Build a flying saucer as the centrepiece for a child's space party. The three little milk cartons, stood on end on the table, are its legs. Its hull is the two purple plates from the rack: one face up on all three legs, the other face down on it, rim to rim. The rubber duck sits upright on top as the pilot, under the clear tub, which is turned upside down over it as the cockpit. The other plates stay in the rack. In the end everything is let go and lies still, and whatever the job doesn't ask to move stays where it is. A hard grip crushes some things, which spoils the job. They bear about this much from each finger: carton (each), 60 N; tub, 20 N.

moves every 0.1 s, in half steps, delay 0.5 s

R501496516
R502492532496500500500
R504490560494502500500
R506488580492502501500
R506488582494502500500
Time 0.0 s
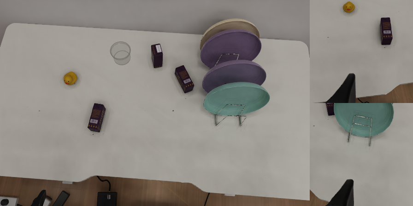C570 R578634240498565576599488512100 L432635249513567573598502481100

R506494586496504500500
R507498590496504500500
R507500594496502500500
R505496568
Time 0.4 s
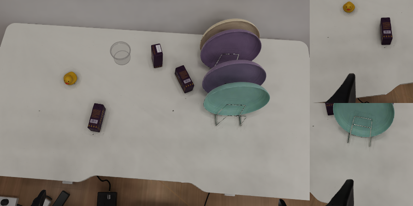C570 R578634247498568573599489513100 L432635249513567573598502481100

R497494568498500500500
R489496575494496502500
R484498585492496505500
R476496588490492501500
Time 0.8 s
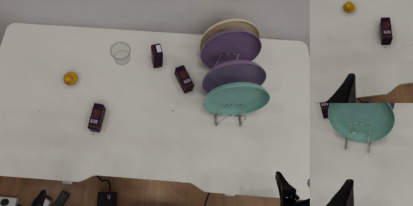C570 R579635262499573568599491512100 L432635249513567573598502481100

R464496587488490503500
R456494585488488505500
R472494560494492502500
R468498558494492502490
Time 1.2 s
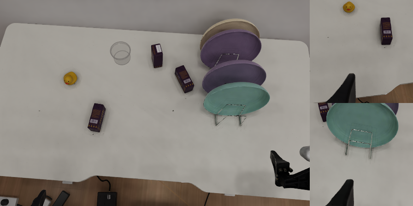C570 R577636273497577564599493514100 L432635249513567573598502481100

R458504563490490503490
R447504574488488503500
R462502555492492503500
R460508551492494501487
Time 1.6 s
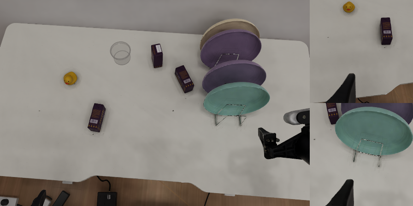C570 R572637283492582557598496520100 L432635249513567573598502481100

R454514553490492499487
R444518564488490499494
R463514547490492499500
R463516545492492497488
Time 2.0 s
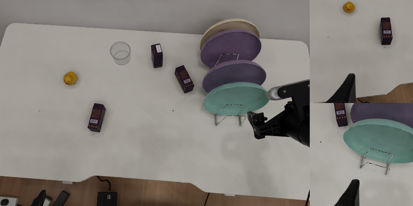C570 R565638294488585552596498526087 L432635249513567573598502481100

R455520549490492497488
R446524560490490495495
R463518543492492497500
R463522543492494495495
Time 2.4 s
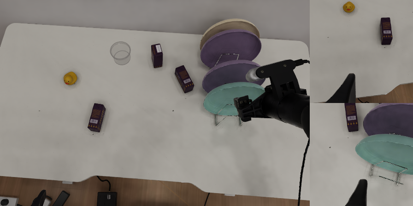C570 R558640302486587546595500530078 L432635249513567573598502481100

R459526549492494495495
R450532558491492493500
R465524541494494494500
R465528541494496494500
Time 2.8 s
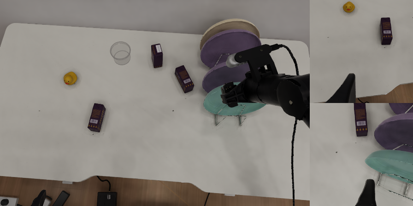C570 R550644311485590540594500535065 L432635249513567573598502481100

R463534547494496494500
R456542555493494492500
R469532538493496492500
R473536536493498492500
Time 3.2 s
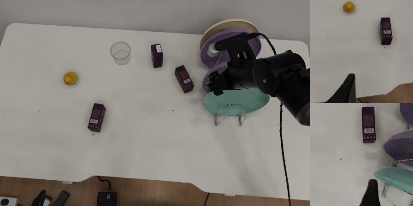C570 R543649318485592536592500538062 L432635249513567573598502481100

R471544544494498494500
R468552552493498492500
R477540536496498494500
R482544533496500494500
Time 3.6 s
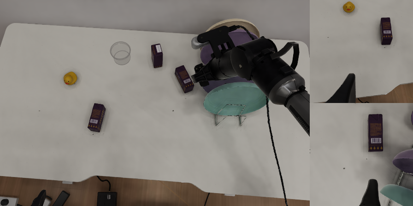C570 R536655326487594532591499540062 L432635249513567573598502481100

R483552539496500494500
R479562548496500494500
R486548531496500494500
R492546525496502494500
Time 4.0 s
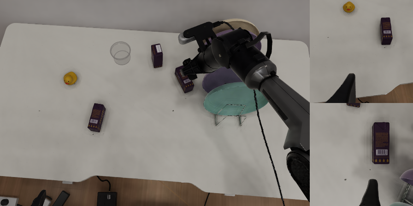C570 R532663333489595529591498541062 L432635249513567573598502481100

R494542525496502494500
R496540526
R497538520
R499532518498502496500
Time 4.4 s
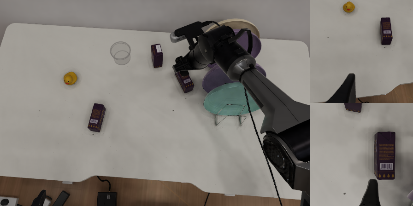C570 R528673339491596526591497541062 L432635249513567573598502481100

R501522514
R503516512
R503514510
R503514510
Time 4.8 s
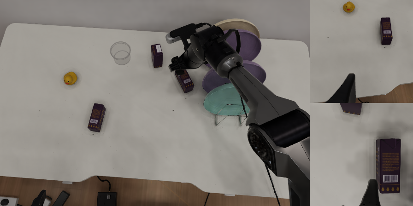C570 R527679342493597524591497540062 L432635249513567573598502481100

R503516510498500496500
R503516510
R503512508
R504508504
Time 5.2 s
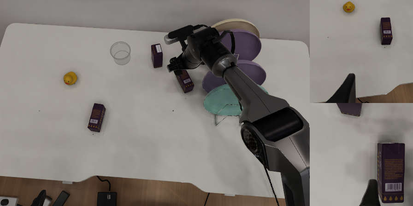C570 R526683344493597524592497540062 L432635249513567573598502481100

R504502504
R504500504
R504500504
R506500502
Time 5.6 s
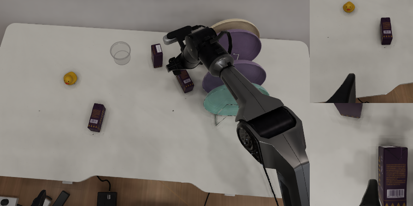C570 R526685345494597522592497540062 L432635249513567573598502481100

R504500502
hold
hold
hold
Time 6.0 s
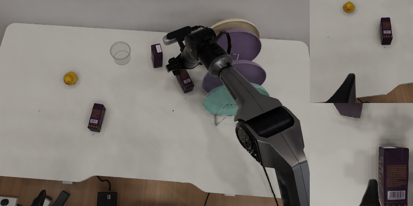C570 R526685345494597523592496540062 L432635249513567573598502481100

R502512502
R502524504
R503550508
R503562510
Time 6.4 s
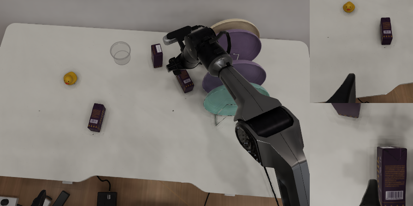C570 R526685345495597523592496540062 L432635249513567573598502481100

R503554512
R503548510
R503540508
R503536508
R502532506
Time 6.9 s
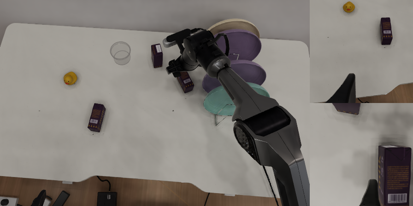C570 R527692345495598521591496540062 L432635249513567573598502481100

R502528504
R502524504
R502520504
R502518504
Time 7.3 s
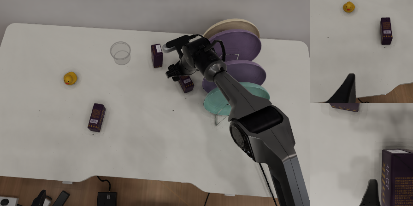C570 R527699346495597522591496540062 L432635249513567573598502481100

R502516504
R502516504
R504514502
R504510502
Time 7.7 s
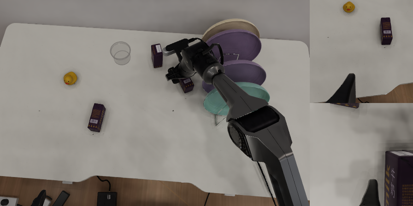C570 R527703346495597522591495541062 L432635249513567573598502481100

R502506504502504500463
R504504502502504500463
R504504502502502500478
R500504502502500502491
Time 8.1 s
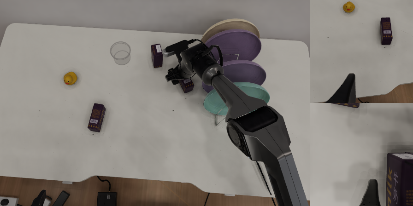C570 R527705346495597522591495541062 L432635249513567573598502481100

R500504502502500502492
R500504502500500500492
hold
hold
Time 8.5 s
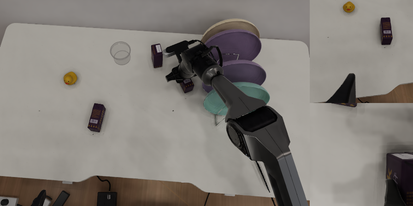C570 R527705346496597522592495539033 L432635249513567573598502481100

hold
hold
hold
hold
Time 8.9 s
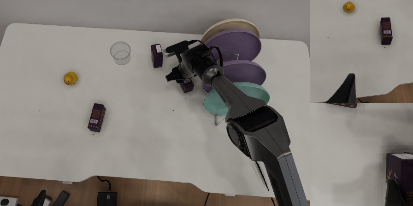C570 R527705346495597523592495539033 L432635249513567573598502481100

hold
R502502498
R502494498500500500468
R502484496
R489468491
R475454484502500502490
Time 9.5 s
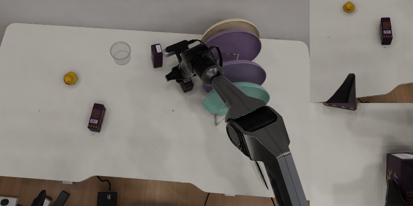C570 R527705347495597523592495539033 L432635249513567573598502481100

R452448471
R429442465504498506490
R421444466506496506490
R421452458506498506490
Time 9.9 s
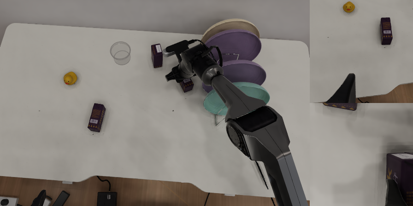C570 R527705346495597523592495539032 L432635249513567573598502481100

R422460453506498506490
R424466451506500506490
R426470445504500506490
R430474441502500506490
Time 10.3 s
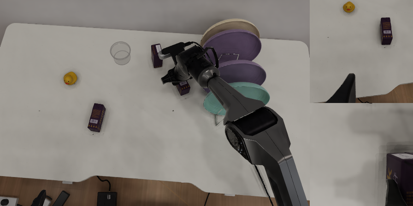C570 R518701340495597522592496539032 L432635249513567573598502481100

R431476439
R451474461
R453478459502500504490
R453480455
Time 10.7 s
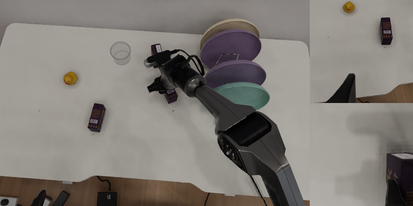C570 R508701330494597522592497539032 L432635249513567573598502481100

R455480455502500506490
R459478463502498506490
R464484471504498506490
R470486478504498506490
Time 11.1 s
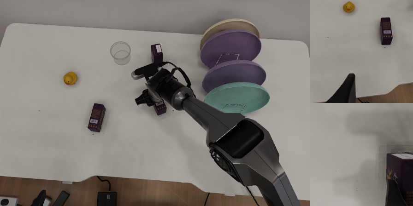C570 R501702322494598520592498539032 L432635249513567573598502481100

R473488484504498504490
R477488488
R481490493
R486496497
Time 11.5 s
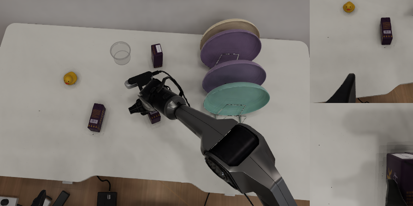C570 R496703316493598519592499539032 L432635249513567573598502481100

R490500497
R490500499
R490500499
R492502497
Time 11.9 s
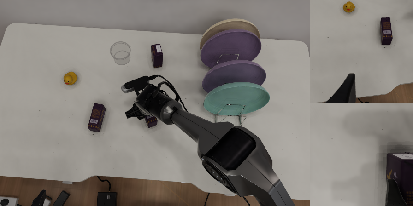C570 R494704314493598520592499539032 L432635249513567573598502481100

R492502497
R492500497
R492500497502498502524
R492502497502498502524
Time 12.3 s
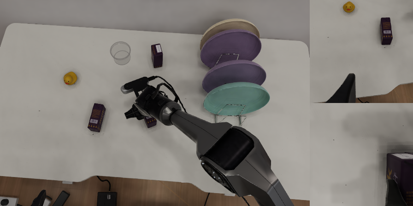C570 R494705314492598520592499539032 L432635249513567573598502481100

R494502494500500502520
R498498494
R500496496
R500494498
R502496498
R502496498
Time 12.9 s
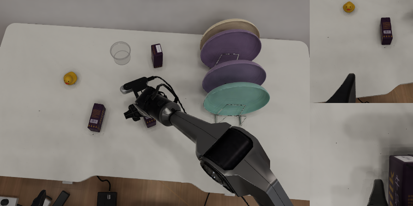C570 R493706314491597522592500540055 L432635249513567573598502481100

R502496498
R500494500
R500494500
R500494500
R498496502
hold
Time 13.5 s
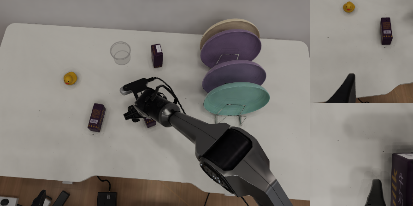C570 R493706313491597521592500540056 L432635249513567573598502481100

hold
hold
R498490500 L499496516
R498482500 L500492534496498500500
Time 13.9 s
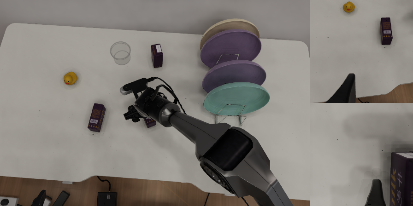C570 R493705313491597521592499540056 L432635249513567573598502481100

R500464500 L500488560494498498500
R500450502 L502488580492498499500
R500444500 L500486588494496498500
R508448503500506502500 L501492590494496498500
R515452507498510502500 L503498592494496498500
R519454511498514502500 L503500594496498500500
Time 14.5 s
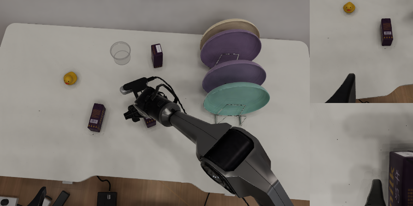C570 R493702314492597521592499539056 L432634255512570571598501482100

R519470509496512502500 L501496570
R532472522496524504500 L505500568496506504500
R544468531497536508500 L509508574492512507500
R555460538495548510500 L517508567491522515500
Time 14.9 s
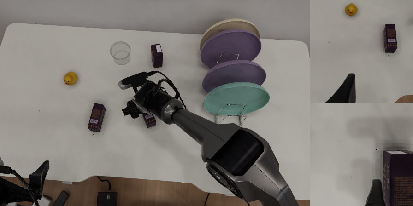C570 R493693314491597522593500537056 L432635268510574566599501484100

R561454540495552512500 L522506555491530521500
R563454536495552512500 L527504542492536525500
R561452534497550512500 L525506538492540527500
R560452530497550512500 L527508536492542529500
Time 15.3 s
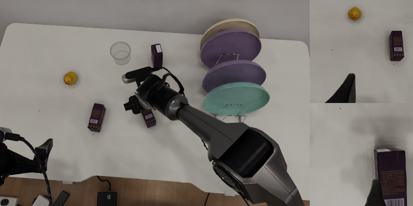C570 R498688317492597521597503524056 L432637279509578562598504480100

R562452526495550512500 L529510536492542529500
R564452521495550512500 L531512534492542527494
R564450521497550512500 L531514534492542527494
R566450519497550512500 L534516532494544527489
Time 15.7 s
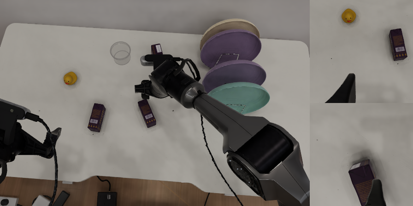C570 R507679323491597522599510495056 L436639286511583555591514461100

R565450517497550514500 L536518529492544529492
R567450515499550514500 L538522529492544529489
R567452513499550514500 L538520529494542527492
R569454513499550514500 L540524527494542527489
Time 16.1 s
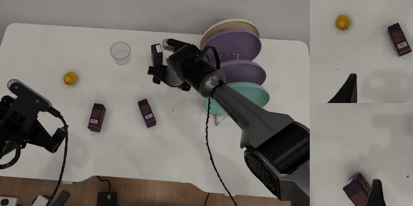C570 R516671327491597523594516471056 L440641290510587549579523443095

R571458511497550514500 L542526525494544527492
R573464509497550512500 L544526525494544527490
R575468507497550512500 L546526523494544527493
R575472505497550512500 L548528521494544527493
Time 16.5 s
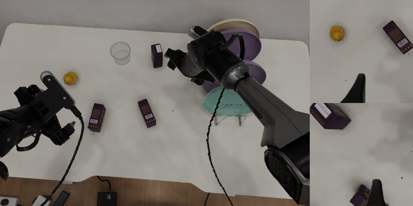C570 R527661330490596527579524443056 L447646295507591542556531423078

R577476504497550512500 L547530519494544527500
R578482502497550512500 L547532517494544527500
R580486502497550512500 L549534514494544527500
R582490500497550512500 L549534512494544527500
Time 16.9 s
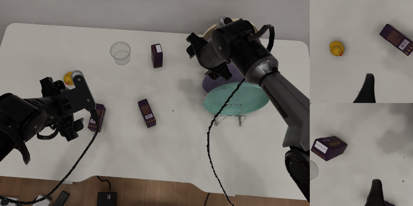C570 R537655332491595529561528426056 L453649299504593538533534412067

R582494498497550512500 L551536510496544526500
R580498496495548512500 L551536508496544526500
R576502496495546512500 L553538508496544526500
R560504498497536510500 L553540506496546526500
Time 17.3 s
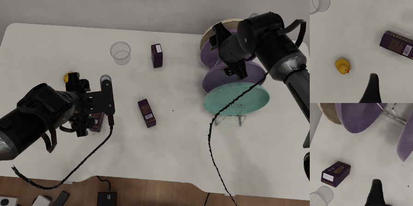C570 R549650333493595530536531412056 L461655302500594534506534406063

R546506497496528506500 L554540502496546526500
R526504496498516504500 L554542500496546526500
R514504497498508502500 L554542498498544526500
R508504497 L554544496498544526500
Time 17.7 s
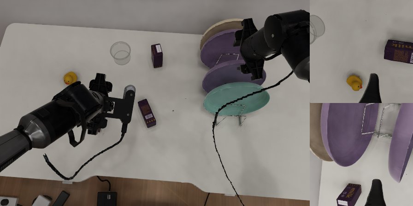C570 R562649333495595531508531405056 L469661303495594533478531407063

R506504500 L554544494498544526500
R506504500 L553546490498546526500
R506504500 L553546488498546526500
R504504500 L549546486498544524500
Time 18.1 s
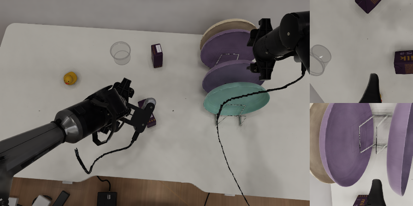C570 R567649332496595530497530405056 L480669304491594533448524418063

R502504500 L545542487498540522500
R502502498 L533534490499530518500
R500502498 L527528490499526516500
L523524490499522514500
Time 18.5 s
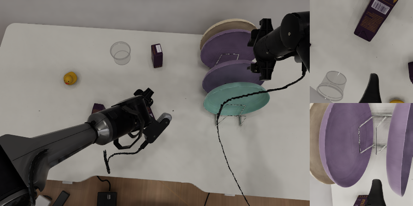C570 R567649332496595530496530405056 L489676302488593535427515433063

L519520491499520514500
L516518493501516512500
L514516493501514510500
L510512495501510508500
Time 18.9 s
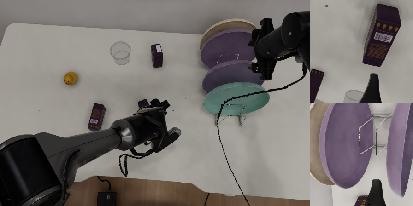C570 R567649332496595530496530405056 L494682301486592536416508446063

L510510495501510508500
L510510495501510508500
L512512493499512510500
L508510493499508508500
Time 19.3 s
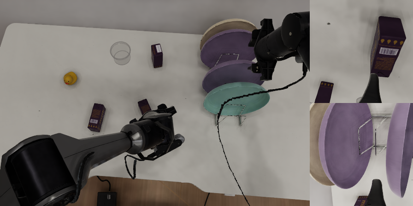C570 R567649332496595530496530405056 L497685299485592537411504454063

L504506496500506506500
L500504498
L498504498
L498504498
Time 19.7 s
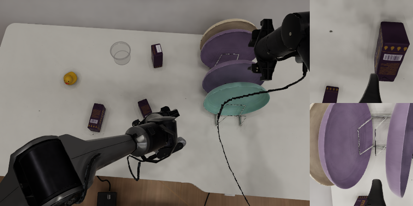C570 R567649332496595530496530405056 L499686299485591538409502458063

L498504496
L498504496
hold
hold
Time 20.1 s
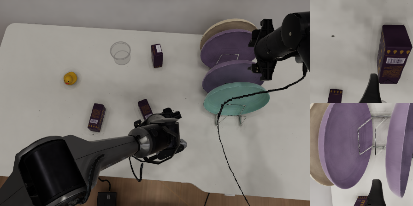C570 R567649332496595530496530405056 L499687299484591539408501461063

hold
hold
hold
hold
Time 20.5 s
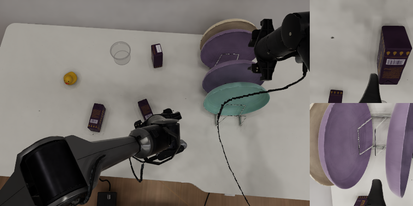C570 R567649332496595530496530405056 L499687298484591539408500461063

L498510506
L497522512
L494544525
L492556535500500498500
L494548532
L496542530
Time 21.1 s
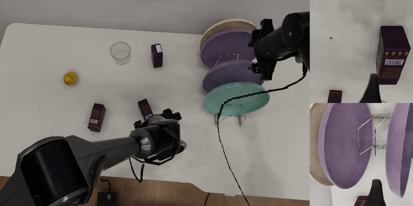C570 R567649332496595530496530405056 L499687298483591539408499461063

L498534526
L502530524
L501526520
L501522518
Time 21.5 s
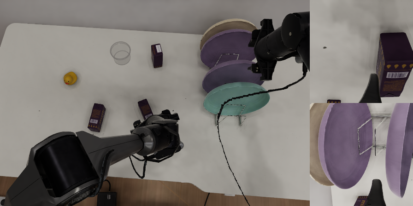C570 R567649332496595530496530405056 L497697302481591538407496463063

L501518516
L501516516
L501514516
L503508514
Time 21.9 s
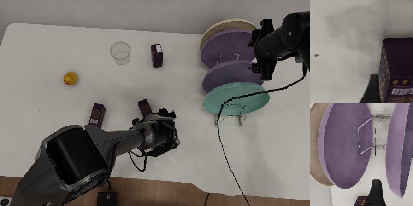C570 R567649332496595530496530405056 L496701304482591538407497463063

L503508512
L503508512
L503506510
L503504510
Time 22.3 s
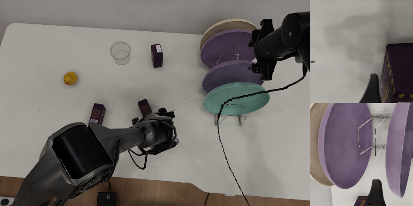C570 R567649332496595530496530405056 L495704305482591538407497463063

L503500508500498496462
L503500508500498496462
L503500508500498496477
L503500508500498496492
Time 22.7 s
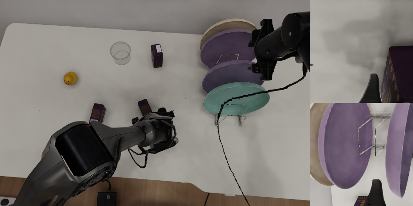C570 R567649332496595530496530405056 L495706306482591538407497463063

L502500506500498496492
L502500504500498496492
hold
hold
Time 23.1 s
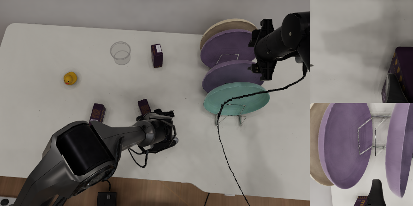C570 R567649332496595530496530405056 L496706306482591538407497463033

hold
hold
L500492500500500500468
L502484500500498498490
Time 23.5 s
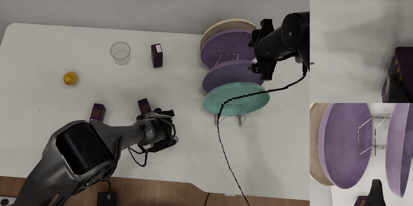C570 R567649332496595530496530405056 L496706307483591538407498463032

L510472505501494490490
L519462511503488482490
L530458520506482471490
L538458523507476463490
L544462527507472459490
L546462529507470457490
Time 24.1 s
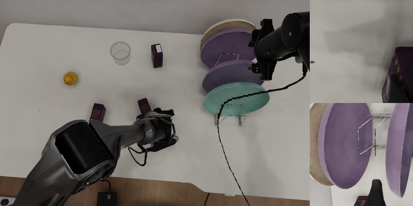C570 R567649332496595530496530405056 L496705307484591538408501460032

L546462529507470455490
L548460533505470454490
L548458533505470454490
L546458533503472454490
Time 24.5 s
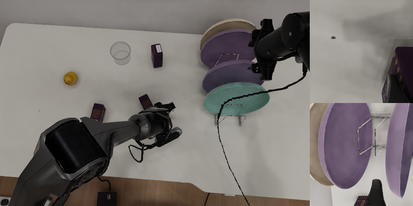C570 R567649332496595530496530405056 L500702310494592539414515451032

L546458533503470454490
L549456535501470452490
L547456535501470452490
L547456535499472452490
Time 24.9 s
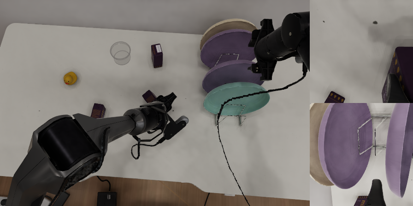C570 R567649332496595530496530405056 L506699315508591540429533438032

L545458535497472452490
L543460535497472452490
L541464535495472452490
L539468533495472452490
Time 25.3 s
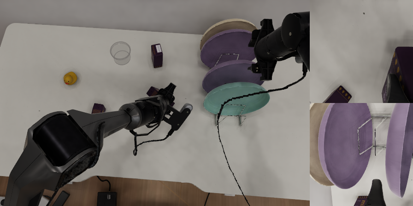C570 R567649332496595530496530405056 L511696319521588542450547427032

L536474531493474452490
L534476532491474453490
L533476534489474453490
L531476534488474451490
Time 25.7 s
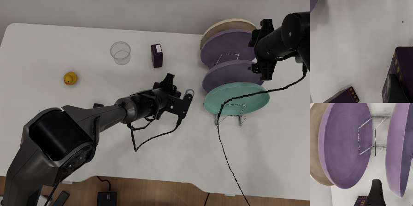C570 R567649332496595530496530405056 L517692326536582545478554419032

L529476534486476451490
L528478532489478453490
L526480532486478451490
L524480532487480453490
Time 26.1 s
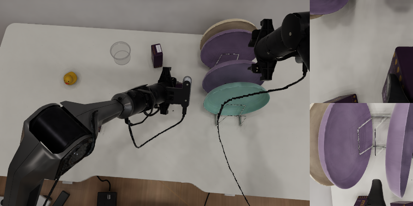C570 R567649332496595530496530405056 L520691331547575547505551414032

L519480535484478451490
L517480535484478451490
L515480535485480453490
L512482533487482455490
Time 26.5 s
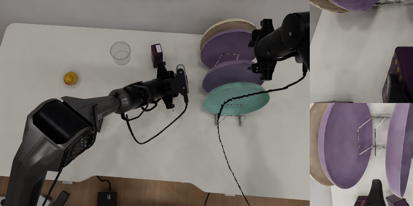C570 R567649332496595530496530405056 L522691336557566549527540413032

L512480525489486465490
L512480521492488469490
L511478519494490472490
L511478519494490470490
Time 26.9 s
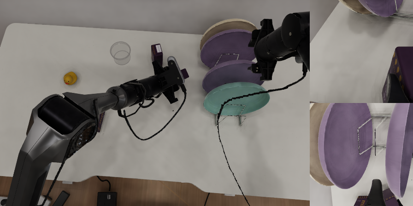C570 R567649332496595530496530405056 L522692341564558551547523415032

L509478517494492474490
L509478517494492476490
L507478516496492478490
L511476511499496482490
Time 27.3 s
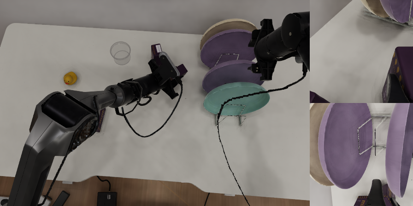C570 R567649332496595530496530405056 L522693344567552552555512417032

L513476507501498486490
L512474505503500490490
L514474505503500492490
L512474505503500492490
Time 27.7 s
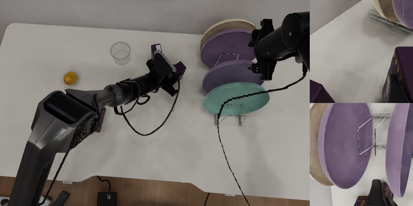C570 R567649332496595530496530405056 L521694346569549553560503420032

L512476505503500492490
L512478503504500494490
L508484501
L506488500
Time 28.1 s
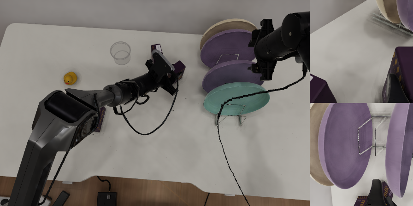C570 R567649332496595530496530405056 L521694347570547554561500421032

L506492498
L506492498
L506492500
L504494500
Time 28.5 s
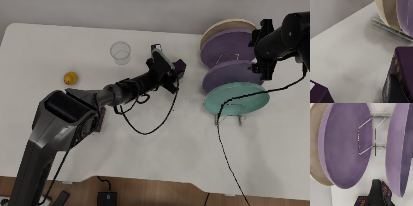C570 R567649332496595530496530405056 L522692347571545555561499421032

L502496500
hold
hold
hold
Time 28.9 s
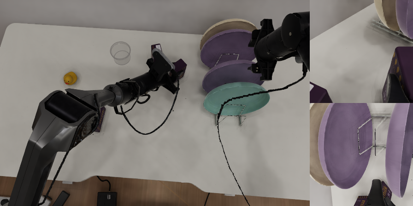C570 R567649332496595530496530405056 L523692347571545554561499421032

hold
L498506502
L498510502500500498490
L498514504
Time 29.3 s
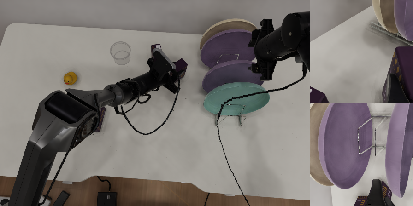C570 R567649332496595530496530405056 L523691347571544555561499421032

L496522504500500496490
L492530503
L490532501
L488530503
L490524505
L490520505
L490518503498500502523
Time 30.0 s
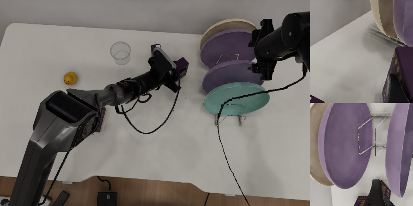C570 R567649332496595530496530405056 L524691347573541555561499420032

L488518503498500502523
L488518503498500502518
L488524499
L488526497
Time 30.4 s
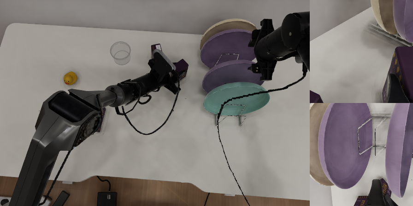C570 R567649332496595530496530405056 L524693347573542554561498421034

L492524495
L496518494
L498512496
L498508498
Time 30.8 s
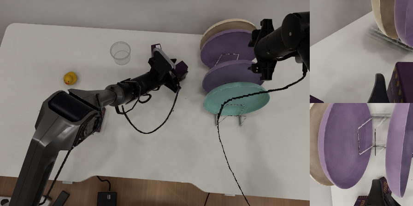C570 R567649332496595530496530405056 L524691349573540555561498421053

L498506498
L498504500
hold
hold
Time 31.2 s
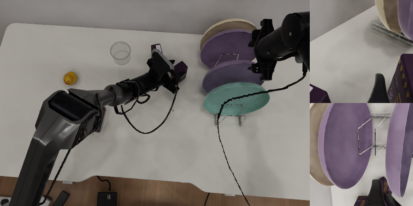C570 R567649332496595530496530405056 L523694348573541555561498420053

hold
hold
hold
L494496494
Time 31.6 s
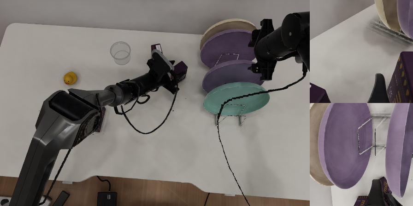C570 R567649332496595530496530405056 L523694348573542554560498420053

L487492489
L466482472500498500500
L449462466502496498500
L437450464500490498500
L430448469498482498500
L438454476498482498500
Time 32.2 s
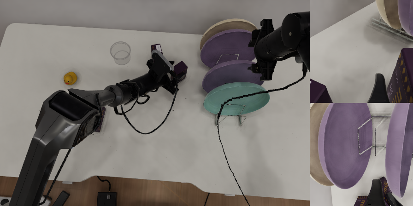C570 R567649332496595530496530405056 L521696346572545553561497421053

L434464479494476500500
L430468475492472505500
L430472475490472505500
L428480469488472507506
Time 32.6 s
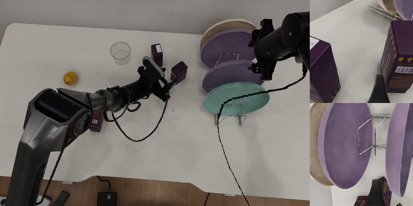C570 R567649332496595530496530405056 L510692339568548555565496424053

L425484463489472509506
L421488460487472509500
L446488472492480507500
L448490470492482505500
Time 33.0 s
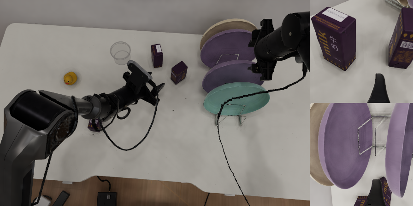C570 R567649332496595530496530405056 L499689333559553561574494434055

L441490462490480507500
L430492453489476509500
L443494464490480507500
L447494460490482507500
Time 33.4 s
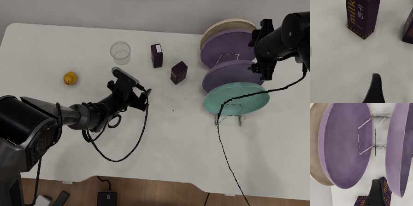C570 R567649332496595530496530405056 L488688327548560564583494444059

L444496452488482507500
L436496444488480507500
L449498456490484507500
L449498454490484507500
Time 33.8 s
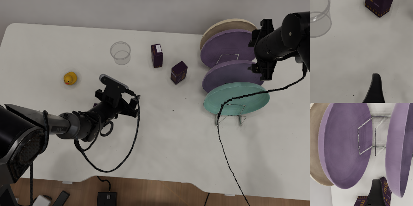C570 R567649332496595530496530405056 L478687320538567564589494454059

L446498448490484507500
L439500438488482507500
L450500451490486507500
L454498453490486507500
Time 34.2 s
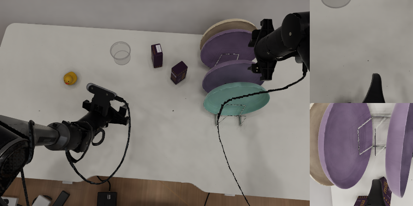C570 R567649332496595530496530405056 L469688312529572563593495463059

L459498457492488505500
L461500457492488505500
L467500460492490505500
L472498468494490504500
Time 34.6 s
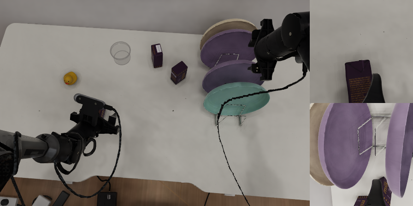C570 R567649332496595530496530405056 L461688303521577560596497471059

L478498476496494502500
L484498479496496502500
L487498481498496500500
L487498483498496500500
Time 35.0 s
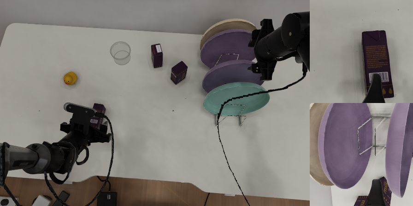C570 R567649332496595530496530405056 L455688297515580558597498476059

L485498483498494502500
L485498485498494502500
L487498487
L493498488
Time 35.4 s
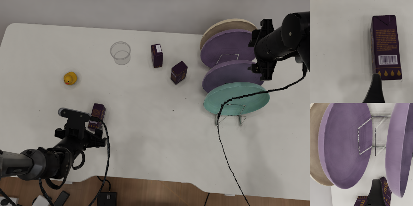C570 R567649332496595530496530405056 L452688294513582556598499479059

L495498492
L498496494
L498496496
L498496496
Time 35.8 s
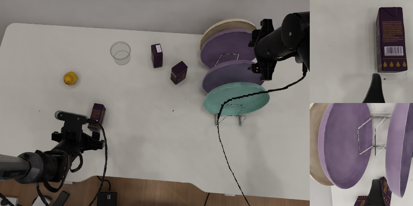C570 R567649332496595530496530405056 L450688292510582556598500482059

L498498496
L500498496
hold
hold
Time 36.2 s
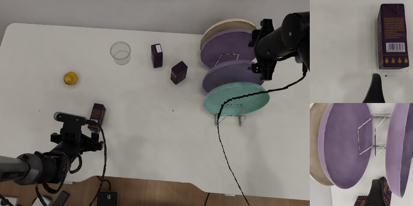C570 R567649332496595530496530405056 L450688292510582556598500482059

hold
hold
L501512508
L501522516
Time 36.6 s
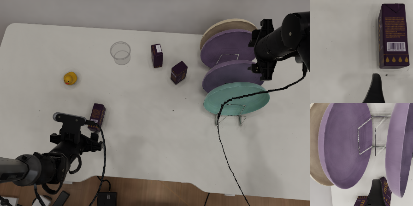C570 R567649332496595530496530405056 L450688291510582556598500482059

L504542532
L507552546
L509544545
L509538541
L507534536
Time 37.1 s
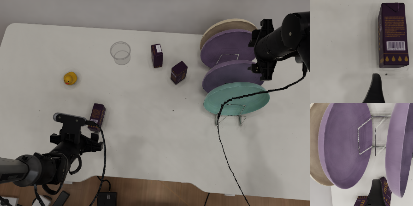C570 R567649332496595530496530405056 L450690291510583554598501481059

L506532532
L506526528
L506522524
L504520522
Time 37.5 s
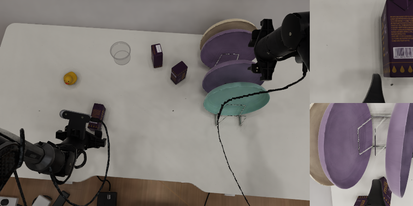C570 R567649332496595530496530405056 L451698297510583554598501481059

L504518522
L503516520
L503512516
L503512516
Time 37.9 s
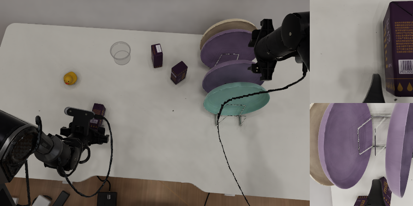C570 R567649332496595530496530405056 L451702300510583555598501481059

L501512516
L501510514
L501506512
L501504510502500498465
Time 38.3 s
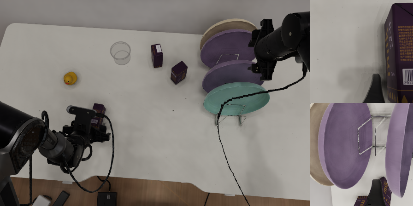C570 R567649332496595530496530405056 L452704301510583555598501481059

L501504510502500498465
L501504508502500498480
L503504508502500498492
L503502508502500498492
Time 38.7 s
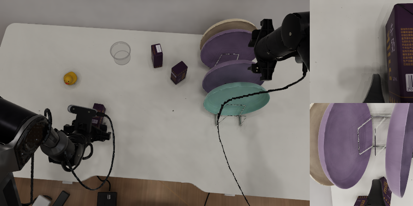C570 R567649332496595530496530405056 L452705302510583555598501481059

L500502504500500498492
hold
hold
hold
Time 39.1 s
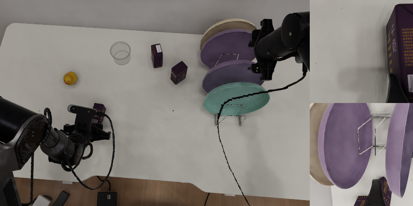C570 R567649332496595530496530405056 L452705303510583555598501481033

hold
L500494500498498500468
L500486500
L498476500496490496490
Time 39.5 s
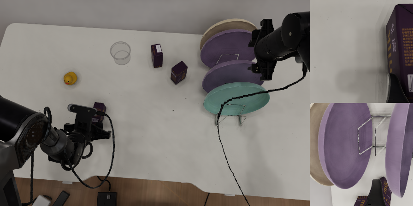C570 R567649332496595530496530405056 L452705303511582556598500481032

L496464502493482492490
L497460508491470487490
L499460514491462481490
L503464516488458477490
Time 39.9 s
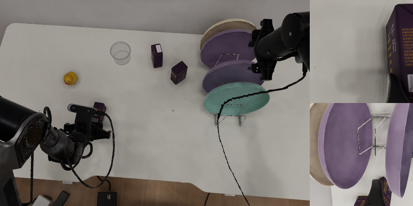C570 R567649332496595530496530405056 L452705303511583554598499481032

L507466514486458477490
L511468513486458475490
L515470513486458475490
L521470515484458473490
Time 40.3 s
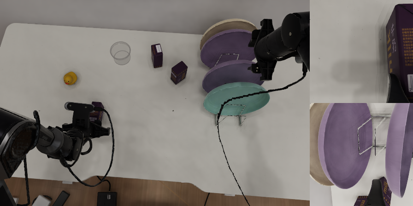C570 R567649332496595530496530405056 L451701303508586550600492497032

L527470516484460471490
L533468518484462469490
L539468517484462467490
L543470519482464467490
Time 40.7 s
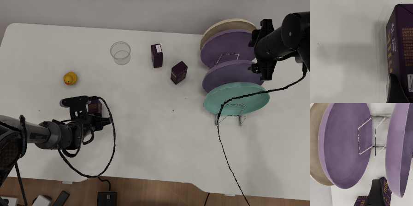C570 R567649332496595530496530405056 L453699305508590544597483518032

L545470519482464467490
L548470521480464467490
L548474523478466470490
L554476522476472468490
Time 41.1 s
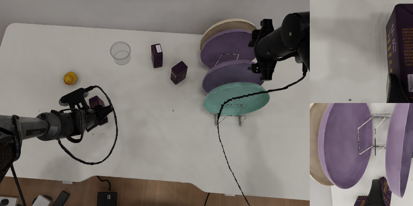C570 R567649332496595530496530405056 L458696307514593535585471543032

L558478522475474466490
L562480524475474466490
L562480526473472464490
L562480528473472464490
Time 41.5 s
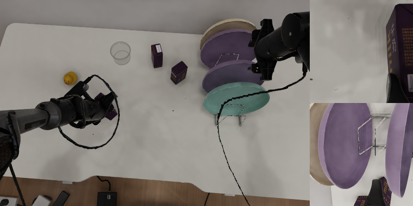C570 R567649332496595530496530405056 L466692312524593528568463564032

L562480530471474464490
L562480532471476464490
L562480532471476462490
L561480534471476462490
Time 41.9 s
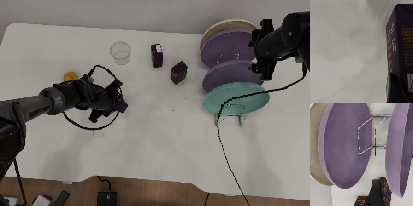C570 R567649332496595530496530405056 L475691317536591520551462578032

L559482536469476462490
L557482536469478462490
L555484538469480462490
L551486534471482462490
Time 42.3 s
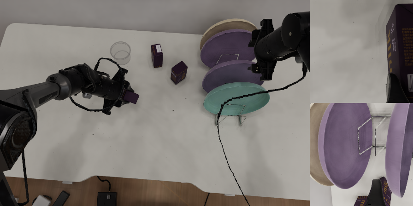C570 R567649332496595530496530405056 L483690322548587514534467588032

L544486531473484466490
L536484523478486470490
L530482520482490473490
L525480518484492477490
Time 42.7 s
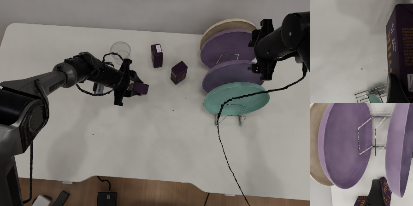C570 R567649332496595530496530405056 L492691330563577507514480597032

L523480516486494479490
L523480512489494481490
L521480511489494483490
L521480511489494481490
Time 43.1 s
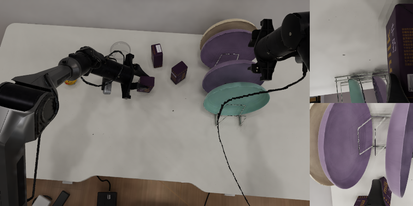C570 R567649332496595530496530405056 L496693335572569504504490599032

L521478511489496481490
L517476507493498484490
L514474503497498488490
L512474501499500490490
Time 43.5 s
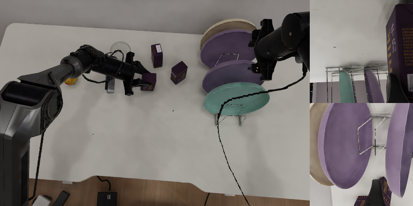C570 R567649332496595530496530405056 L497694337576565503499497600032

L510474499499500492490
L510474499499502492490
L510474499499502492490
L510476499502502494490
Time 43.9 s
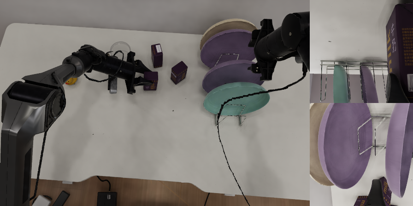C570 R567649332496595530496530405056 L498695339579562502496501600032

L506482502
L504486502
L502488500
L502492500
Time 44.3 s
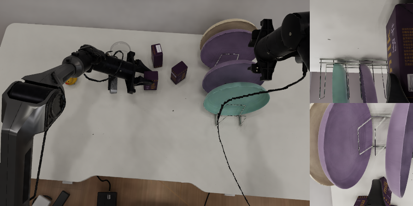C570 R567649332496595530496530405056 L499694338580560502497502600032

hold
hold
hold
hold
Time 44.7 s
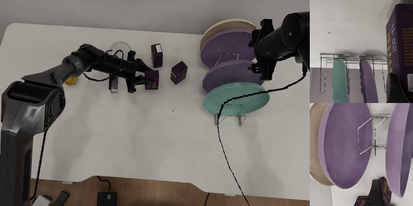C570 R567649332496595530496530405056 L499692339581559502496502600032

L500506500500500498490
L500510502
L498516502500500496490
L496522502
L496526502500500496490
L494526504
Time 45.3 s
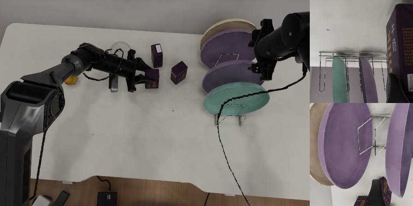C570 R567649332496595530496530405056 L500691339581559502496501600032

L494522504
L494516504
L496514504
L496512504498498500522
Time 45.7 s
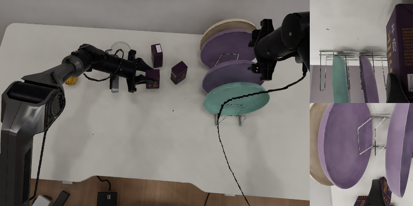C570 R567649332496595530496530405056 L500693339582557502497501600032

L496512502498498500522
L496512502498498500518
L494514502
L494514500
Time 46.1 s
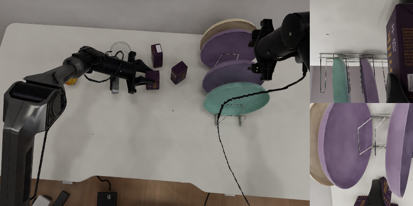C570 R567649332496595530496530405056 L500694339583556502497500600034

L496512500
L496510498
L498506500
L498504500
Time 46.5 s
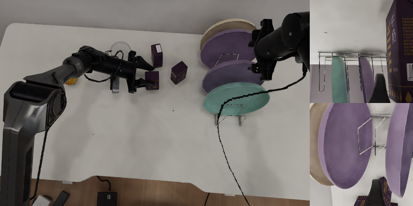C570 R567649332496595530496530405056 L500694339583556503497500600053

hold
hold
hold
hold
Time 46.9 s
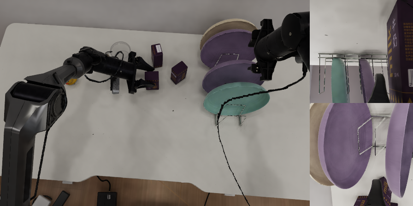C570 R567649332496595530496530405056 L500695339583556502497501600053

R500500500500500500490 L492496501
R502500502502500500490 L484492499
R500500502502500500485 L464478499
R500500502502500500490 L448464496502502502500
L447452492511506507500
R500498502 L457448487517510513500
L478454480526512520500
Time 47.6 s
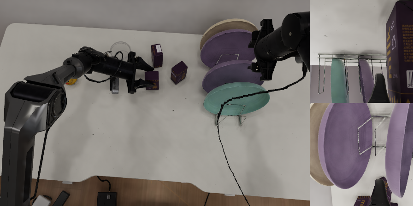C570 R567649332496595530496529404044 L499695339583556503496502600053

L498464476530514526500
R500496502 L508470475536516529500
R500496502 L512470475538518529500
L510468475538518529500
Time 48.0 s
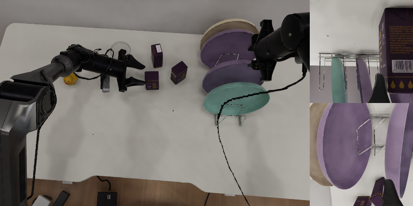C570 R567650332496595530496530405037 L490689339580559505497497600053

L506466477538518529500
L502464478540518529509
L500464476540518527509
L498462476542520527510
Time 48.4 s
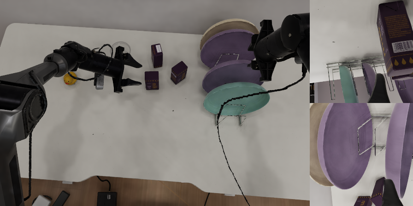C570 R567650332496595530496530405037 L490685336573568510505481598053

L498460478542520527506
L496456478542520527508
L494454478542520527506
L494454478542520527506
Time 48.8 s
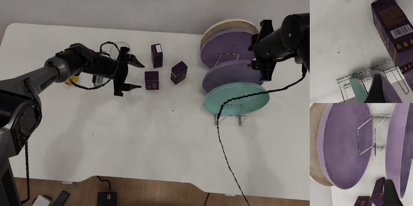C570 R567650332496595530496530405037 L490679332562576519519461590063

L492452478544518525500
L490450479544518525500
L490448479544520525500
L488446479544520525500
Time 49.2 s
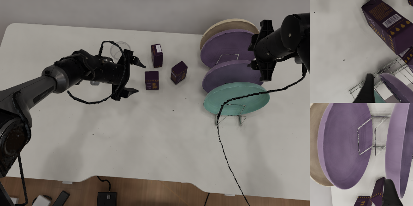C570 R567650332496595530496530405037 L490673328555579528533449580072

L488446477544520525500
L490442477546520523500
L492440476546520523500
L490438477548520521500
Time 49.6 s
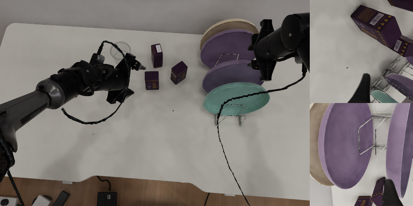C570 R567649332496595530496530405037 L488665324547578542549438561075

L490436475548518521500
L488436473548518521500
L488436473548518521500
L488436473548516521500
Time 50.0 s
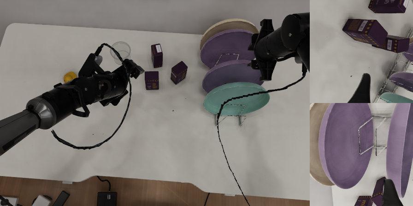C570 R567649332496595530496530405037 L486658321543573553560433543075

L490440473543514517500
L490452479533510512500
L495458482529508508500
L497462484525508508500
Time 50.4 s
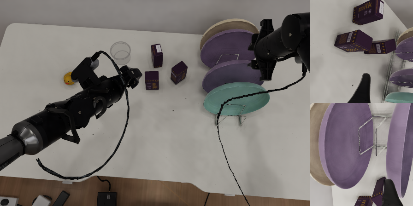C570 R567649332496595530496530405037 L484649316542564565572433519075

L499464486525508508500
L499468488521508507500
L497472488518506505500
L499476490514506503500
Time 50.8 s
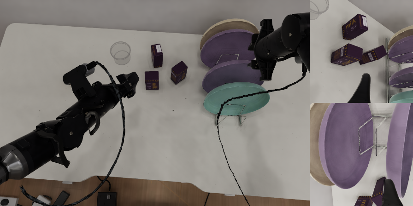C570 R567649332496595530496530405037 L482642312542554573577436502075

L499476490516506503500
L499476490516506503500
L501476490516504503500
L501478492512504501500
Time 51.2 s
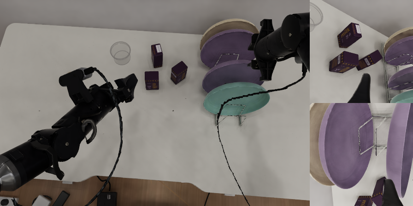C570 R567649332496595530496530405037 L482639311543549576579438495075

L502482494510502501500
L500488496506502500500
L500488498
L500490498
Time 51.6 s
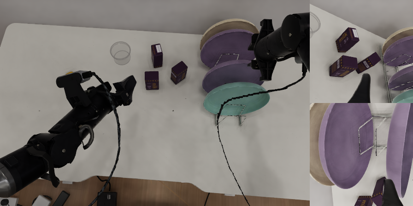C570 R567649332496595530496530405037 L481637309544545578580441489075

L500490498
L500492498
L500494500
L502496500
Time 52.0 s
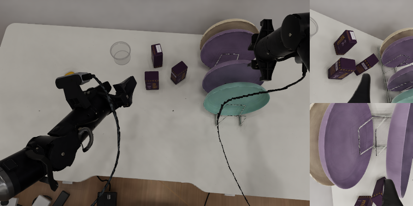C570 R567649332496595530496530405037 L482636309544544578580441488075

hold
hold
hold
hold
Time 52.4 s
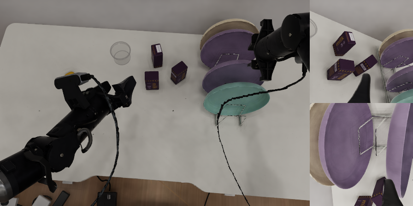C570 R567649332496595530496530405037 L481635309545543578580441487075

R500506502498498500500
R500514502
R499532508494498498500
R497550512490498499500
R497564516490498499500
R497570514492496499500
R497568516
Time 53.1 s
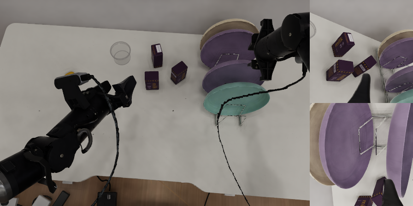C570 R567649333496595530496530405037 L481635309545543579580441487075

R495564520
R497546514
R497542510
R499542508
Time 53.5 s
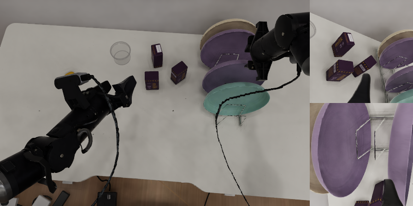C570 R567657334496597525496525403037 L482635309545543579580441487075

R498536504
R498534498504500500495
R499530492510500501495
R501524488520500503489
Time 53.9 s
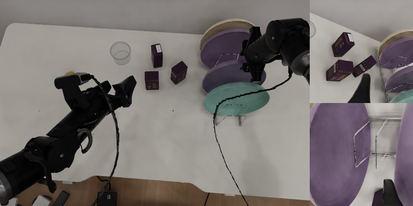C570 R567664337496596526497526404037 L482635309545543578580441487075

R501510488528500504491
R501502490528500504500
R501500490534502504494
R501498490538502505494
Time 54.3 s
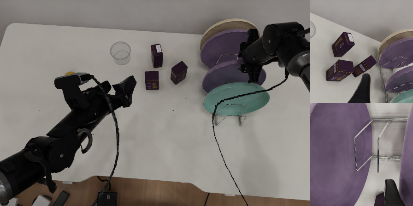C570 R567669337496596527497527404032 L482635309545543578580441487075

R502496494538502505494
R504496496534502506500
R502496498524500504500
R502498500516500501500
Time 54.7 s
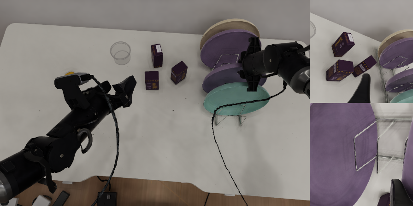C570 R567669335495591542496542409021 L482635309545543578580441487075

R502498500508500499494
R502500498504500500495
R502502496
R502504496
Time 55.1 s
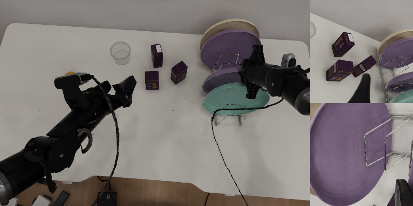C570 R567668334493581558494558419015 L482635309545543578580441487075

R500504496
R500504498
R500504498
hold
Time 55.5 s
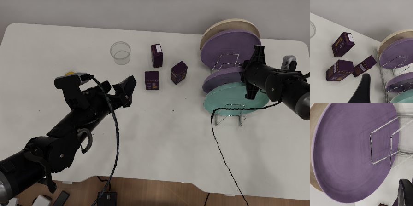C570 R567668334493579561493561421009 L482635309545543578580441487075

hold
hold
hold
hold
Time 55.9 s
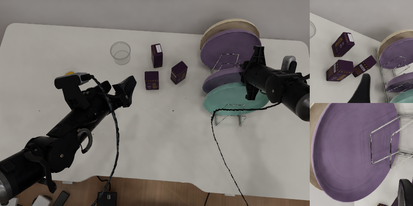C570 R567668334493578562494561421009 L482635309545543579580441487075

R500502498500500500491
R500502498500500500491
R502502498498500500492
R502502498498500500492
R500502498498500500492
R500500502500500500492
R500498504
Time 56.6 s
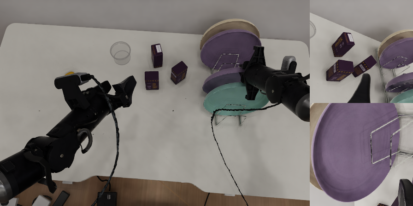C570 R567668334493578562494561421009 L482635309545543579580441487075

hold
hold
hold
hold
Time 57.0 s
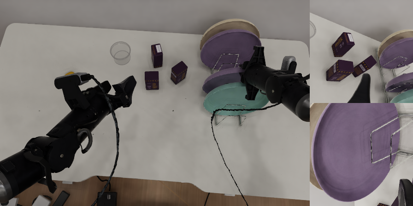C570 R567668334492578562494561421009 L482635309545543579580441487075

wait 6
R502494500504500500492
R502488498508500499492
R501476492514502501492
R503462486520502503492
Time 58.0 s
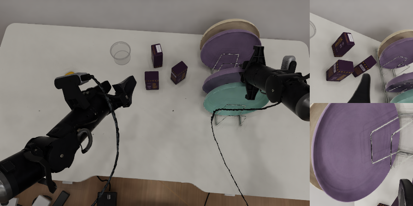C570 R567668334492579561494561421009 L482635309545543579580441487075

R503442480528500502492
R500430478532498502492
R500416478534498504492
R499406480534498504492
R499394488530498502492
R498386494528498500492
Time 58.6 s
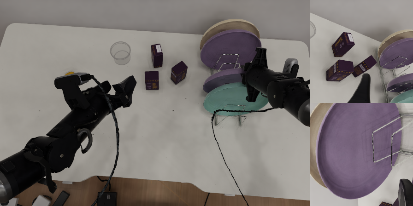C570 R568663331492573568492567426009 L482635309545543579580441487075

R494394502524492494492
R490404507519488489492
R483422509517482479492
R477432510520474470492
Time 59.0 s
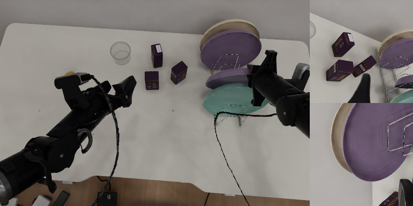C570 R568650328491563577491577437009 L482635309545543579580441487075

R473442508521470464492
R471446508521468460492
R471446510523468460492
R469444510525468460492
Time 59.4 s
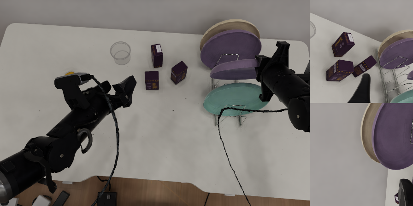C570 R568639328491558581497581441009 L482635309545543579580441487075

R469446508525468460492
R467446508527468460492
R465444511527468460492
R465442511529468460492
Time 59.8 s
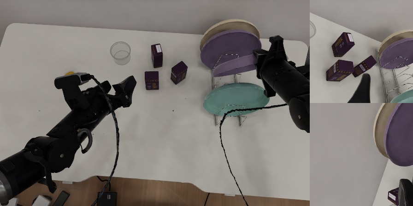C570 R564635328488556582522582447009 L482635309545543579580441487075

R465444511529468460492
R465446511529468460492
R463448511529470462492
R463448511529470462492
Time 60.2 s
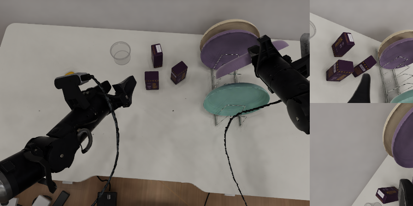C570 R560632329485554583548578459009 L482635309545543579580441487075

R463450511529472462492
R463454513529472464492
R463458513527474464492
R463462513527474462492
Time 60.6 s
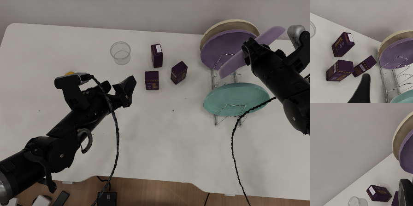C570 R556629329481551584571567476009 L482635309545543579580441487075

R463468515527474462492
R465472515527474462492
R465474515527474462492
R467476514525474462492
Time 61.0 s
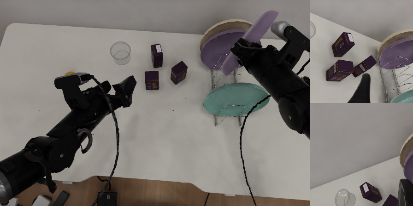C570 R550626330477547585587549497009 L482635309545543579580441487075

R465478517525474462492
R465480517527474462492
R463484517527474460492
R463486517527474458492
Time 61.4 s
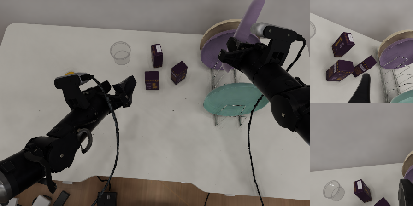C570 R545626331474546585595528514009 L482635309545543579580441487075

R463488517527474460492
R465490517525474462492
R467494518525474462492
R465498519525474462492
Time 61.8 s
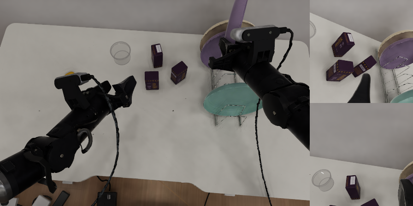C570 R541628332471546584596508528009 L482635309545543579580441487075

R463502517525472460492
R463504517525472460492
R463508517525472460492
R465510517525472460492
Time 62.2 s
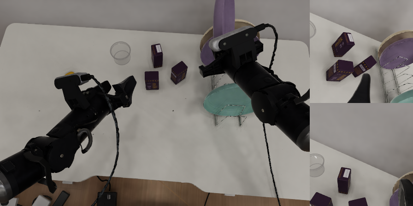C570 R536631333469547583590485542009 L482635309545543579580441487075

R465514515525472462492
R465516515523474462492
R465520515523472464492
R465522515523472462492
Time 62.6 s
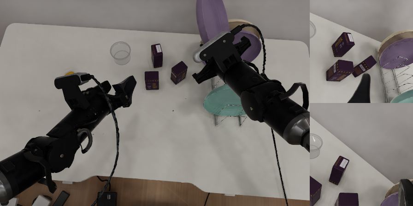C570 R531638335467550580573460555009 L482635309545543579580441487075

R469526514522474466492
R469530514521472464492
R469534512521472464492
R471536510521472464492
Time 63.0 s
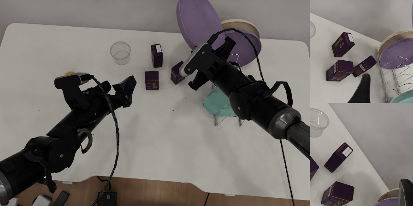C570 R527645335466552578554443562009 L482635309545543579580441487075

R471538508519470464492
R473540508520470466492
R475540508518472469492
R475536508518472471492
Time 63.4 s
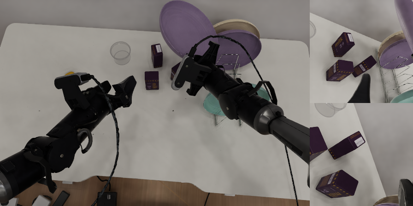C570 R524656335466556575530431566009 L482635309545543579580441487075

R476522508517478479492
R480512507515482485492
R483506509515484489492
R483502509513486491492
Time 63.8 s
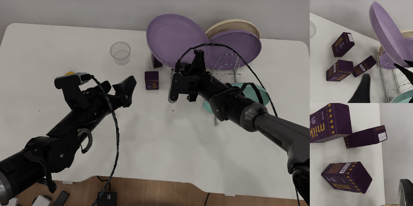C570 R521669334466562571499424565009 L482635309545543579580441487075

R483498509514488493492
R483494509514490495492
R485488511514492497492
R487488511512492499492
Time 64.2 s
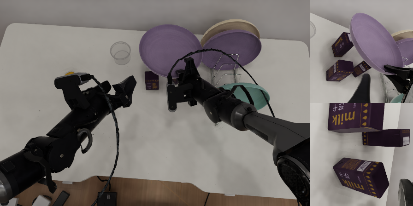C570 R520675333466564569484424563009 L482635309545543579580441487075

R487490511512494499492
R487492511512494499492
R487488511512494499492
R487482511510496501492
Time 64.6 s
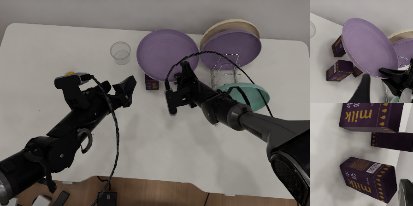C570 R519679333466566567475425561009 L482635309545543579580441487075

R487478513510498505492
R487476513508500505492
R489476513508500505492
R489476513508500505492
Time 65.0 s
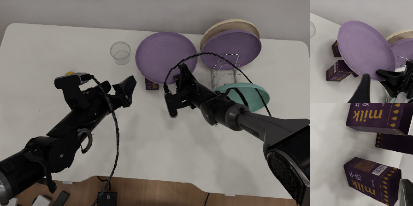C570 R519682332466567567470425559009 L482635309545543579580441487075

R491480511508500505492
R492484507506500504492
R496488504
R498494502
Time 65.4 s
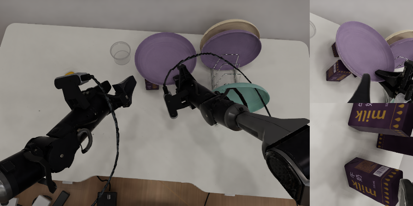C570 R518681333466566567469425558009 L482635309545543579580441487075

R500496502
R500496502
R500496502
hold
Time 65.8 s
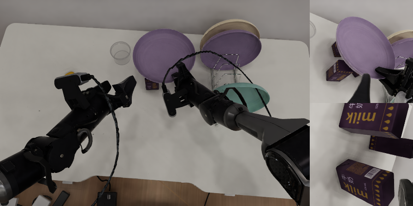C570 R517680334465563569470423556009 L482635309545543579580441487075

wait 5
R500504498
R500508498
R500518496500500502492
R500528494500500504492
R499538492
R501548488
R503548486
R505542486
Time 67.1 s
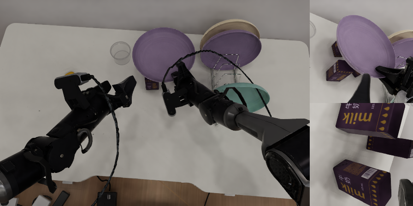C570 R517679334464562570471422555009 L482635309545543579580441487075

R505538486
R503538486
R503540486
R505538486
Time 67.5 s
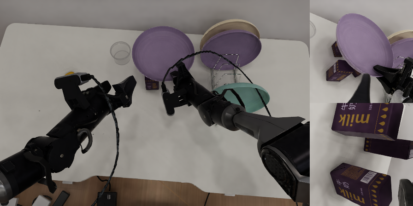C570 R516682335464560571474420554009 L482635309545543579580441487075

R503536486
R503530488
R503526488
R503524488496498498516
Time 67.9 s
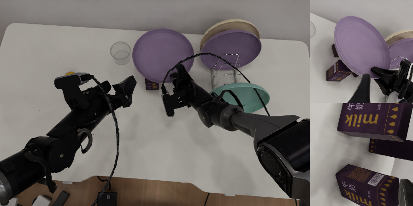C570 R516684335464560571474420554009 L482635309545543579580441487075

R503522488496498498516
R503522488496498498511
R505524486494498496500
R505522488494498496500
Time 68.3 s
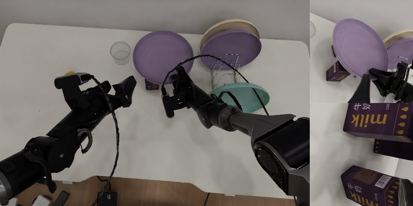C570 R516686335464560571474420554009 L482635309545543579580441487075

R505514492
R504508494
R502508496
R502506496
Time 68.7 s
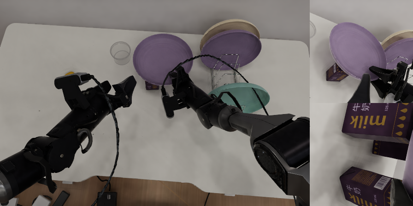C570 R516686334463560571474420554023 L482635309545543579580441487075

R502504498
hold
hold
hold
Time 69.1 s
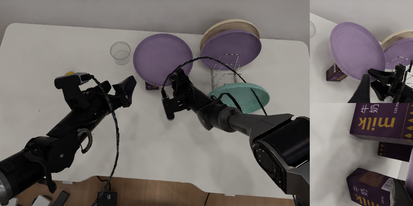C570 R516687333463561570473421555023 L482635309545543579580441487075

hold
hold
R500498498
R502498498
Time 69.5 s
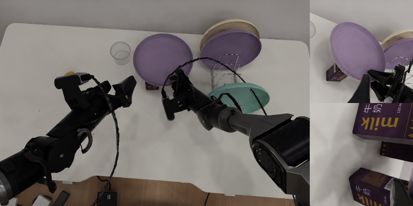C570 R516688333463562569472421555023 L482635309545543579580441487075

R507490487
R511482479
R518462467502500502513
R523446458504500502513
R527422456504502504513
R531404458504504504507
R538384471502508504500
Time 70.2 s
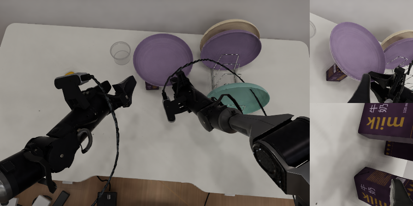C570 R518688330464564568471423557027 L482635309545543579580441487075

R547374481496512502500
R566378495490520501494
R581386506484524501494
R592402529482530499491
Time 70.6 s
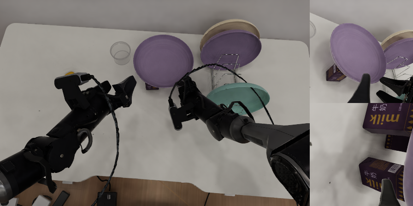C570 R522679323464563568472423557042 L482635309545543579580441487075

R598410549480532499494
R589434562482528497495
R577454563484524497500
R567468563486522497500
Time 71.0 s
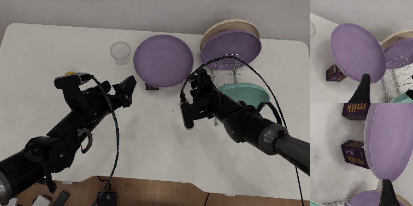C570 R533658321471568568477426564035 L482635309545543579580441487075

R545484543488516499500
R544492547490514499500
R546496557490514499500
R555498570490516499500
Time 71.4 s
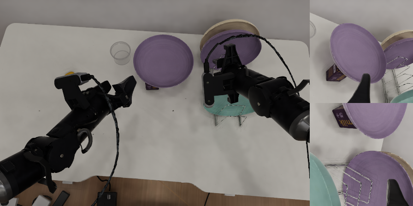C570 R547648330483575564486434574029 L482635309545543579580441487075

R542496553492512499500
R536500548494510500500
R531502546494510500500
R531502546496510500500
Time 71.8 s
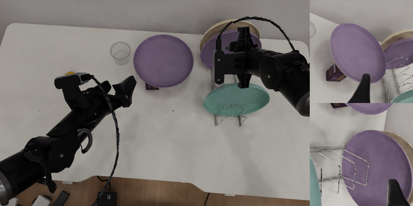C570 R555648339489580559492440580029 L482635309545543579580441487075

R529502540496508500500
R525500534498506500500
R520496527
R518494523500504500500
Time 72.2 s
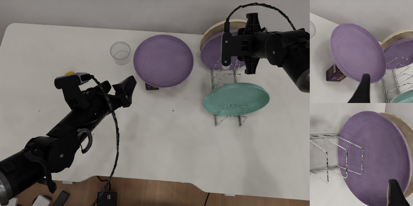C570 R560649346493583556496444583029 L482635309545543579580441487075

R514494521
R514494521500504500500
R514496521
R513496519
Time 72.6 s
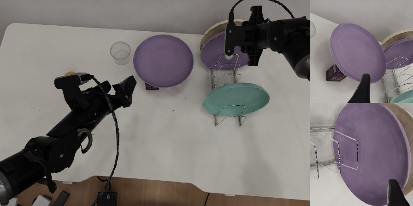C570 R564652351495584553499446584029 L482635309545543579580441487075

R513494517502504500500
R511492513
R507488510
R507488508
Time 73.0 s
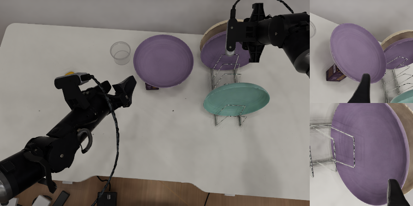C570 R565653353496585552500448585029 L482635309545543579580441487075

R505488508
R505490508
R502494504
hold
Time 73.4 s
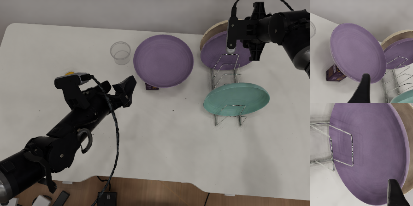C570 R566653354497585552501448585029 L482635309545543579580441487075

hold
hold
R500506504
R501512510
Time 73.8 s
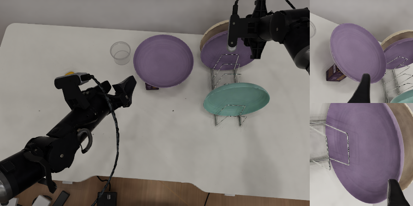C570 R567652355497585553502447585029 L482635309545543579580441487075

R501524520500502502500
R500534528502504504500
R499542536
R497546542504504504500
R495546542
R495542540
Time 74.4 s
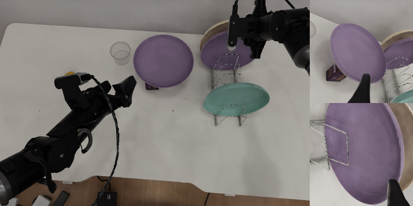C570 R567654356497585553502447585029 L482635309545543579580441487075

R496524528
R496518524
R498516524
R497508520
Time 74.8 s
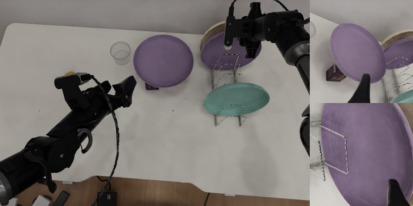C570 R567663362497585552504448585029 L482635309545543579580441487075

R497508510506500502500
R496504502508500501500
R498500494510500501491
R497496486510500501491
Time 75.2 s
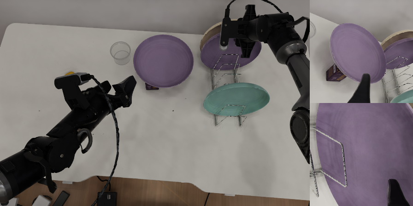C570 R567669365497585552504448585029 L482635309545543579580441487075

R497490484510498501500
R497492486508498501500
R497488488508498501495
R497486486508498501495
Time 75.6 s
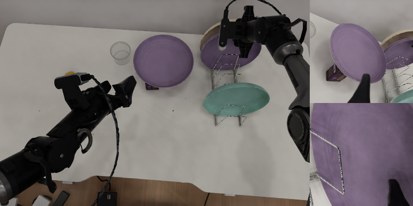C570 R567671365497584555505445584023 L482635309545543579580441487075

R497488488506498502500
R497490492
R496490496
R496490498504500502493
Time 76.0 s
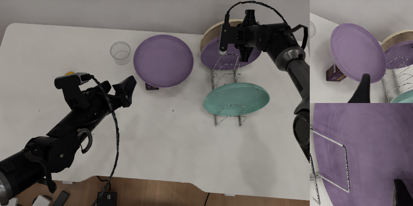C570 R567670363497582558505442582017 L482635309545543579580441487075

R496490498504500502493
R496492498
R496494500
R496496500
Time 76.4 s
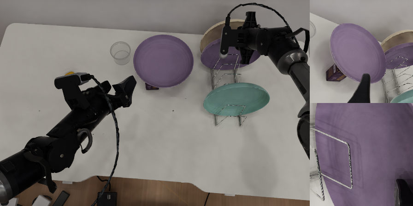C570 R567669362496581559503441581016 L482635309545543579580441487075

R496496500
R498496500
R498496500
R498496502
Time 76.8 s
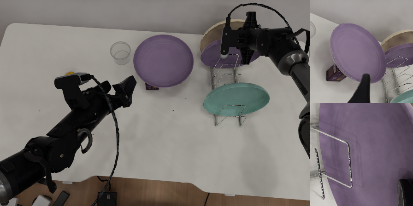C570 R567669362496580559504441580011 L482635309545543579580441487075

hold
hold
hold
hold
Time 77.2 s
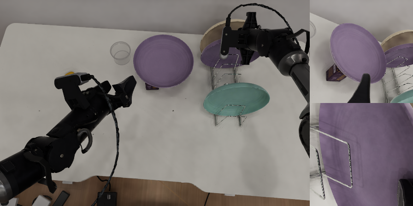C570 R567669362496580560504440580011 L482635309545543579580441487075

hold
R498498502500500500490
R498498502500500500490
R498498500500500500491
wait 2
R500496502502500500491
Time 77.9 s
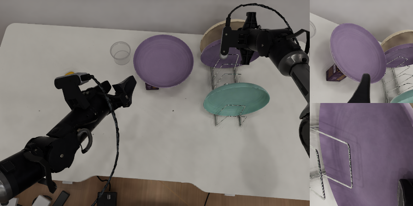C570 R567669362496580560504440580010 L482635309545543579580441487075

R500494506504500500491
R500496504
R500496504
R500496504
R500496504
R500496502
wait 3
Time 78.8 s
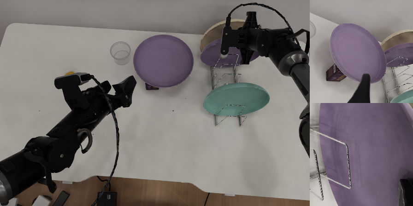C570 R567668362496580560504440580010 L482635309545543579580441487075

R500494500
R500490496
R499478488506500500491
R501468480512500501491
R502458472518500501491
R504450466524500500491
R501440464526500502491
R503432464528498502491
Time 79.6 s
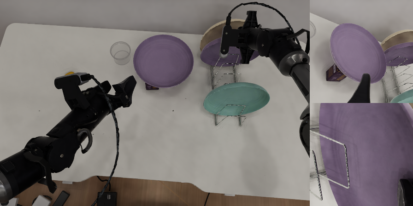C570 R567666362496578562505438579010 L482635309545543579580441487075

R502422468526498500491
R500416474524498500491
R487420463522496500491
R476428452520492499491
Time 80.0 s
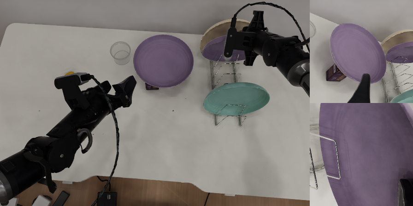C570 R567657357495569572506428569010 L482635309545543579580441487075

R461454439520486497491
R453478433520484495491
R449492432520482495491
R440504440520480497491
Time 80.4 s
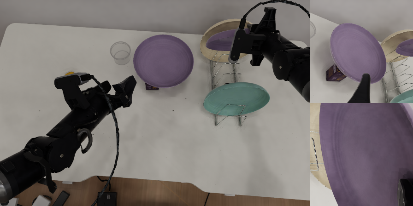C570 R567642353494557582505418557010 L482635309545543579580441487075

R434508447522482502491
R435510457522482502491
R430514473524482504491
R425518487524482504491
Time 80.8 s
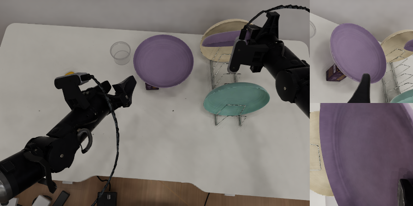C570 R559634341486545588499411545010 L482635309545543579580441487075

R425522495524484504491
R422534504520484503491
R423540512518486503491
R423544518518486503491
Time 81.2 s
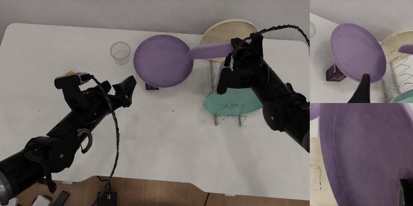C570 R548634334477533591497406534010 L482635309545543579580441487075

R445530518512490503491
R451522520512492503491
R451520520512492501491
R453522519512492501491
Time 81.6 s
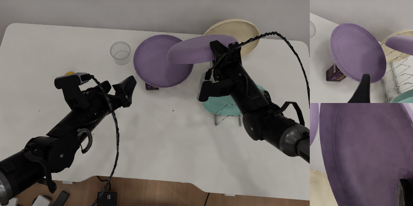C570 R535637334466520592497402520010 L482635309545543579580441487075

R457524515510492499491
R465520513508494499491
R473516510506496500491
R476514508506496498491
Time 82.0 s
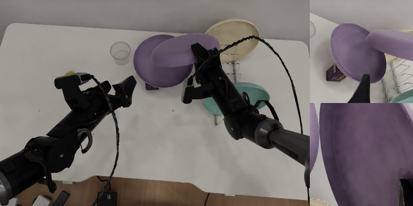C570 R524642337460511591498401511010 L482635309545543579580441487075

R480516507
R483516509504496498491
R482516507
R482516507504496500491
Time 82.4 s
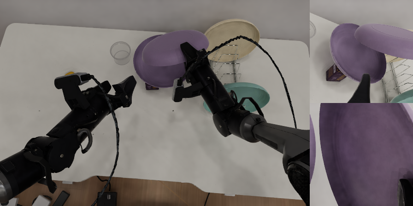C570 R519644339457507590499400507010 L482635309545543579580441487075

R482514505
R486512503
R490510503
R494508502
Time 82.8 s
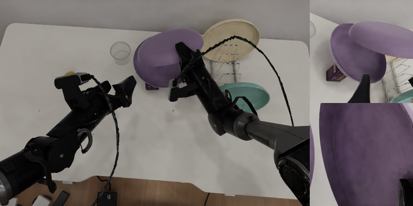C570 R517645340456505590499400505010 L482635309545543579580441487075

R496508502
R496510502
R496510502
R496508502
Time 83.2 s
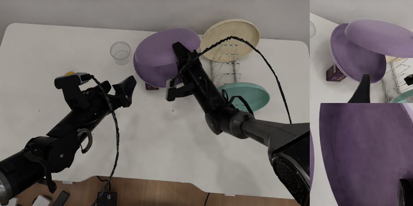C570 R515646340455503589499400503010 L482635309545543579580441487075

R498506500
hold
hold
hold
hold
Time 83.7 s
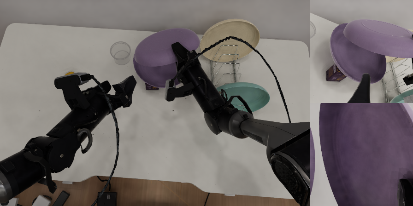C570 R515647340455504589498400504010 L482635309545543579580441487075

R500504502
R498508502
R498520504
R498528504
R498536504
R500538502
R500534502
R500528502
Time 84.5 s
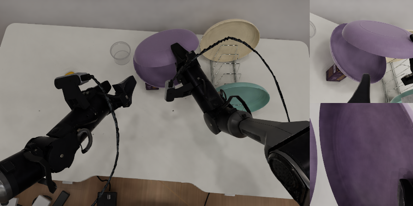C570 R514649341455504589498400503010 L482635309545543579580441487075

R500518502
R500510500
R500504500
hold
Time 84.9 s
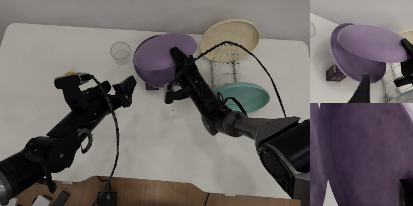C570 R514655341455504589498400504010 L482635309545543579580441487075

R500498502496500498514
R500496502492500495500
R500492504481500489518
R498492504473500486508
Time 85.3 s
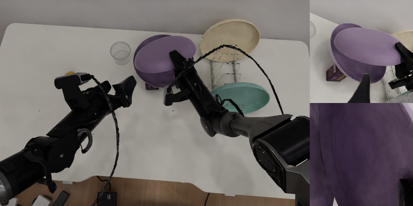C570 R514658341455504589498400504010 L482635309545543579580441487075

R498492506465500483525
R498496504461500481522
R498504504458500479529
R500510502458502479520
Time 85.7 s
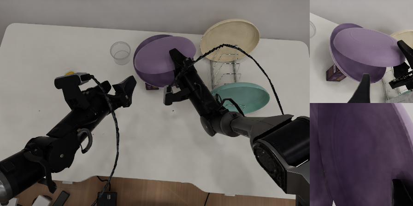C570 R514657341455507589496400506027 L482635309545543579580441487075

R500516500458502479523
R502520498459500481515
R504526496459502481515
R506532494457502481509
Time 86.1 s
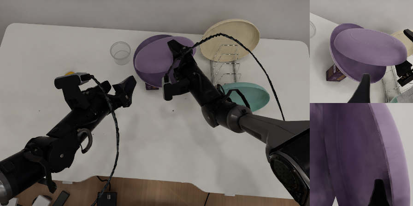C570 R513654343456529585486404526067 L482635309545543579580441487075

R507538487457502481509
R509544483457502481505
R512556475455502481500
R516560471456502479500
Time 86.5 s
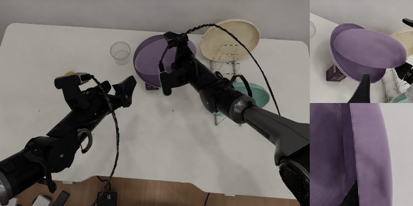C570 R512655344460548578477412542090 L482635309545543579580441487075

R514550473467502484500
R514542475471502488500
R512536477475502490500
R512534477477502490500
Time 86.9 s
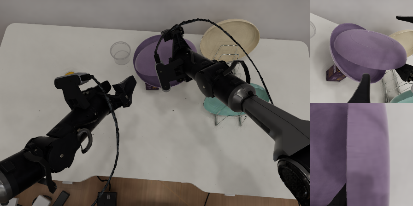C570 R512659343466568565468426559099 L482635309545543579580441487075

R510532477479502491500
R511530479481502493500
R511528479481502491500
R510528477481502491500
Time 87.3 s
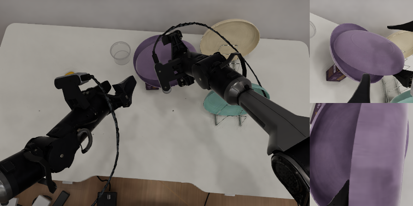C570 R514664341471577557464436568099 L482635309545543579580441487075

R511526479483502493500
R511522483488502495500
R509518485490502497500
R507514487492502497500
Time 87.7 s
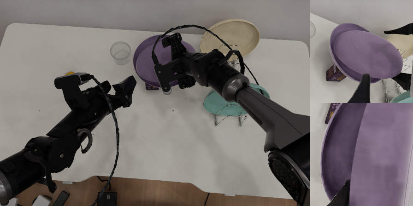C570 R514666340473581552462441571099 L482635309545543579580441487075

R505514488492500497500
R505514488492502497500
R505512490494500498500
R504508494
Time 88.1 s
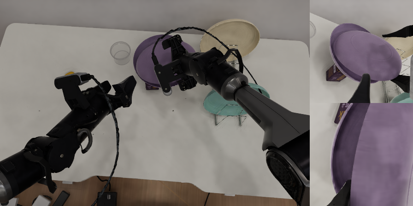C570 R515667339475583550462444574099 L482635309545543579580441487075

R502504496
R500504496
R500504496
R500504496
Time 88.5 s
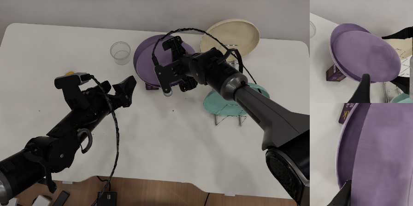C570 R516668338476585548461447575099 L482635309545543579580441487075

R500502496
R502502498
hold
hold
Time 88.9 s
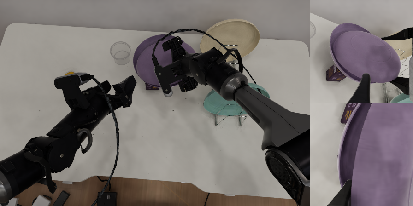C570 R515668338476585547461447575099 L482635309545543579580441487075

hold
hold
hold
R502504498498502498500
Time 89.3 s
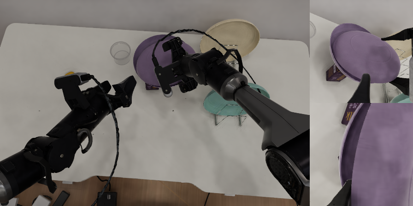C570 R515669337476585547461447575099 L482635309545543579580441487075

R504508494
R507514487496500498500
R507518485494500496500
R505520490
R503522492
R504528494
R502530498
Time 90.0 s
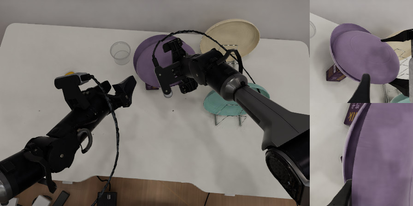C570 R516670336476586545461449577099 L482635309545543579580441487075

R498526502
R498524506
R497516508
R495510510
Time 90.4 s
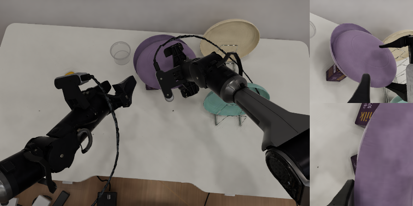C570 R517673334477587543460451578099 L482635309545543579580441487075

R493504515
R491498521
R491494519
R489492521
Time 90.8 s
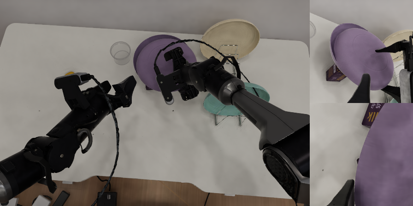C570 R517677334478588543460452578099 L482635309545543579580441487075

R489494521
R491494519
R493494517
R493494515
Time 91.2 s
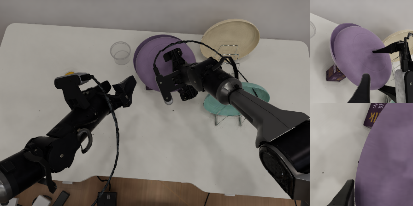C570 R517679335478588543460452578099 L482635309545543579580441487075

R495494512
R495494510
R497496508
R497496508
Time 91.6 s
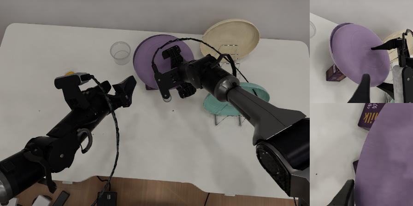C570 R516678337478587543460451578099 L482635309545543579580441487075

R497494508
R497496508
R496496506
R498496504
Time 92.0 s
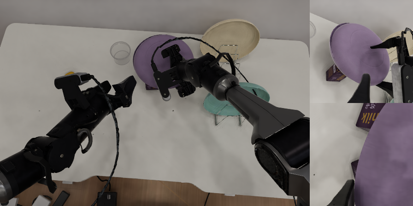C570 R515678337478588543460452578099 L482635309545543579580441487075

R498496504
hold
hold
hold
hold
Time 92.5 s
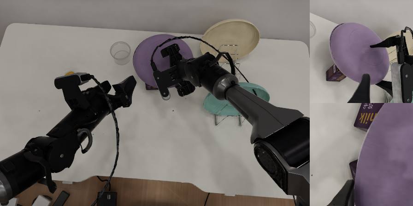C570 R515678338477587543460451578099 L482635309545543579580441487075

R502498494 L493510511498500506500
R505498490 L488520523499498510500
R510492477 L477538540495498518500
R517484465 L468554552492498527500
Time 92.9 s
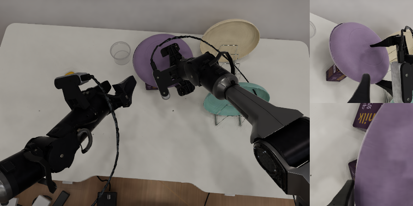C570 R515678338477587543461451578099 L481635309544543579580441487075

R517480463 L466556553490498527500
R519474461 L462560551490500527500
R521468458500502502500 L457562549490500527500
R523464456500504504500 L453564549488500525500
R516476467 L466546535489498517500
R510482475500508506500 L462548531489498517500
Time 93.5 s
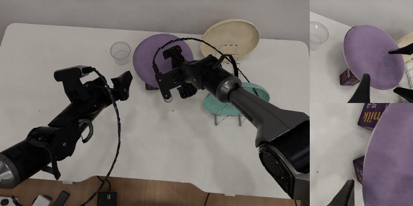C570 R517675334478587544461451578099 L476642317537550578587451490075

R506486477499514510500 L454554533487498519500
R508486477499518514500 L445564538485498521500
R505490482499514510500 L460548527489500517500
R503494486499516512500 L458548523489500515500
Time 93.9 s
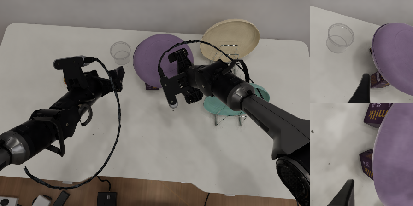C570 R520670329477586545463450578099 L470650324530558575592462492075

R501494488499520514500 L450554524487500517500
R501494486499524518500 L438562529485498519500
R501496488499518514500 L453548519487498513500
R501496488499518514500 L451550516487498513500
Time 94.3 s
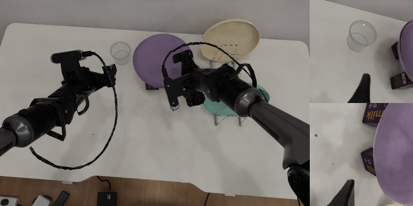C570 R521668327476585547472448581099 L463658329524565573595470496075

R501496488499518516500 L445554516485498515500
R501494486499522518500 L435564517483498517500
R501494490501516514500 L451548512487500513500
R501494490499518516500 L448548508487500511500
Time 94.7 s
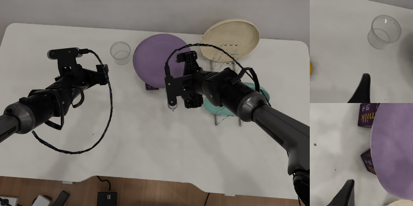C570 R521667326475583549486447583099 L455665333517570569597477498075

R503494490499520518500 L442552506485500511500
R505494488499522520500 L432562507481498513500
R505496490501516514500 L446548502485496509500
R503494488499516516500 L446548500485498509500
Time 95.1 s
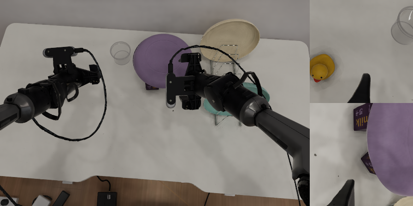C570 R522666325474581552501446584099 L446673336511576564599486500075

R503494486499518518500 L444550498485498509500
R503494484497518520500 L444552498485500511500
R501496486499514516500 L452544495487498509500
R501494484499516518500 L460536495488500507500
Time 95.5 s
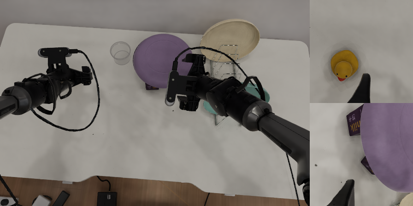C570 R522665324472579555516447583099 L437681337506581558600492501075

R503494482496522524500 L466530494490500507500
R501494482498520524500 L469528494490500505500
R503492480496522528500 L477522494492500505500
R505490480496524530500 L486514495494500502500
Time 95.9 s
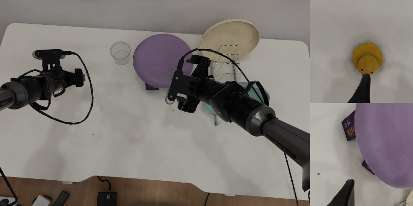C570 R523664323471577557527449582099 L430687337502585553600496503075

R505492484498520524500 L492510495
R503492484496520524500 L494510496
R503492482496520526500 L494510496
R505494482496518524500 L494510494
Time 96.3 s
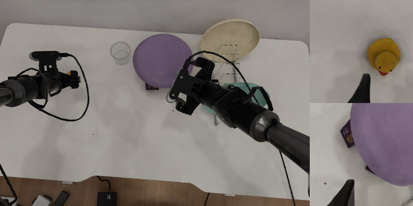C570 R523662321467573560544456578099 L426690337500586551600499503075

R505496484496516522500 L496508494
R505496486497512518500 L496504496
R503498488499506510500
R503498490
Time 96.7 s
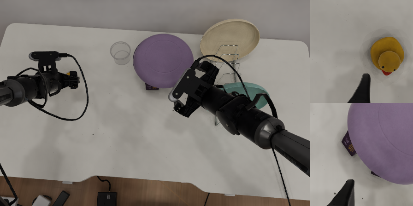C570 R523661319465570562557463574099 L426690337500586550600499502075

R501500492
R501500492
R503502492
R504502494
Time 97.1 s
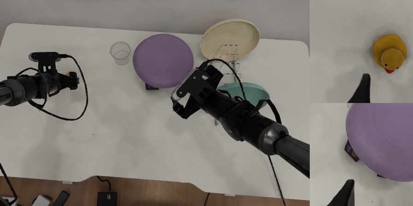C570 R523660318463568564566471569099 L425691336499587549600499502075

R502502494
R500500496
hold
hold
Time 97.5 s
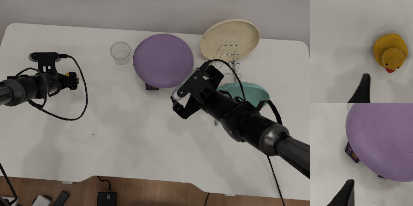C570 R523660317463567564567472569099 L425691336499587549600499502075

hold
L499510508
L497520514
L496538528
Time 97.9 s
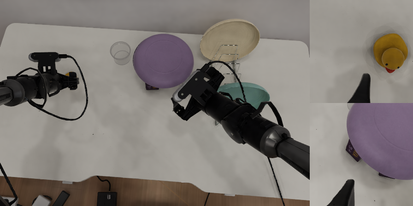C570 R523660317462567564566472569099 L425691336499587549600499502075

L495548536
L496538532
L498532530
L498528528
L500526528
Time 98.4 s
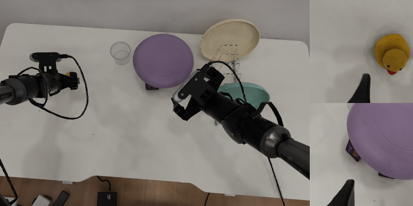C570 R523660317462567564566471569099 L424696338499588547600500502075

L500522522
L499516520
L499512518
L499510518
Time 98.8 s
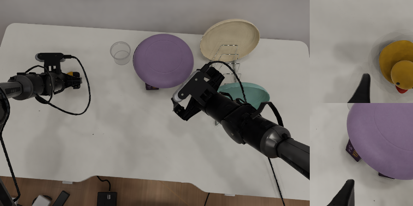C570 R523660317462567564566471569099 L424702342499588547600500501075

L499510516
L501506512
L501504512
L501504512
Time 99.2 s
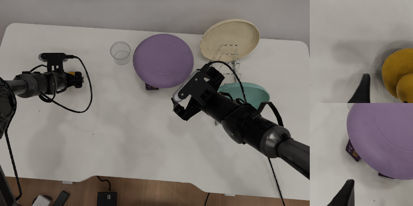C570 R523660317462567564566471569099 L424706345499588547600500501075

L501502512
L501498510
L501496508504498500495
L500496506504498500495
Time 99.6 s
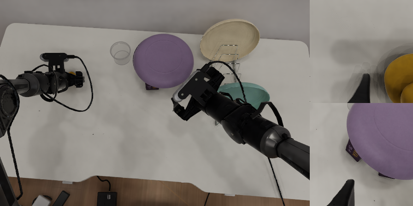C570 R523660317462567564566471569099 L424708345499588547600500501075

L500496506504498500492
L500496506504498500492
L500498502502498500492
L500500500500498500492
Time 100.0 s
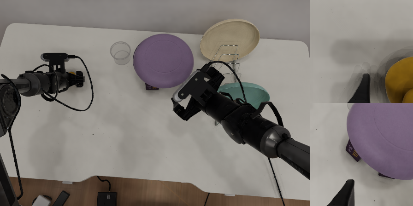C570 R523660317462567564566471569099 L424709346499588547600500501074

L502500500500498500492
L502500500500500500492
L500500498500500500492
L500500498500500500492
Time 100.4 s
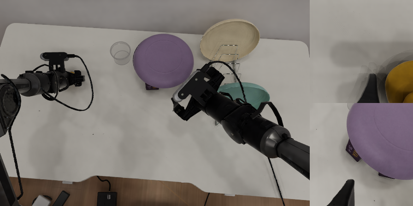C570 R523660317462567564566471569099 L424708347499587549600500502061

L500502500500500500492
L500502498498502500492
L500500498498500500492
L500500498500500500492
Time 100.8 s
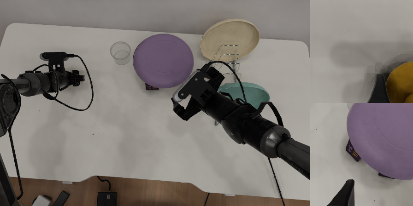C570 R523660317462567564566471569099 L423708347499587549600500503050

L500502498500500500492
L500502498498500500495
L500500500500500500495
L500500500500500500506
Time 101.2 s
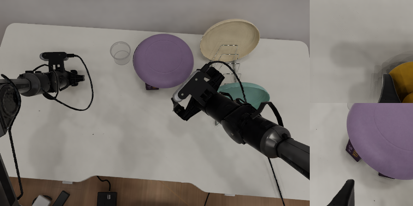C570 R523660317462567564566471569099 L423708347499587549600500503040

hold
hold
hold
L500490498
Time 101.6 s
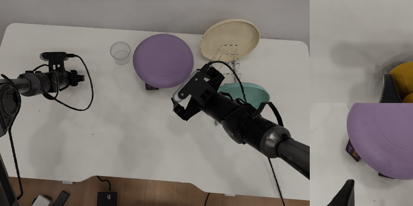C570 R523660317462567564566471569099 L423708347499587549600500503040

L500480498
L512456501500502500500
L521434507500504500500
L552420520502512500500
L582418530502518500500
L607416536504524500500
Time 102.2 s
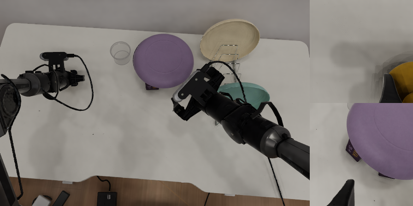C570 R523660317462567564566471569099 L423708347499587549600500503040

L617412540504526500500
L619410537506526500500
L619408533506526500500
L620408527506526500500
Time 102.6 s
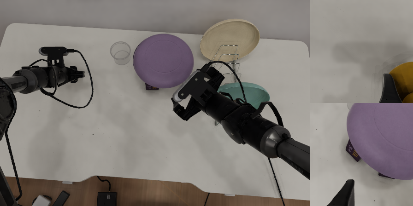C570 R523660317462567564566471569099 L431698349502588548600500496040

L620406523506526500500
L607416514506524500500
L595428509504520498500
L587436506504518498500
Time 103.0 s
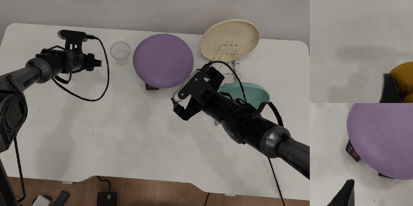C570 R523660317462567564566471569099 L450686356509587549598500482040

L560452504504512498500
L564460497502512498500
L574464495500514498500
L588460494500516498500
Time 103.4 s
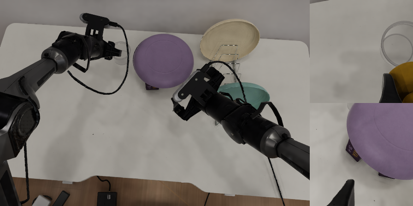C570 R523660317462567564566471569099 L465676358514586549596501471040

L568472493500512498500
L569482485498514498500
L575488483498514500500
L589488478496516500500
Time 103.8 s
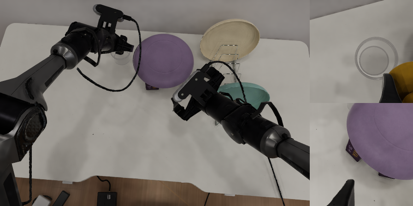C570 R523660317462567564566471569099 L477668359519585549593501463040

L571490481498512498500
L563494479498512498500
L555498482498510498500
L555498482496510500500
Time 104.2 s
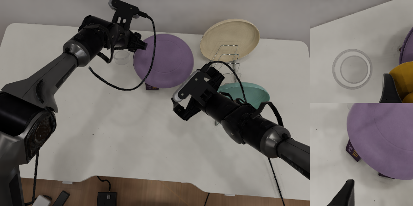C570 R523660317462567564566471569099 L488666357522586547590501456040

L553498480496510498500
L545496483498508498500
L535496487498506498500
L531496490
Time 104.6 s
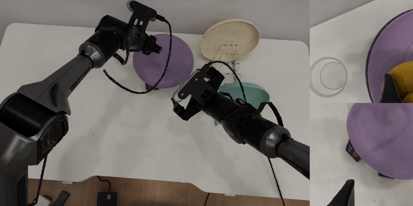C570 R523660317462567564566471569099 L497666355525586544587500450040

L527496490498504498500
L527496488
L527496488500506498500
L527496488500506498500
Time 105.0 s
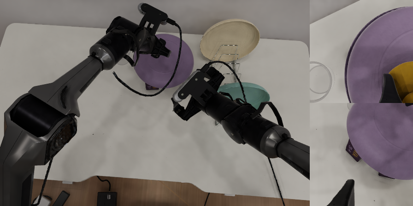C570 R523660317462567564566471569099 L503666353526587542585500447040

L525496490
L520494493
L516494495
L514494495
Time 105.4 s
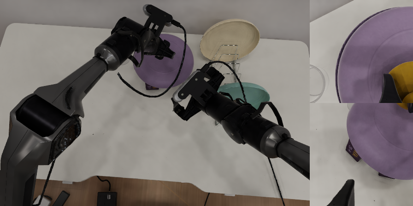C570 R523660317462567564566471569099 L505667352527588541584500445040

L512494495
L512492495
L512494495
L510494497
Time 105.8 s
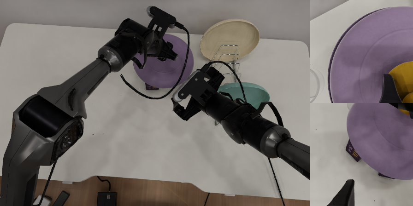C570 R523660317462567564566471569099 L507667351527588540583500445040

L506494498
L502498500
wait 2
L502502500
L504508502
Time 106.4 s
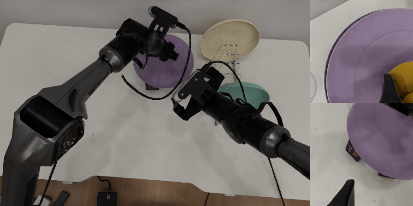C570 R523660317462567564566471569099 L508666351528587540583499444040

L506514502
L506518502
L506518504
L506512506
L504510506
L505512508
L505510508
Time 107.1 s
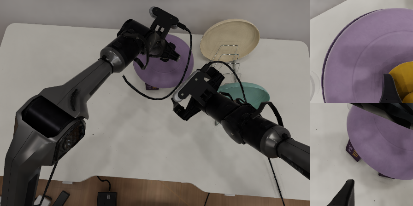C570 R523660317462567564566471569099 L509669350528588539583499444040

L504510504
L502508504
L502504504
L500506502
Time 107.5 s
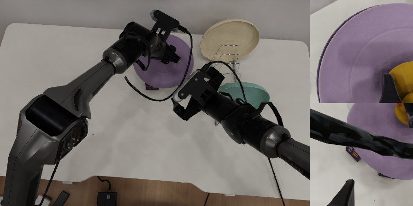C570 R523660317462567564566471569099 L509670350528588539583499444040

L500506502500500500526
L500504502500500500526
L500504502500500500515
hold
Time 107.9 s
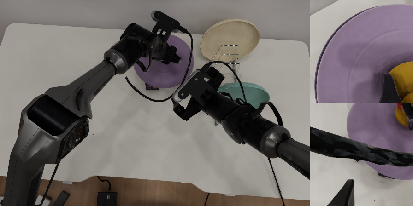C570 R523660317462567564566471569099 L510671351528588539583499444040

hold
hold
hold
hold
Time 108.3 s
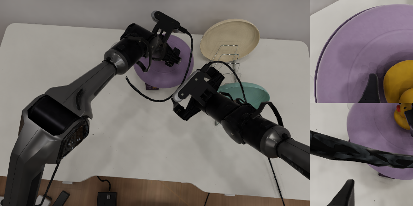C570 R523660317462567564566471569099 L510672351528588539583499444065

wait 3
R500502496496504504500 L498490498
R499502492495506510500 L496480496
R497506480489512521500 L487456489
R494508470486518527500 L481434481
R493508464484520531500 L460426473500502502500
R493508464484520533500 L442432468498506502500
R494504474488516529500 L444454472496506502500
R494502476490514525500 L434464475498506502512
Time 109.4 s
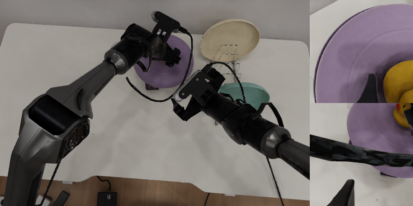C570 R524661315462567563570477567099 L510671350528588539583499444066

R494500474490512525500 L426466475498508502512
R496500472488512525500 L420464474500508500506
R496500470488512527500 L419458488504508498517
R496498470488512529500 L416458502508508495517
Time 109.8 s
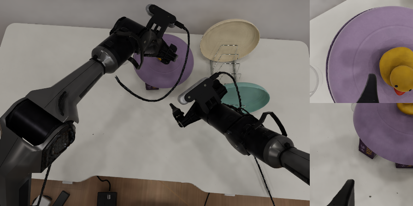C570 R523663310458566562581498558099 L503659346529587539581498442069

R496498472488512527500 L422460508510508493508
R498494472486512529500 L426480523510508495507
R500494472486512529500 L429496537510508495506
R500494474488510527500 L441504538508506497500
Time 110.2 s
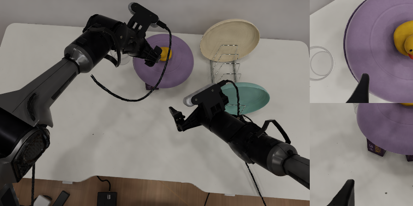C570 R523663305454564562585513550099 L491654343531588537579498438089

R502492478488512525500 L451528542504506500500
R505490480488512527500 L457550545500508502500
R505490480488512527500 L465560547500508502500
R507490479488512527500 L469570540498508502500
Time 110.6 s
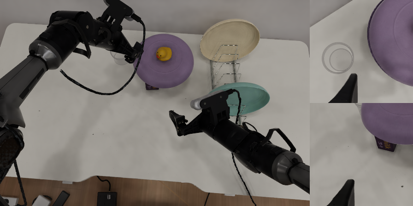C570 R523662301449561561586529543099 L480650347536585539576498435099

R507488479488510527500 L471574536498508504500
R507486481488510527500 L472574534496508504500
R507484481488510529500 L474576528496508504500
R507484483488510527500 L478572522496508504500
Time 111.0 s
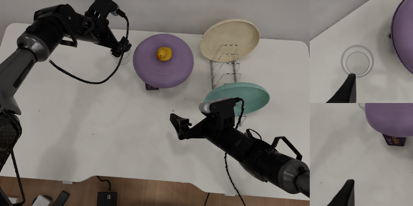C570 R524661297445557561583545533099 L473657354537584539574499433099

R507486485490510525500 L481566515494506502500
R505488490491506519500 L485548513496504502500
R507486489491508521500 L489538511
R509482489490510525500 L490530507498504502500
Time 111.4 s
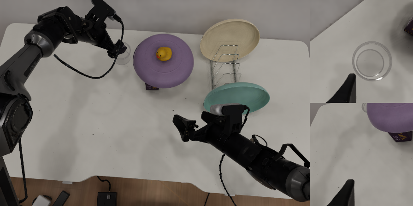C570 R525659294441553561577559524099 L469669360537585536571499430099

R509482489490510525500 L490528507
R507488491493506517500 L492518503
R506490494495504514500 L494508500
R508488493495504516500 L494502500
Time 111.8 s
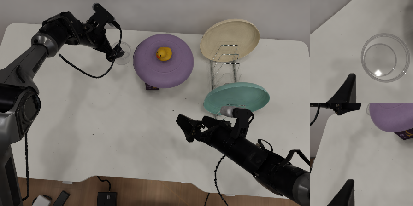C570 R526656292438547562569571514099 L466680362537587533569498428099

R508486493493506519500 L494500500
R507486491493506519500 L494500500
R506488494493506517500 L494500500
R506488494493506515500 L494502500
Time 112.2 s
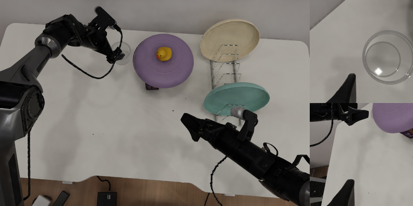C570 R527654291436543564561579507099 L466683363537587532568498426099

R504492496497502510500
R502496498
R502500498
R500502496
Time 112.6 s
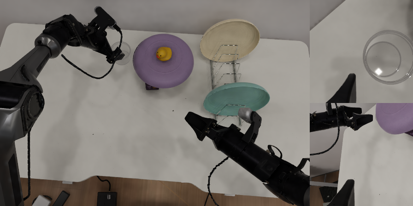C570 R528652290435539565553585502099 L466682363537587532568498427099

R500504496
R500504496
hold
hold
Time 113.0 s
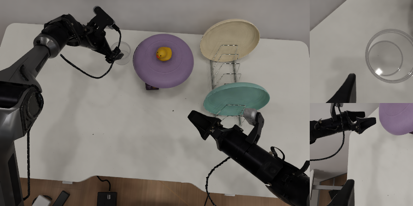C570 R529650290434537566549587500099 L465682363537587532568498427099

hold
hold
hold
L502506502498506500500
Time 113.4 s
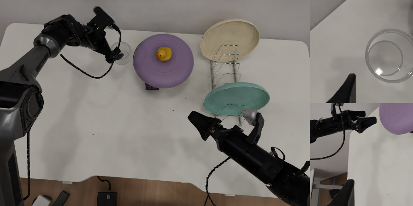C570 R529650289434537565549587501099 L465683363537587532568498427099

L502512506498510500500
L507530512498518500500
L511544517500524500500
L519554519500520500500
L521554515498514500500
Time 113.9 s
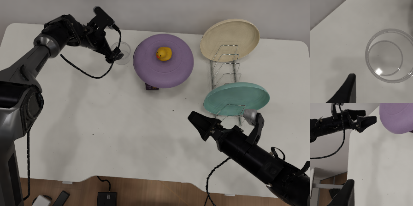C570 R529650289434537565549587501099 L465683363537587532568498426099

L519542511498506500500
L521532509
L521526507
L522522504
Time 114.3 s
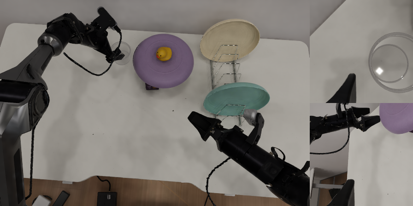C570 R529650289434537565549587501099 L467691367541587528559498419099

L520518501
L518516501
L516514501
L514514501
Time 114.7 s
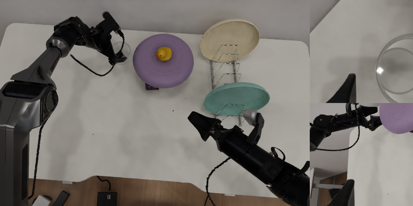C570 R529650289434537565549587501099 L468696369541587527558498418099

L512512499
L512510497
L510508497
L510504495
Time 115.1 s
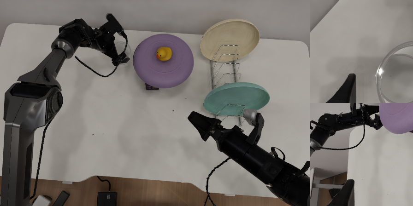C570 R529650289434537565549587501099 L470700370542587527558498418099

L508502495
L508500495498502502495
L508500495498502502495
L508502495498502502495
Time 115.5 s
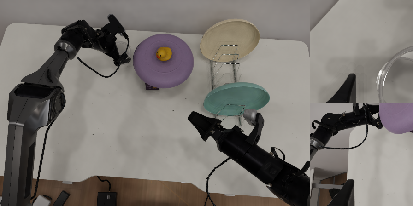C570 R529650289434537565549587501099 L471701370542587527558498418099

L506502496500502502495
L504500498500502500495
L500502498500500500495
L498500498500500500495
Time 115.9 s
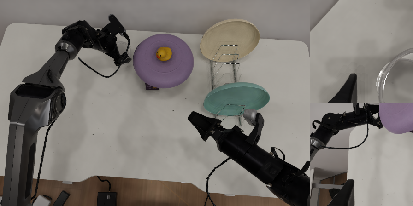C570 R529650289434537565549587501099 L471701370542587527558498418095

L498500500500500500495
L500498502500500500495
L500498502500500500495
L500498502502500500495
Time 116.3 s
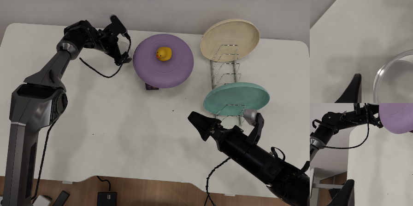C570 R529650289434537565549587501099 L472701370541587526557498418088

L500498500500500500495
L498500500500500500495
L500498502500500500495
L498498500500500500495
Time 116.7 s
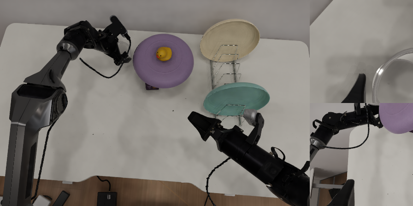C570 R529650289434537565549587501099 L472702370541587526557498418081

L500498500
hold
hold
L500500500500500500508
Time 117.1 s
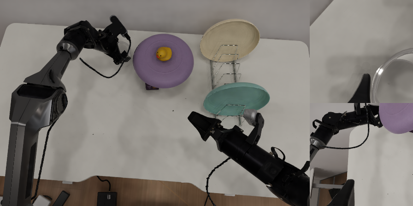C570 R529650289434537565549587501099 L472702370541587526557497418074

hold
hold
hold
R502496502498502504500 L500490500
R506492502497504508500 L500480500
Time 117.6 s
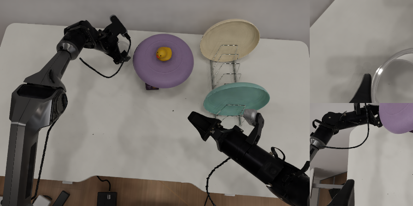C570 R529650289434537565549587501099 L472702370541587526557498418074

R512482501493510519500 L498452498500498498500
R516472499492514527500 L498422496498494496500
R516466499492514531500 L496404494495488490500
R516464499492514533500 L493400490493482486500
R516464499494512531500 L491410487491480485500
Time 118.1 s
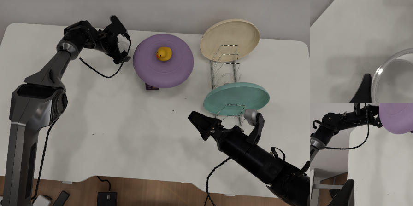C570 R529650289434536566548588499099 L472702369541587526557497418074

R514466499494510529500 L493412480489478481500
R514468497496508526500 L492412476486476479500
R514470497496508524500 L494410474484474477500
R510474497497506520500 L498410470484474477500
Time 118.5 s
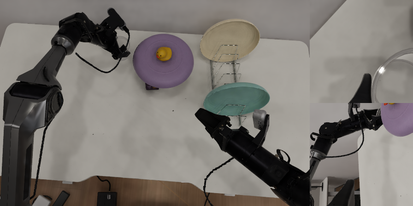C570 R532647289434531569534594491099 L473689368543587526560494420074

R508476497499504516500 L501412464482474475500
R506480498499504512500 L503418464484476477500
R502484498501502508500 L505422460482478477500
R500490498 L507422453480476475500
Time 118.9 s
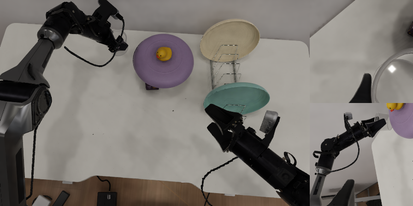C570 R535643289435523572518597485099 L471673365548584525569482430074

R500492498 L509432457480480477500
R500492498 L512436451478478478500
R500492498 L516438445474478476500
R500494500 L512450451478482480500
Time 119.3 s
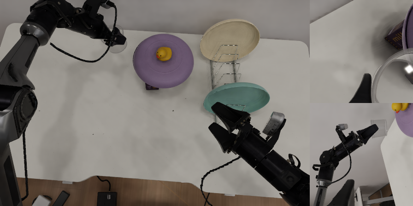C570 R536641289435520573511598483099 L472660359554581525575468441074

L518452447476482478500
L524454438472480478500
L518464451477484482500
L526468444472482480500
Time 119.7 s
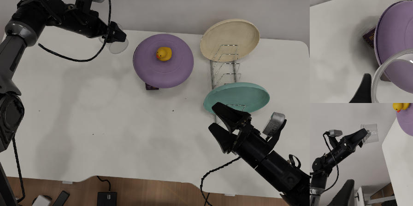C570 R536640289435520573511598483099 L474652352559578522576456453074

L535472435470482480500
L530478448477488484500
L536484445473488484500
L540488437469486482500
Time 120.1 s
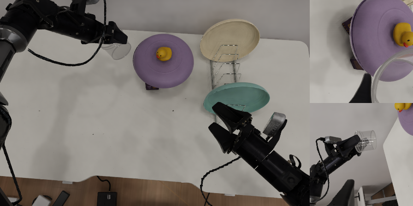C570 R536640289435519573511598484099 L476644342564574518576442470074

L549496426459484481500
L552500422457484481500
L555508424455484483500
L553514426455484485500
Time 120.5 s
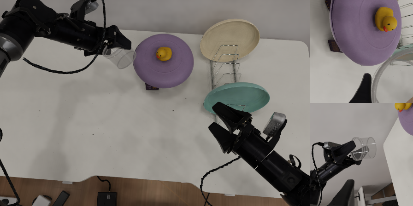C570 R536640289435519573511598484099 L480642335568572514573434483074

L553518430455482487500
L551520434453482489500
L550524442455482491500
L550526446455480493500
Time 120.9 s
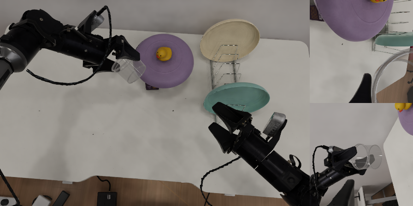C570 R536640289435519573511598484099 L487644322573568504568427507074

L549528450456480495500
L549530452454478497500
L547532458452478497500
L545532463452476497500
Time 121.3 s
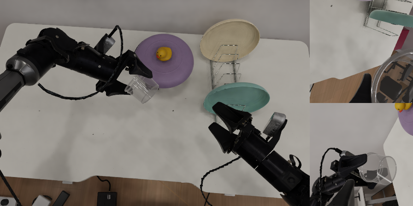C570 R536640289435519573511598484099 L496648309577564492562430534074

L544528469452476497500
L544524475454474499500
L543516483454472497500
L541510489456470497500
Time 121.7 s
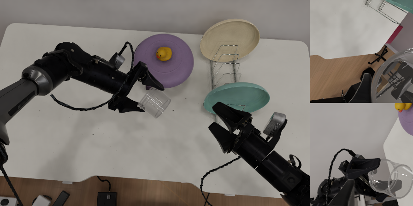C570 R536640289435519573511598484099 L502652302578561486558438553074

L538500495456470495500
L536494501455470493500
L533484510457468491500
L531478516459470491500
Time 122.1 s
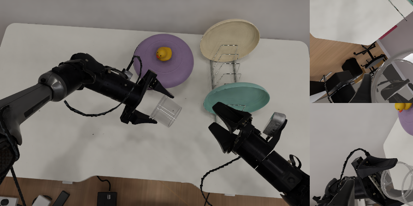C570 R536640289435519573511598484099 L510655297581556482547456576074

L523482514471478492500
L519482515477482494500
L517482515481484493500
L515482515483486493500
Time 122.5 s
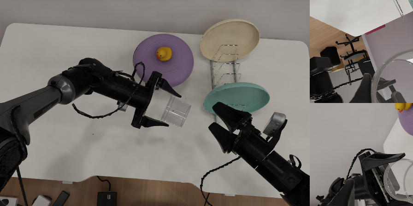C570 R536640289435519573511598484099 L515653297586549484532473591074

L513482515485486493500
L513484513487488493500
L511484513487490493500
L511484513488490495500
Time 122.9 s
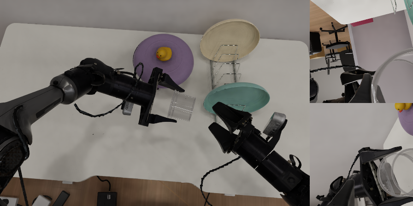C570 R536640289435519573511598484099 L517651299588545487523483596074

L511484511490490495500
L509490507492492495500
L506494506496496496500
L504496504
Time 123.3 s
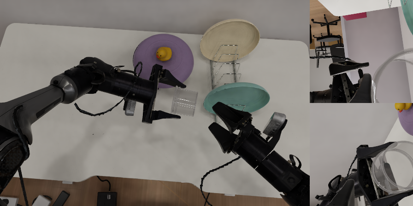C570 R536640289435519573511598484099 L519648301590542489516489598074

L504496504
L504498504
L504498504
L504498502
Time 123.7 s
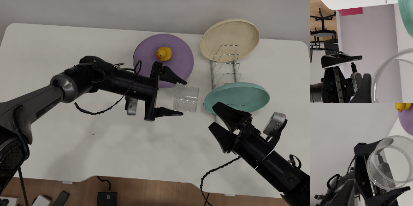C570 R536640289435519573511598484099 L519647302591540491513492599074

hold
hold
hold
hold
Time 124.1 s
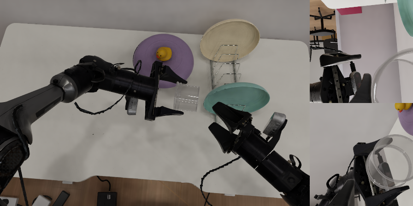C570 R536640289435519573511598484099 L520646302591540491513492599074

hold
hold
R492502507
R485504515
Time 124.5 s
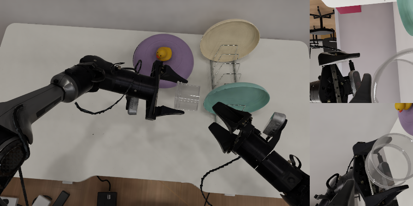C570 R536640289435519573511598484099 L520646302592539491513493599074

R472510534500502500500
R465510547
R469506544504504500500
R473504540
R476504534
R478504532
R480502528
R482502523
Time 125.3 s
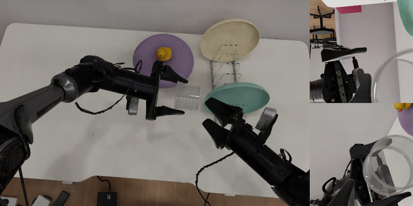C570 R531642294435520573511598483099 L520646302592539491513493599074

R483502521
R485504521
R485502519
R487502515
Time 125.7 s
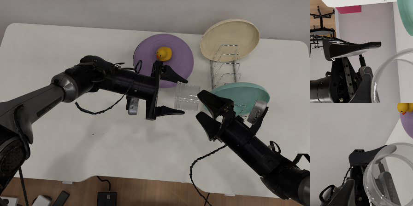C570 R528643298436519574510598483099 L520646302592539491513493599074

R489502515
R493504511
R495504508
R494504506500502498495
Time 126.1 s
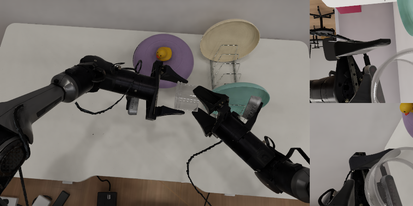C570 R526643300436519574510598484099 L520646302592539491513493599074

R494504506500502498495
R496504506500502498495
R496504506500502498495
R496504504500500498495
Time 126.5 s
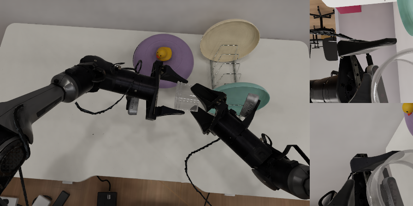C570 R525643301436518574510598484099 L520646302592539491513493599074

R498502504500500498495
R500502502500500500495
R500502500500500500495
R500500500500500500495
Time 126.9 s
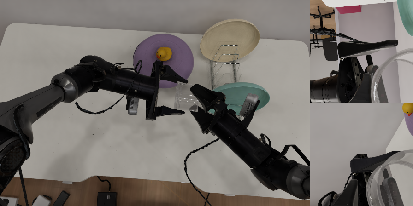C570 R525643302436518575510598484090 L520646302592539491513493599074

R500498500500500500495
R500498500500500500495
R500498500500500500495
R500498500500500500495
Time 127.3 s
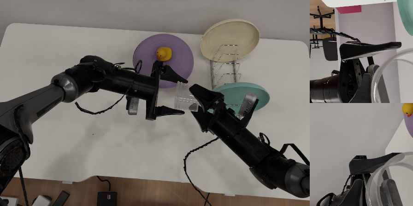C570 R525644302436519575511598484083 L520646302592539491513493599074

R500498500500500500495
R500498500500500500495
R500498500500500502495
R500498500500500502495
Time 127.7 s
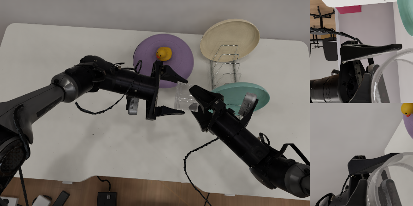C570 R525644302436519575511598484076 L520646302592539491513493599074

R500498500500500500495
hold
hold
hold
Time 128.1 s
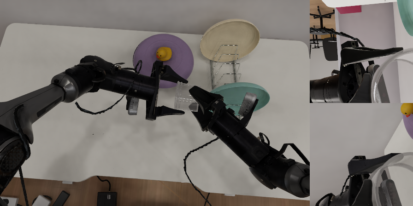C570 R525644302436519575511598484068 L520647302592539491513493599074

hold
hold
hold
hold
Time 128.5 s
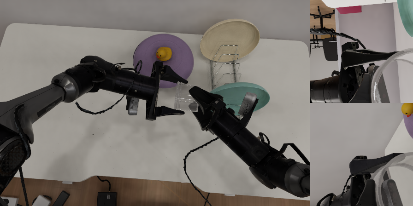C570 R525644302436519575511598484066 L520647302592539491513493599074

hold
L500500500500500500526
L498498500500500500526
L498500500500500500515
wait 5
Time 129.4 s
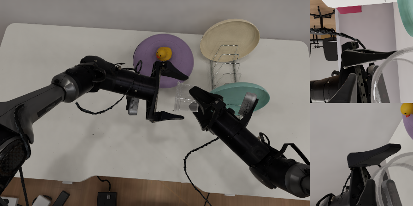C570 R525644302437520575511598484066 L520647302592539491513493599099

hold
L480502503
L460506507
L436506505500494500500
L418506502500490502500
L426506497502492502500
L425500493502486502500
L421496490502478502500
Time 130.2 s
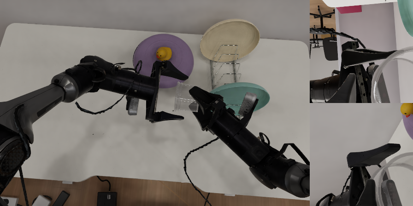C570 R525644302437520575511598484066 L518646303592539491512494599099

L423494486500476500500
R498500504502500498500 L421492490500470500500
R495502510504500494500 L417492494502466502500
R495504514503500490500 L421492494502468502500
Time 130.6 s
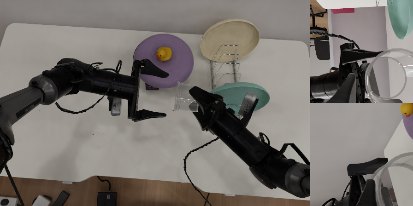C570 R525644302437520575511598484066 L504646303592539499503494600099

R490510529507500479500 L419492494502468502500
R487518543508500469500 L415492492500466502500
R489520541506500469500 L427496493500470502500
R488526549507498463500 L441498494500476502500
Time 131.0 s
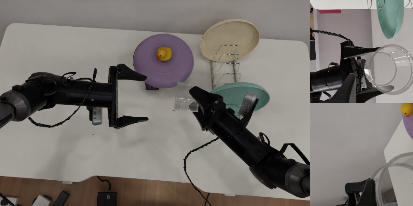C570 R524644303436519575511598484066 L493644301591539512490494599099

R484528557509498457500 L452500495500480502500
R479528566510496449500 L470502498498488502500
R479526568510496447500 L484504499498492500500
R481526568508496447500 L492506499
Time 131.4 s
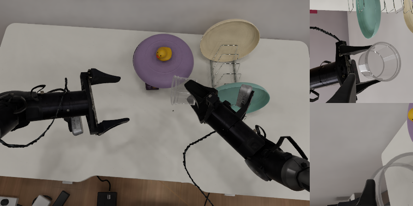C570 R522643309438523575524597491066 L478641299587539530470493595099

R483526567508496447500 L496506498
R483524565506494447500 L498506498
R483522563504492446500 L498504498
R484522559504490446500 L498504498
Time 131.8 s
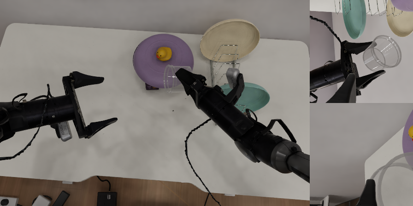C570 R519645319442530576545589499066 L474640299585539536465492593099

R484522557502488446500 L498504500
R486522551500486448500
R485522547498484448500
R487522543498482450500
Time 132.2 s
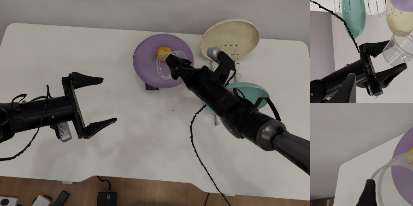C570 R515646330450541576568573506066 L474641299585539536464493593099

R489524539496480450500
R494522523495486464500
R491524517495482464500
R489524515493478464500
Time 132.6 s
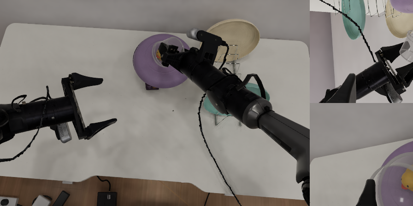C570 R512647341458553574586548515066 L474641299585539536463493593099

R489520511494480470500
R492522507494480472500
R495522508494482472500
R495522508494482472500
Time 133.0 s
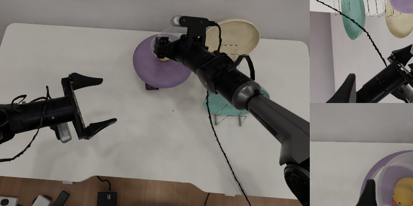C570 R511648346462560570592532522066 L474641299585539536463493593099

R497524508492478471500
R498526506492474469500
R500524502492480475500
R502524498493486480500
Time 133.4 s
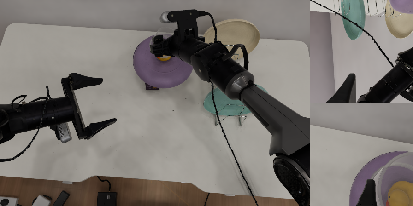C570 R509650349465568565593516534066 L474641299585539536463493593099

R502520498493488484500
R502516500495492488500
R502514498495496492500
R502512498
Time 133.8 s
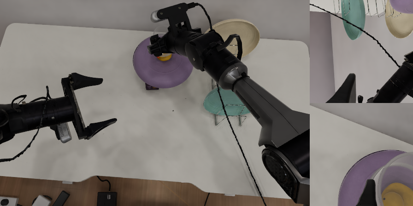C570 R508651350467574559589504545066 L474641299585539536463493593099

R502512498
R504512498
R502512498
R502510498
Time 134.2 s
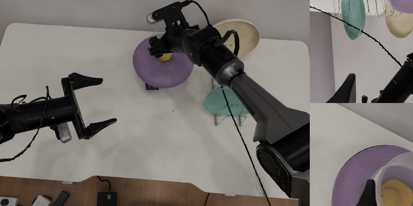C570 R508652350469576557588500548066 L474641299585539536463493593099

R502506500
hold
hold
hold
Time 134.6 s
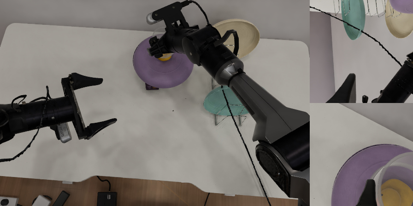C570 R508653350469577556588500548066 L474641299585539536463493593099

hold
hold
R502504502
R502506504
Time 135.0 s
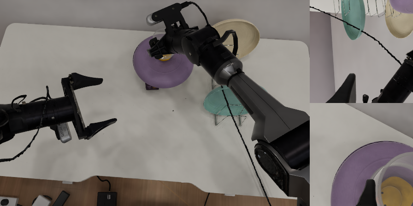C570 R508654350470578555587500548066 L474641299585539536463493593099

R504518506
R505528508
R505536508
R504540506
R504540502
R502528502
R502524500
R502522500
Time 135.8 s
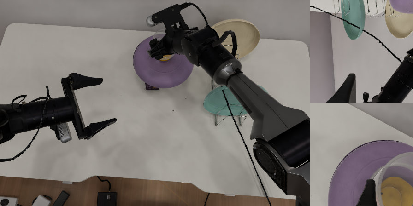C570 R508657351470578555587499549066 L474641299585539536463493593099

R502524500
R502526500
R504524500
R504522500
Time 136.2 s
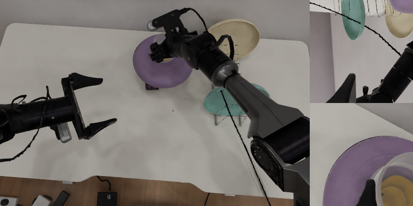C570 R508661351470578555587499549066 L474641299585539536463493593099

R504518500
R504514500
R504510500500502502534
R504508498500502502534
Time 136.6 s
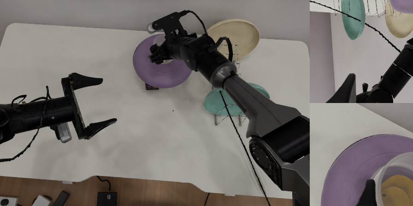C570 R508664351470578555587499549066 L474641299585539536463493593099

R504508498498502502520
R502506500
hold
hold
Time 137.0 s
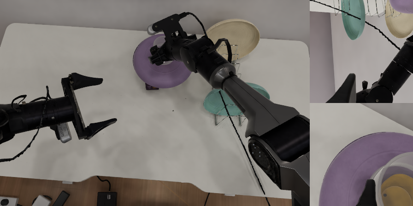C570 R508665351470577556587499549088 L474641299585539536463493593099

hold
hold
hold
hold
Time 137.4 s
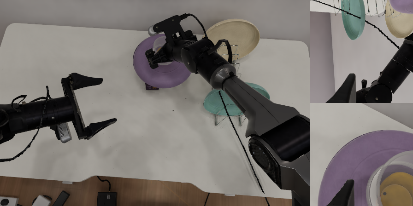C570 R509666351470578555588500548099 L474641299585539536463493593099

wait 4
R504490494
R507482487
R516462471
R521440460
R527426452
R528420448
R528426446
R528432446
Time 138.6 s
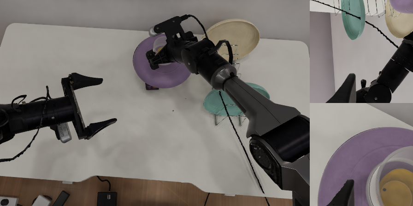C570 R510665349470578554588500548099 L474641299585539536463493593099

R523450454
R519464464
R512482477
R507494483
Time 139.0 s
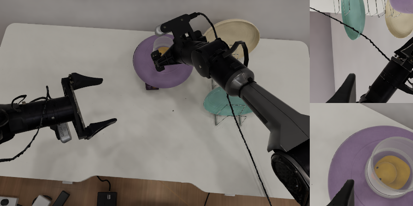C570 R514653342469577556588500548099 L474641299585539536463493593099

R505498490
R503498492
R503498492
R503498492
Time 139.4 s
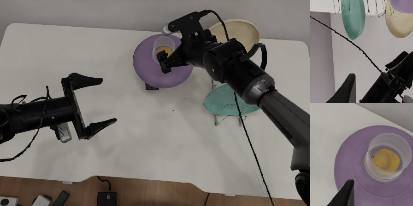C570 R516645337469576556588500548099 L474641299585539536463493593099

R504498494
R502498496
hold
hold
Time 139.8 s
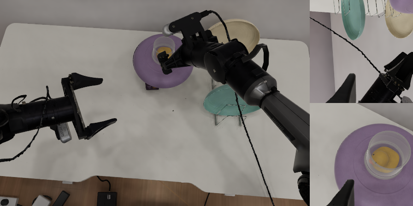C570 R517645336469577556588500548099 L474641299585539536463493593099

hold
hold
hold
hold
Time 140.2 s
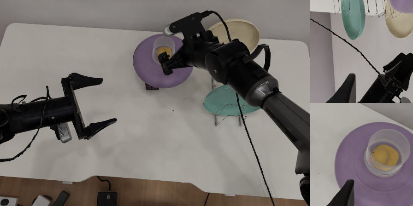C570 R517645336469577556588500548099 L474641299585539536463493593099

hold
hold
hold
hold
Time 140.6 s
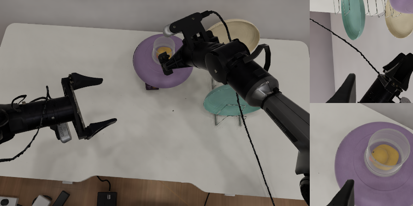C570 R517645336469577555588500548099 L474641299585539536463493593099

hold
hold
hold
hold
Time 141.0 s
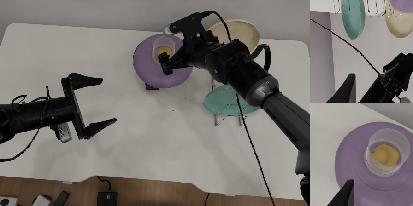C570 R517645336469577555588500548099 L474641299585539536463493593099

done
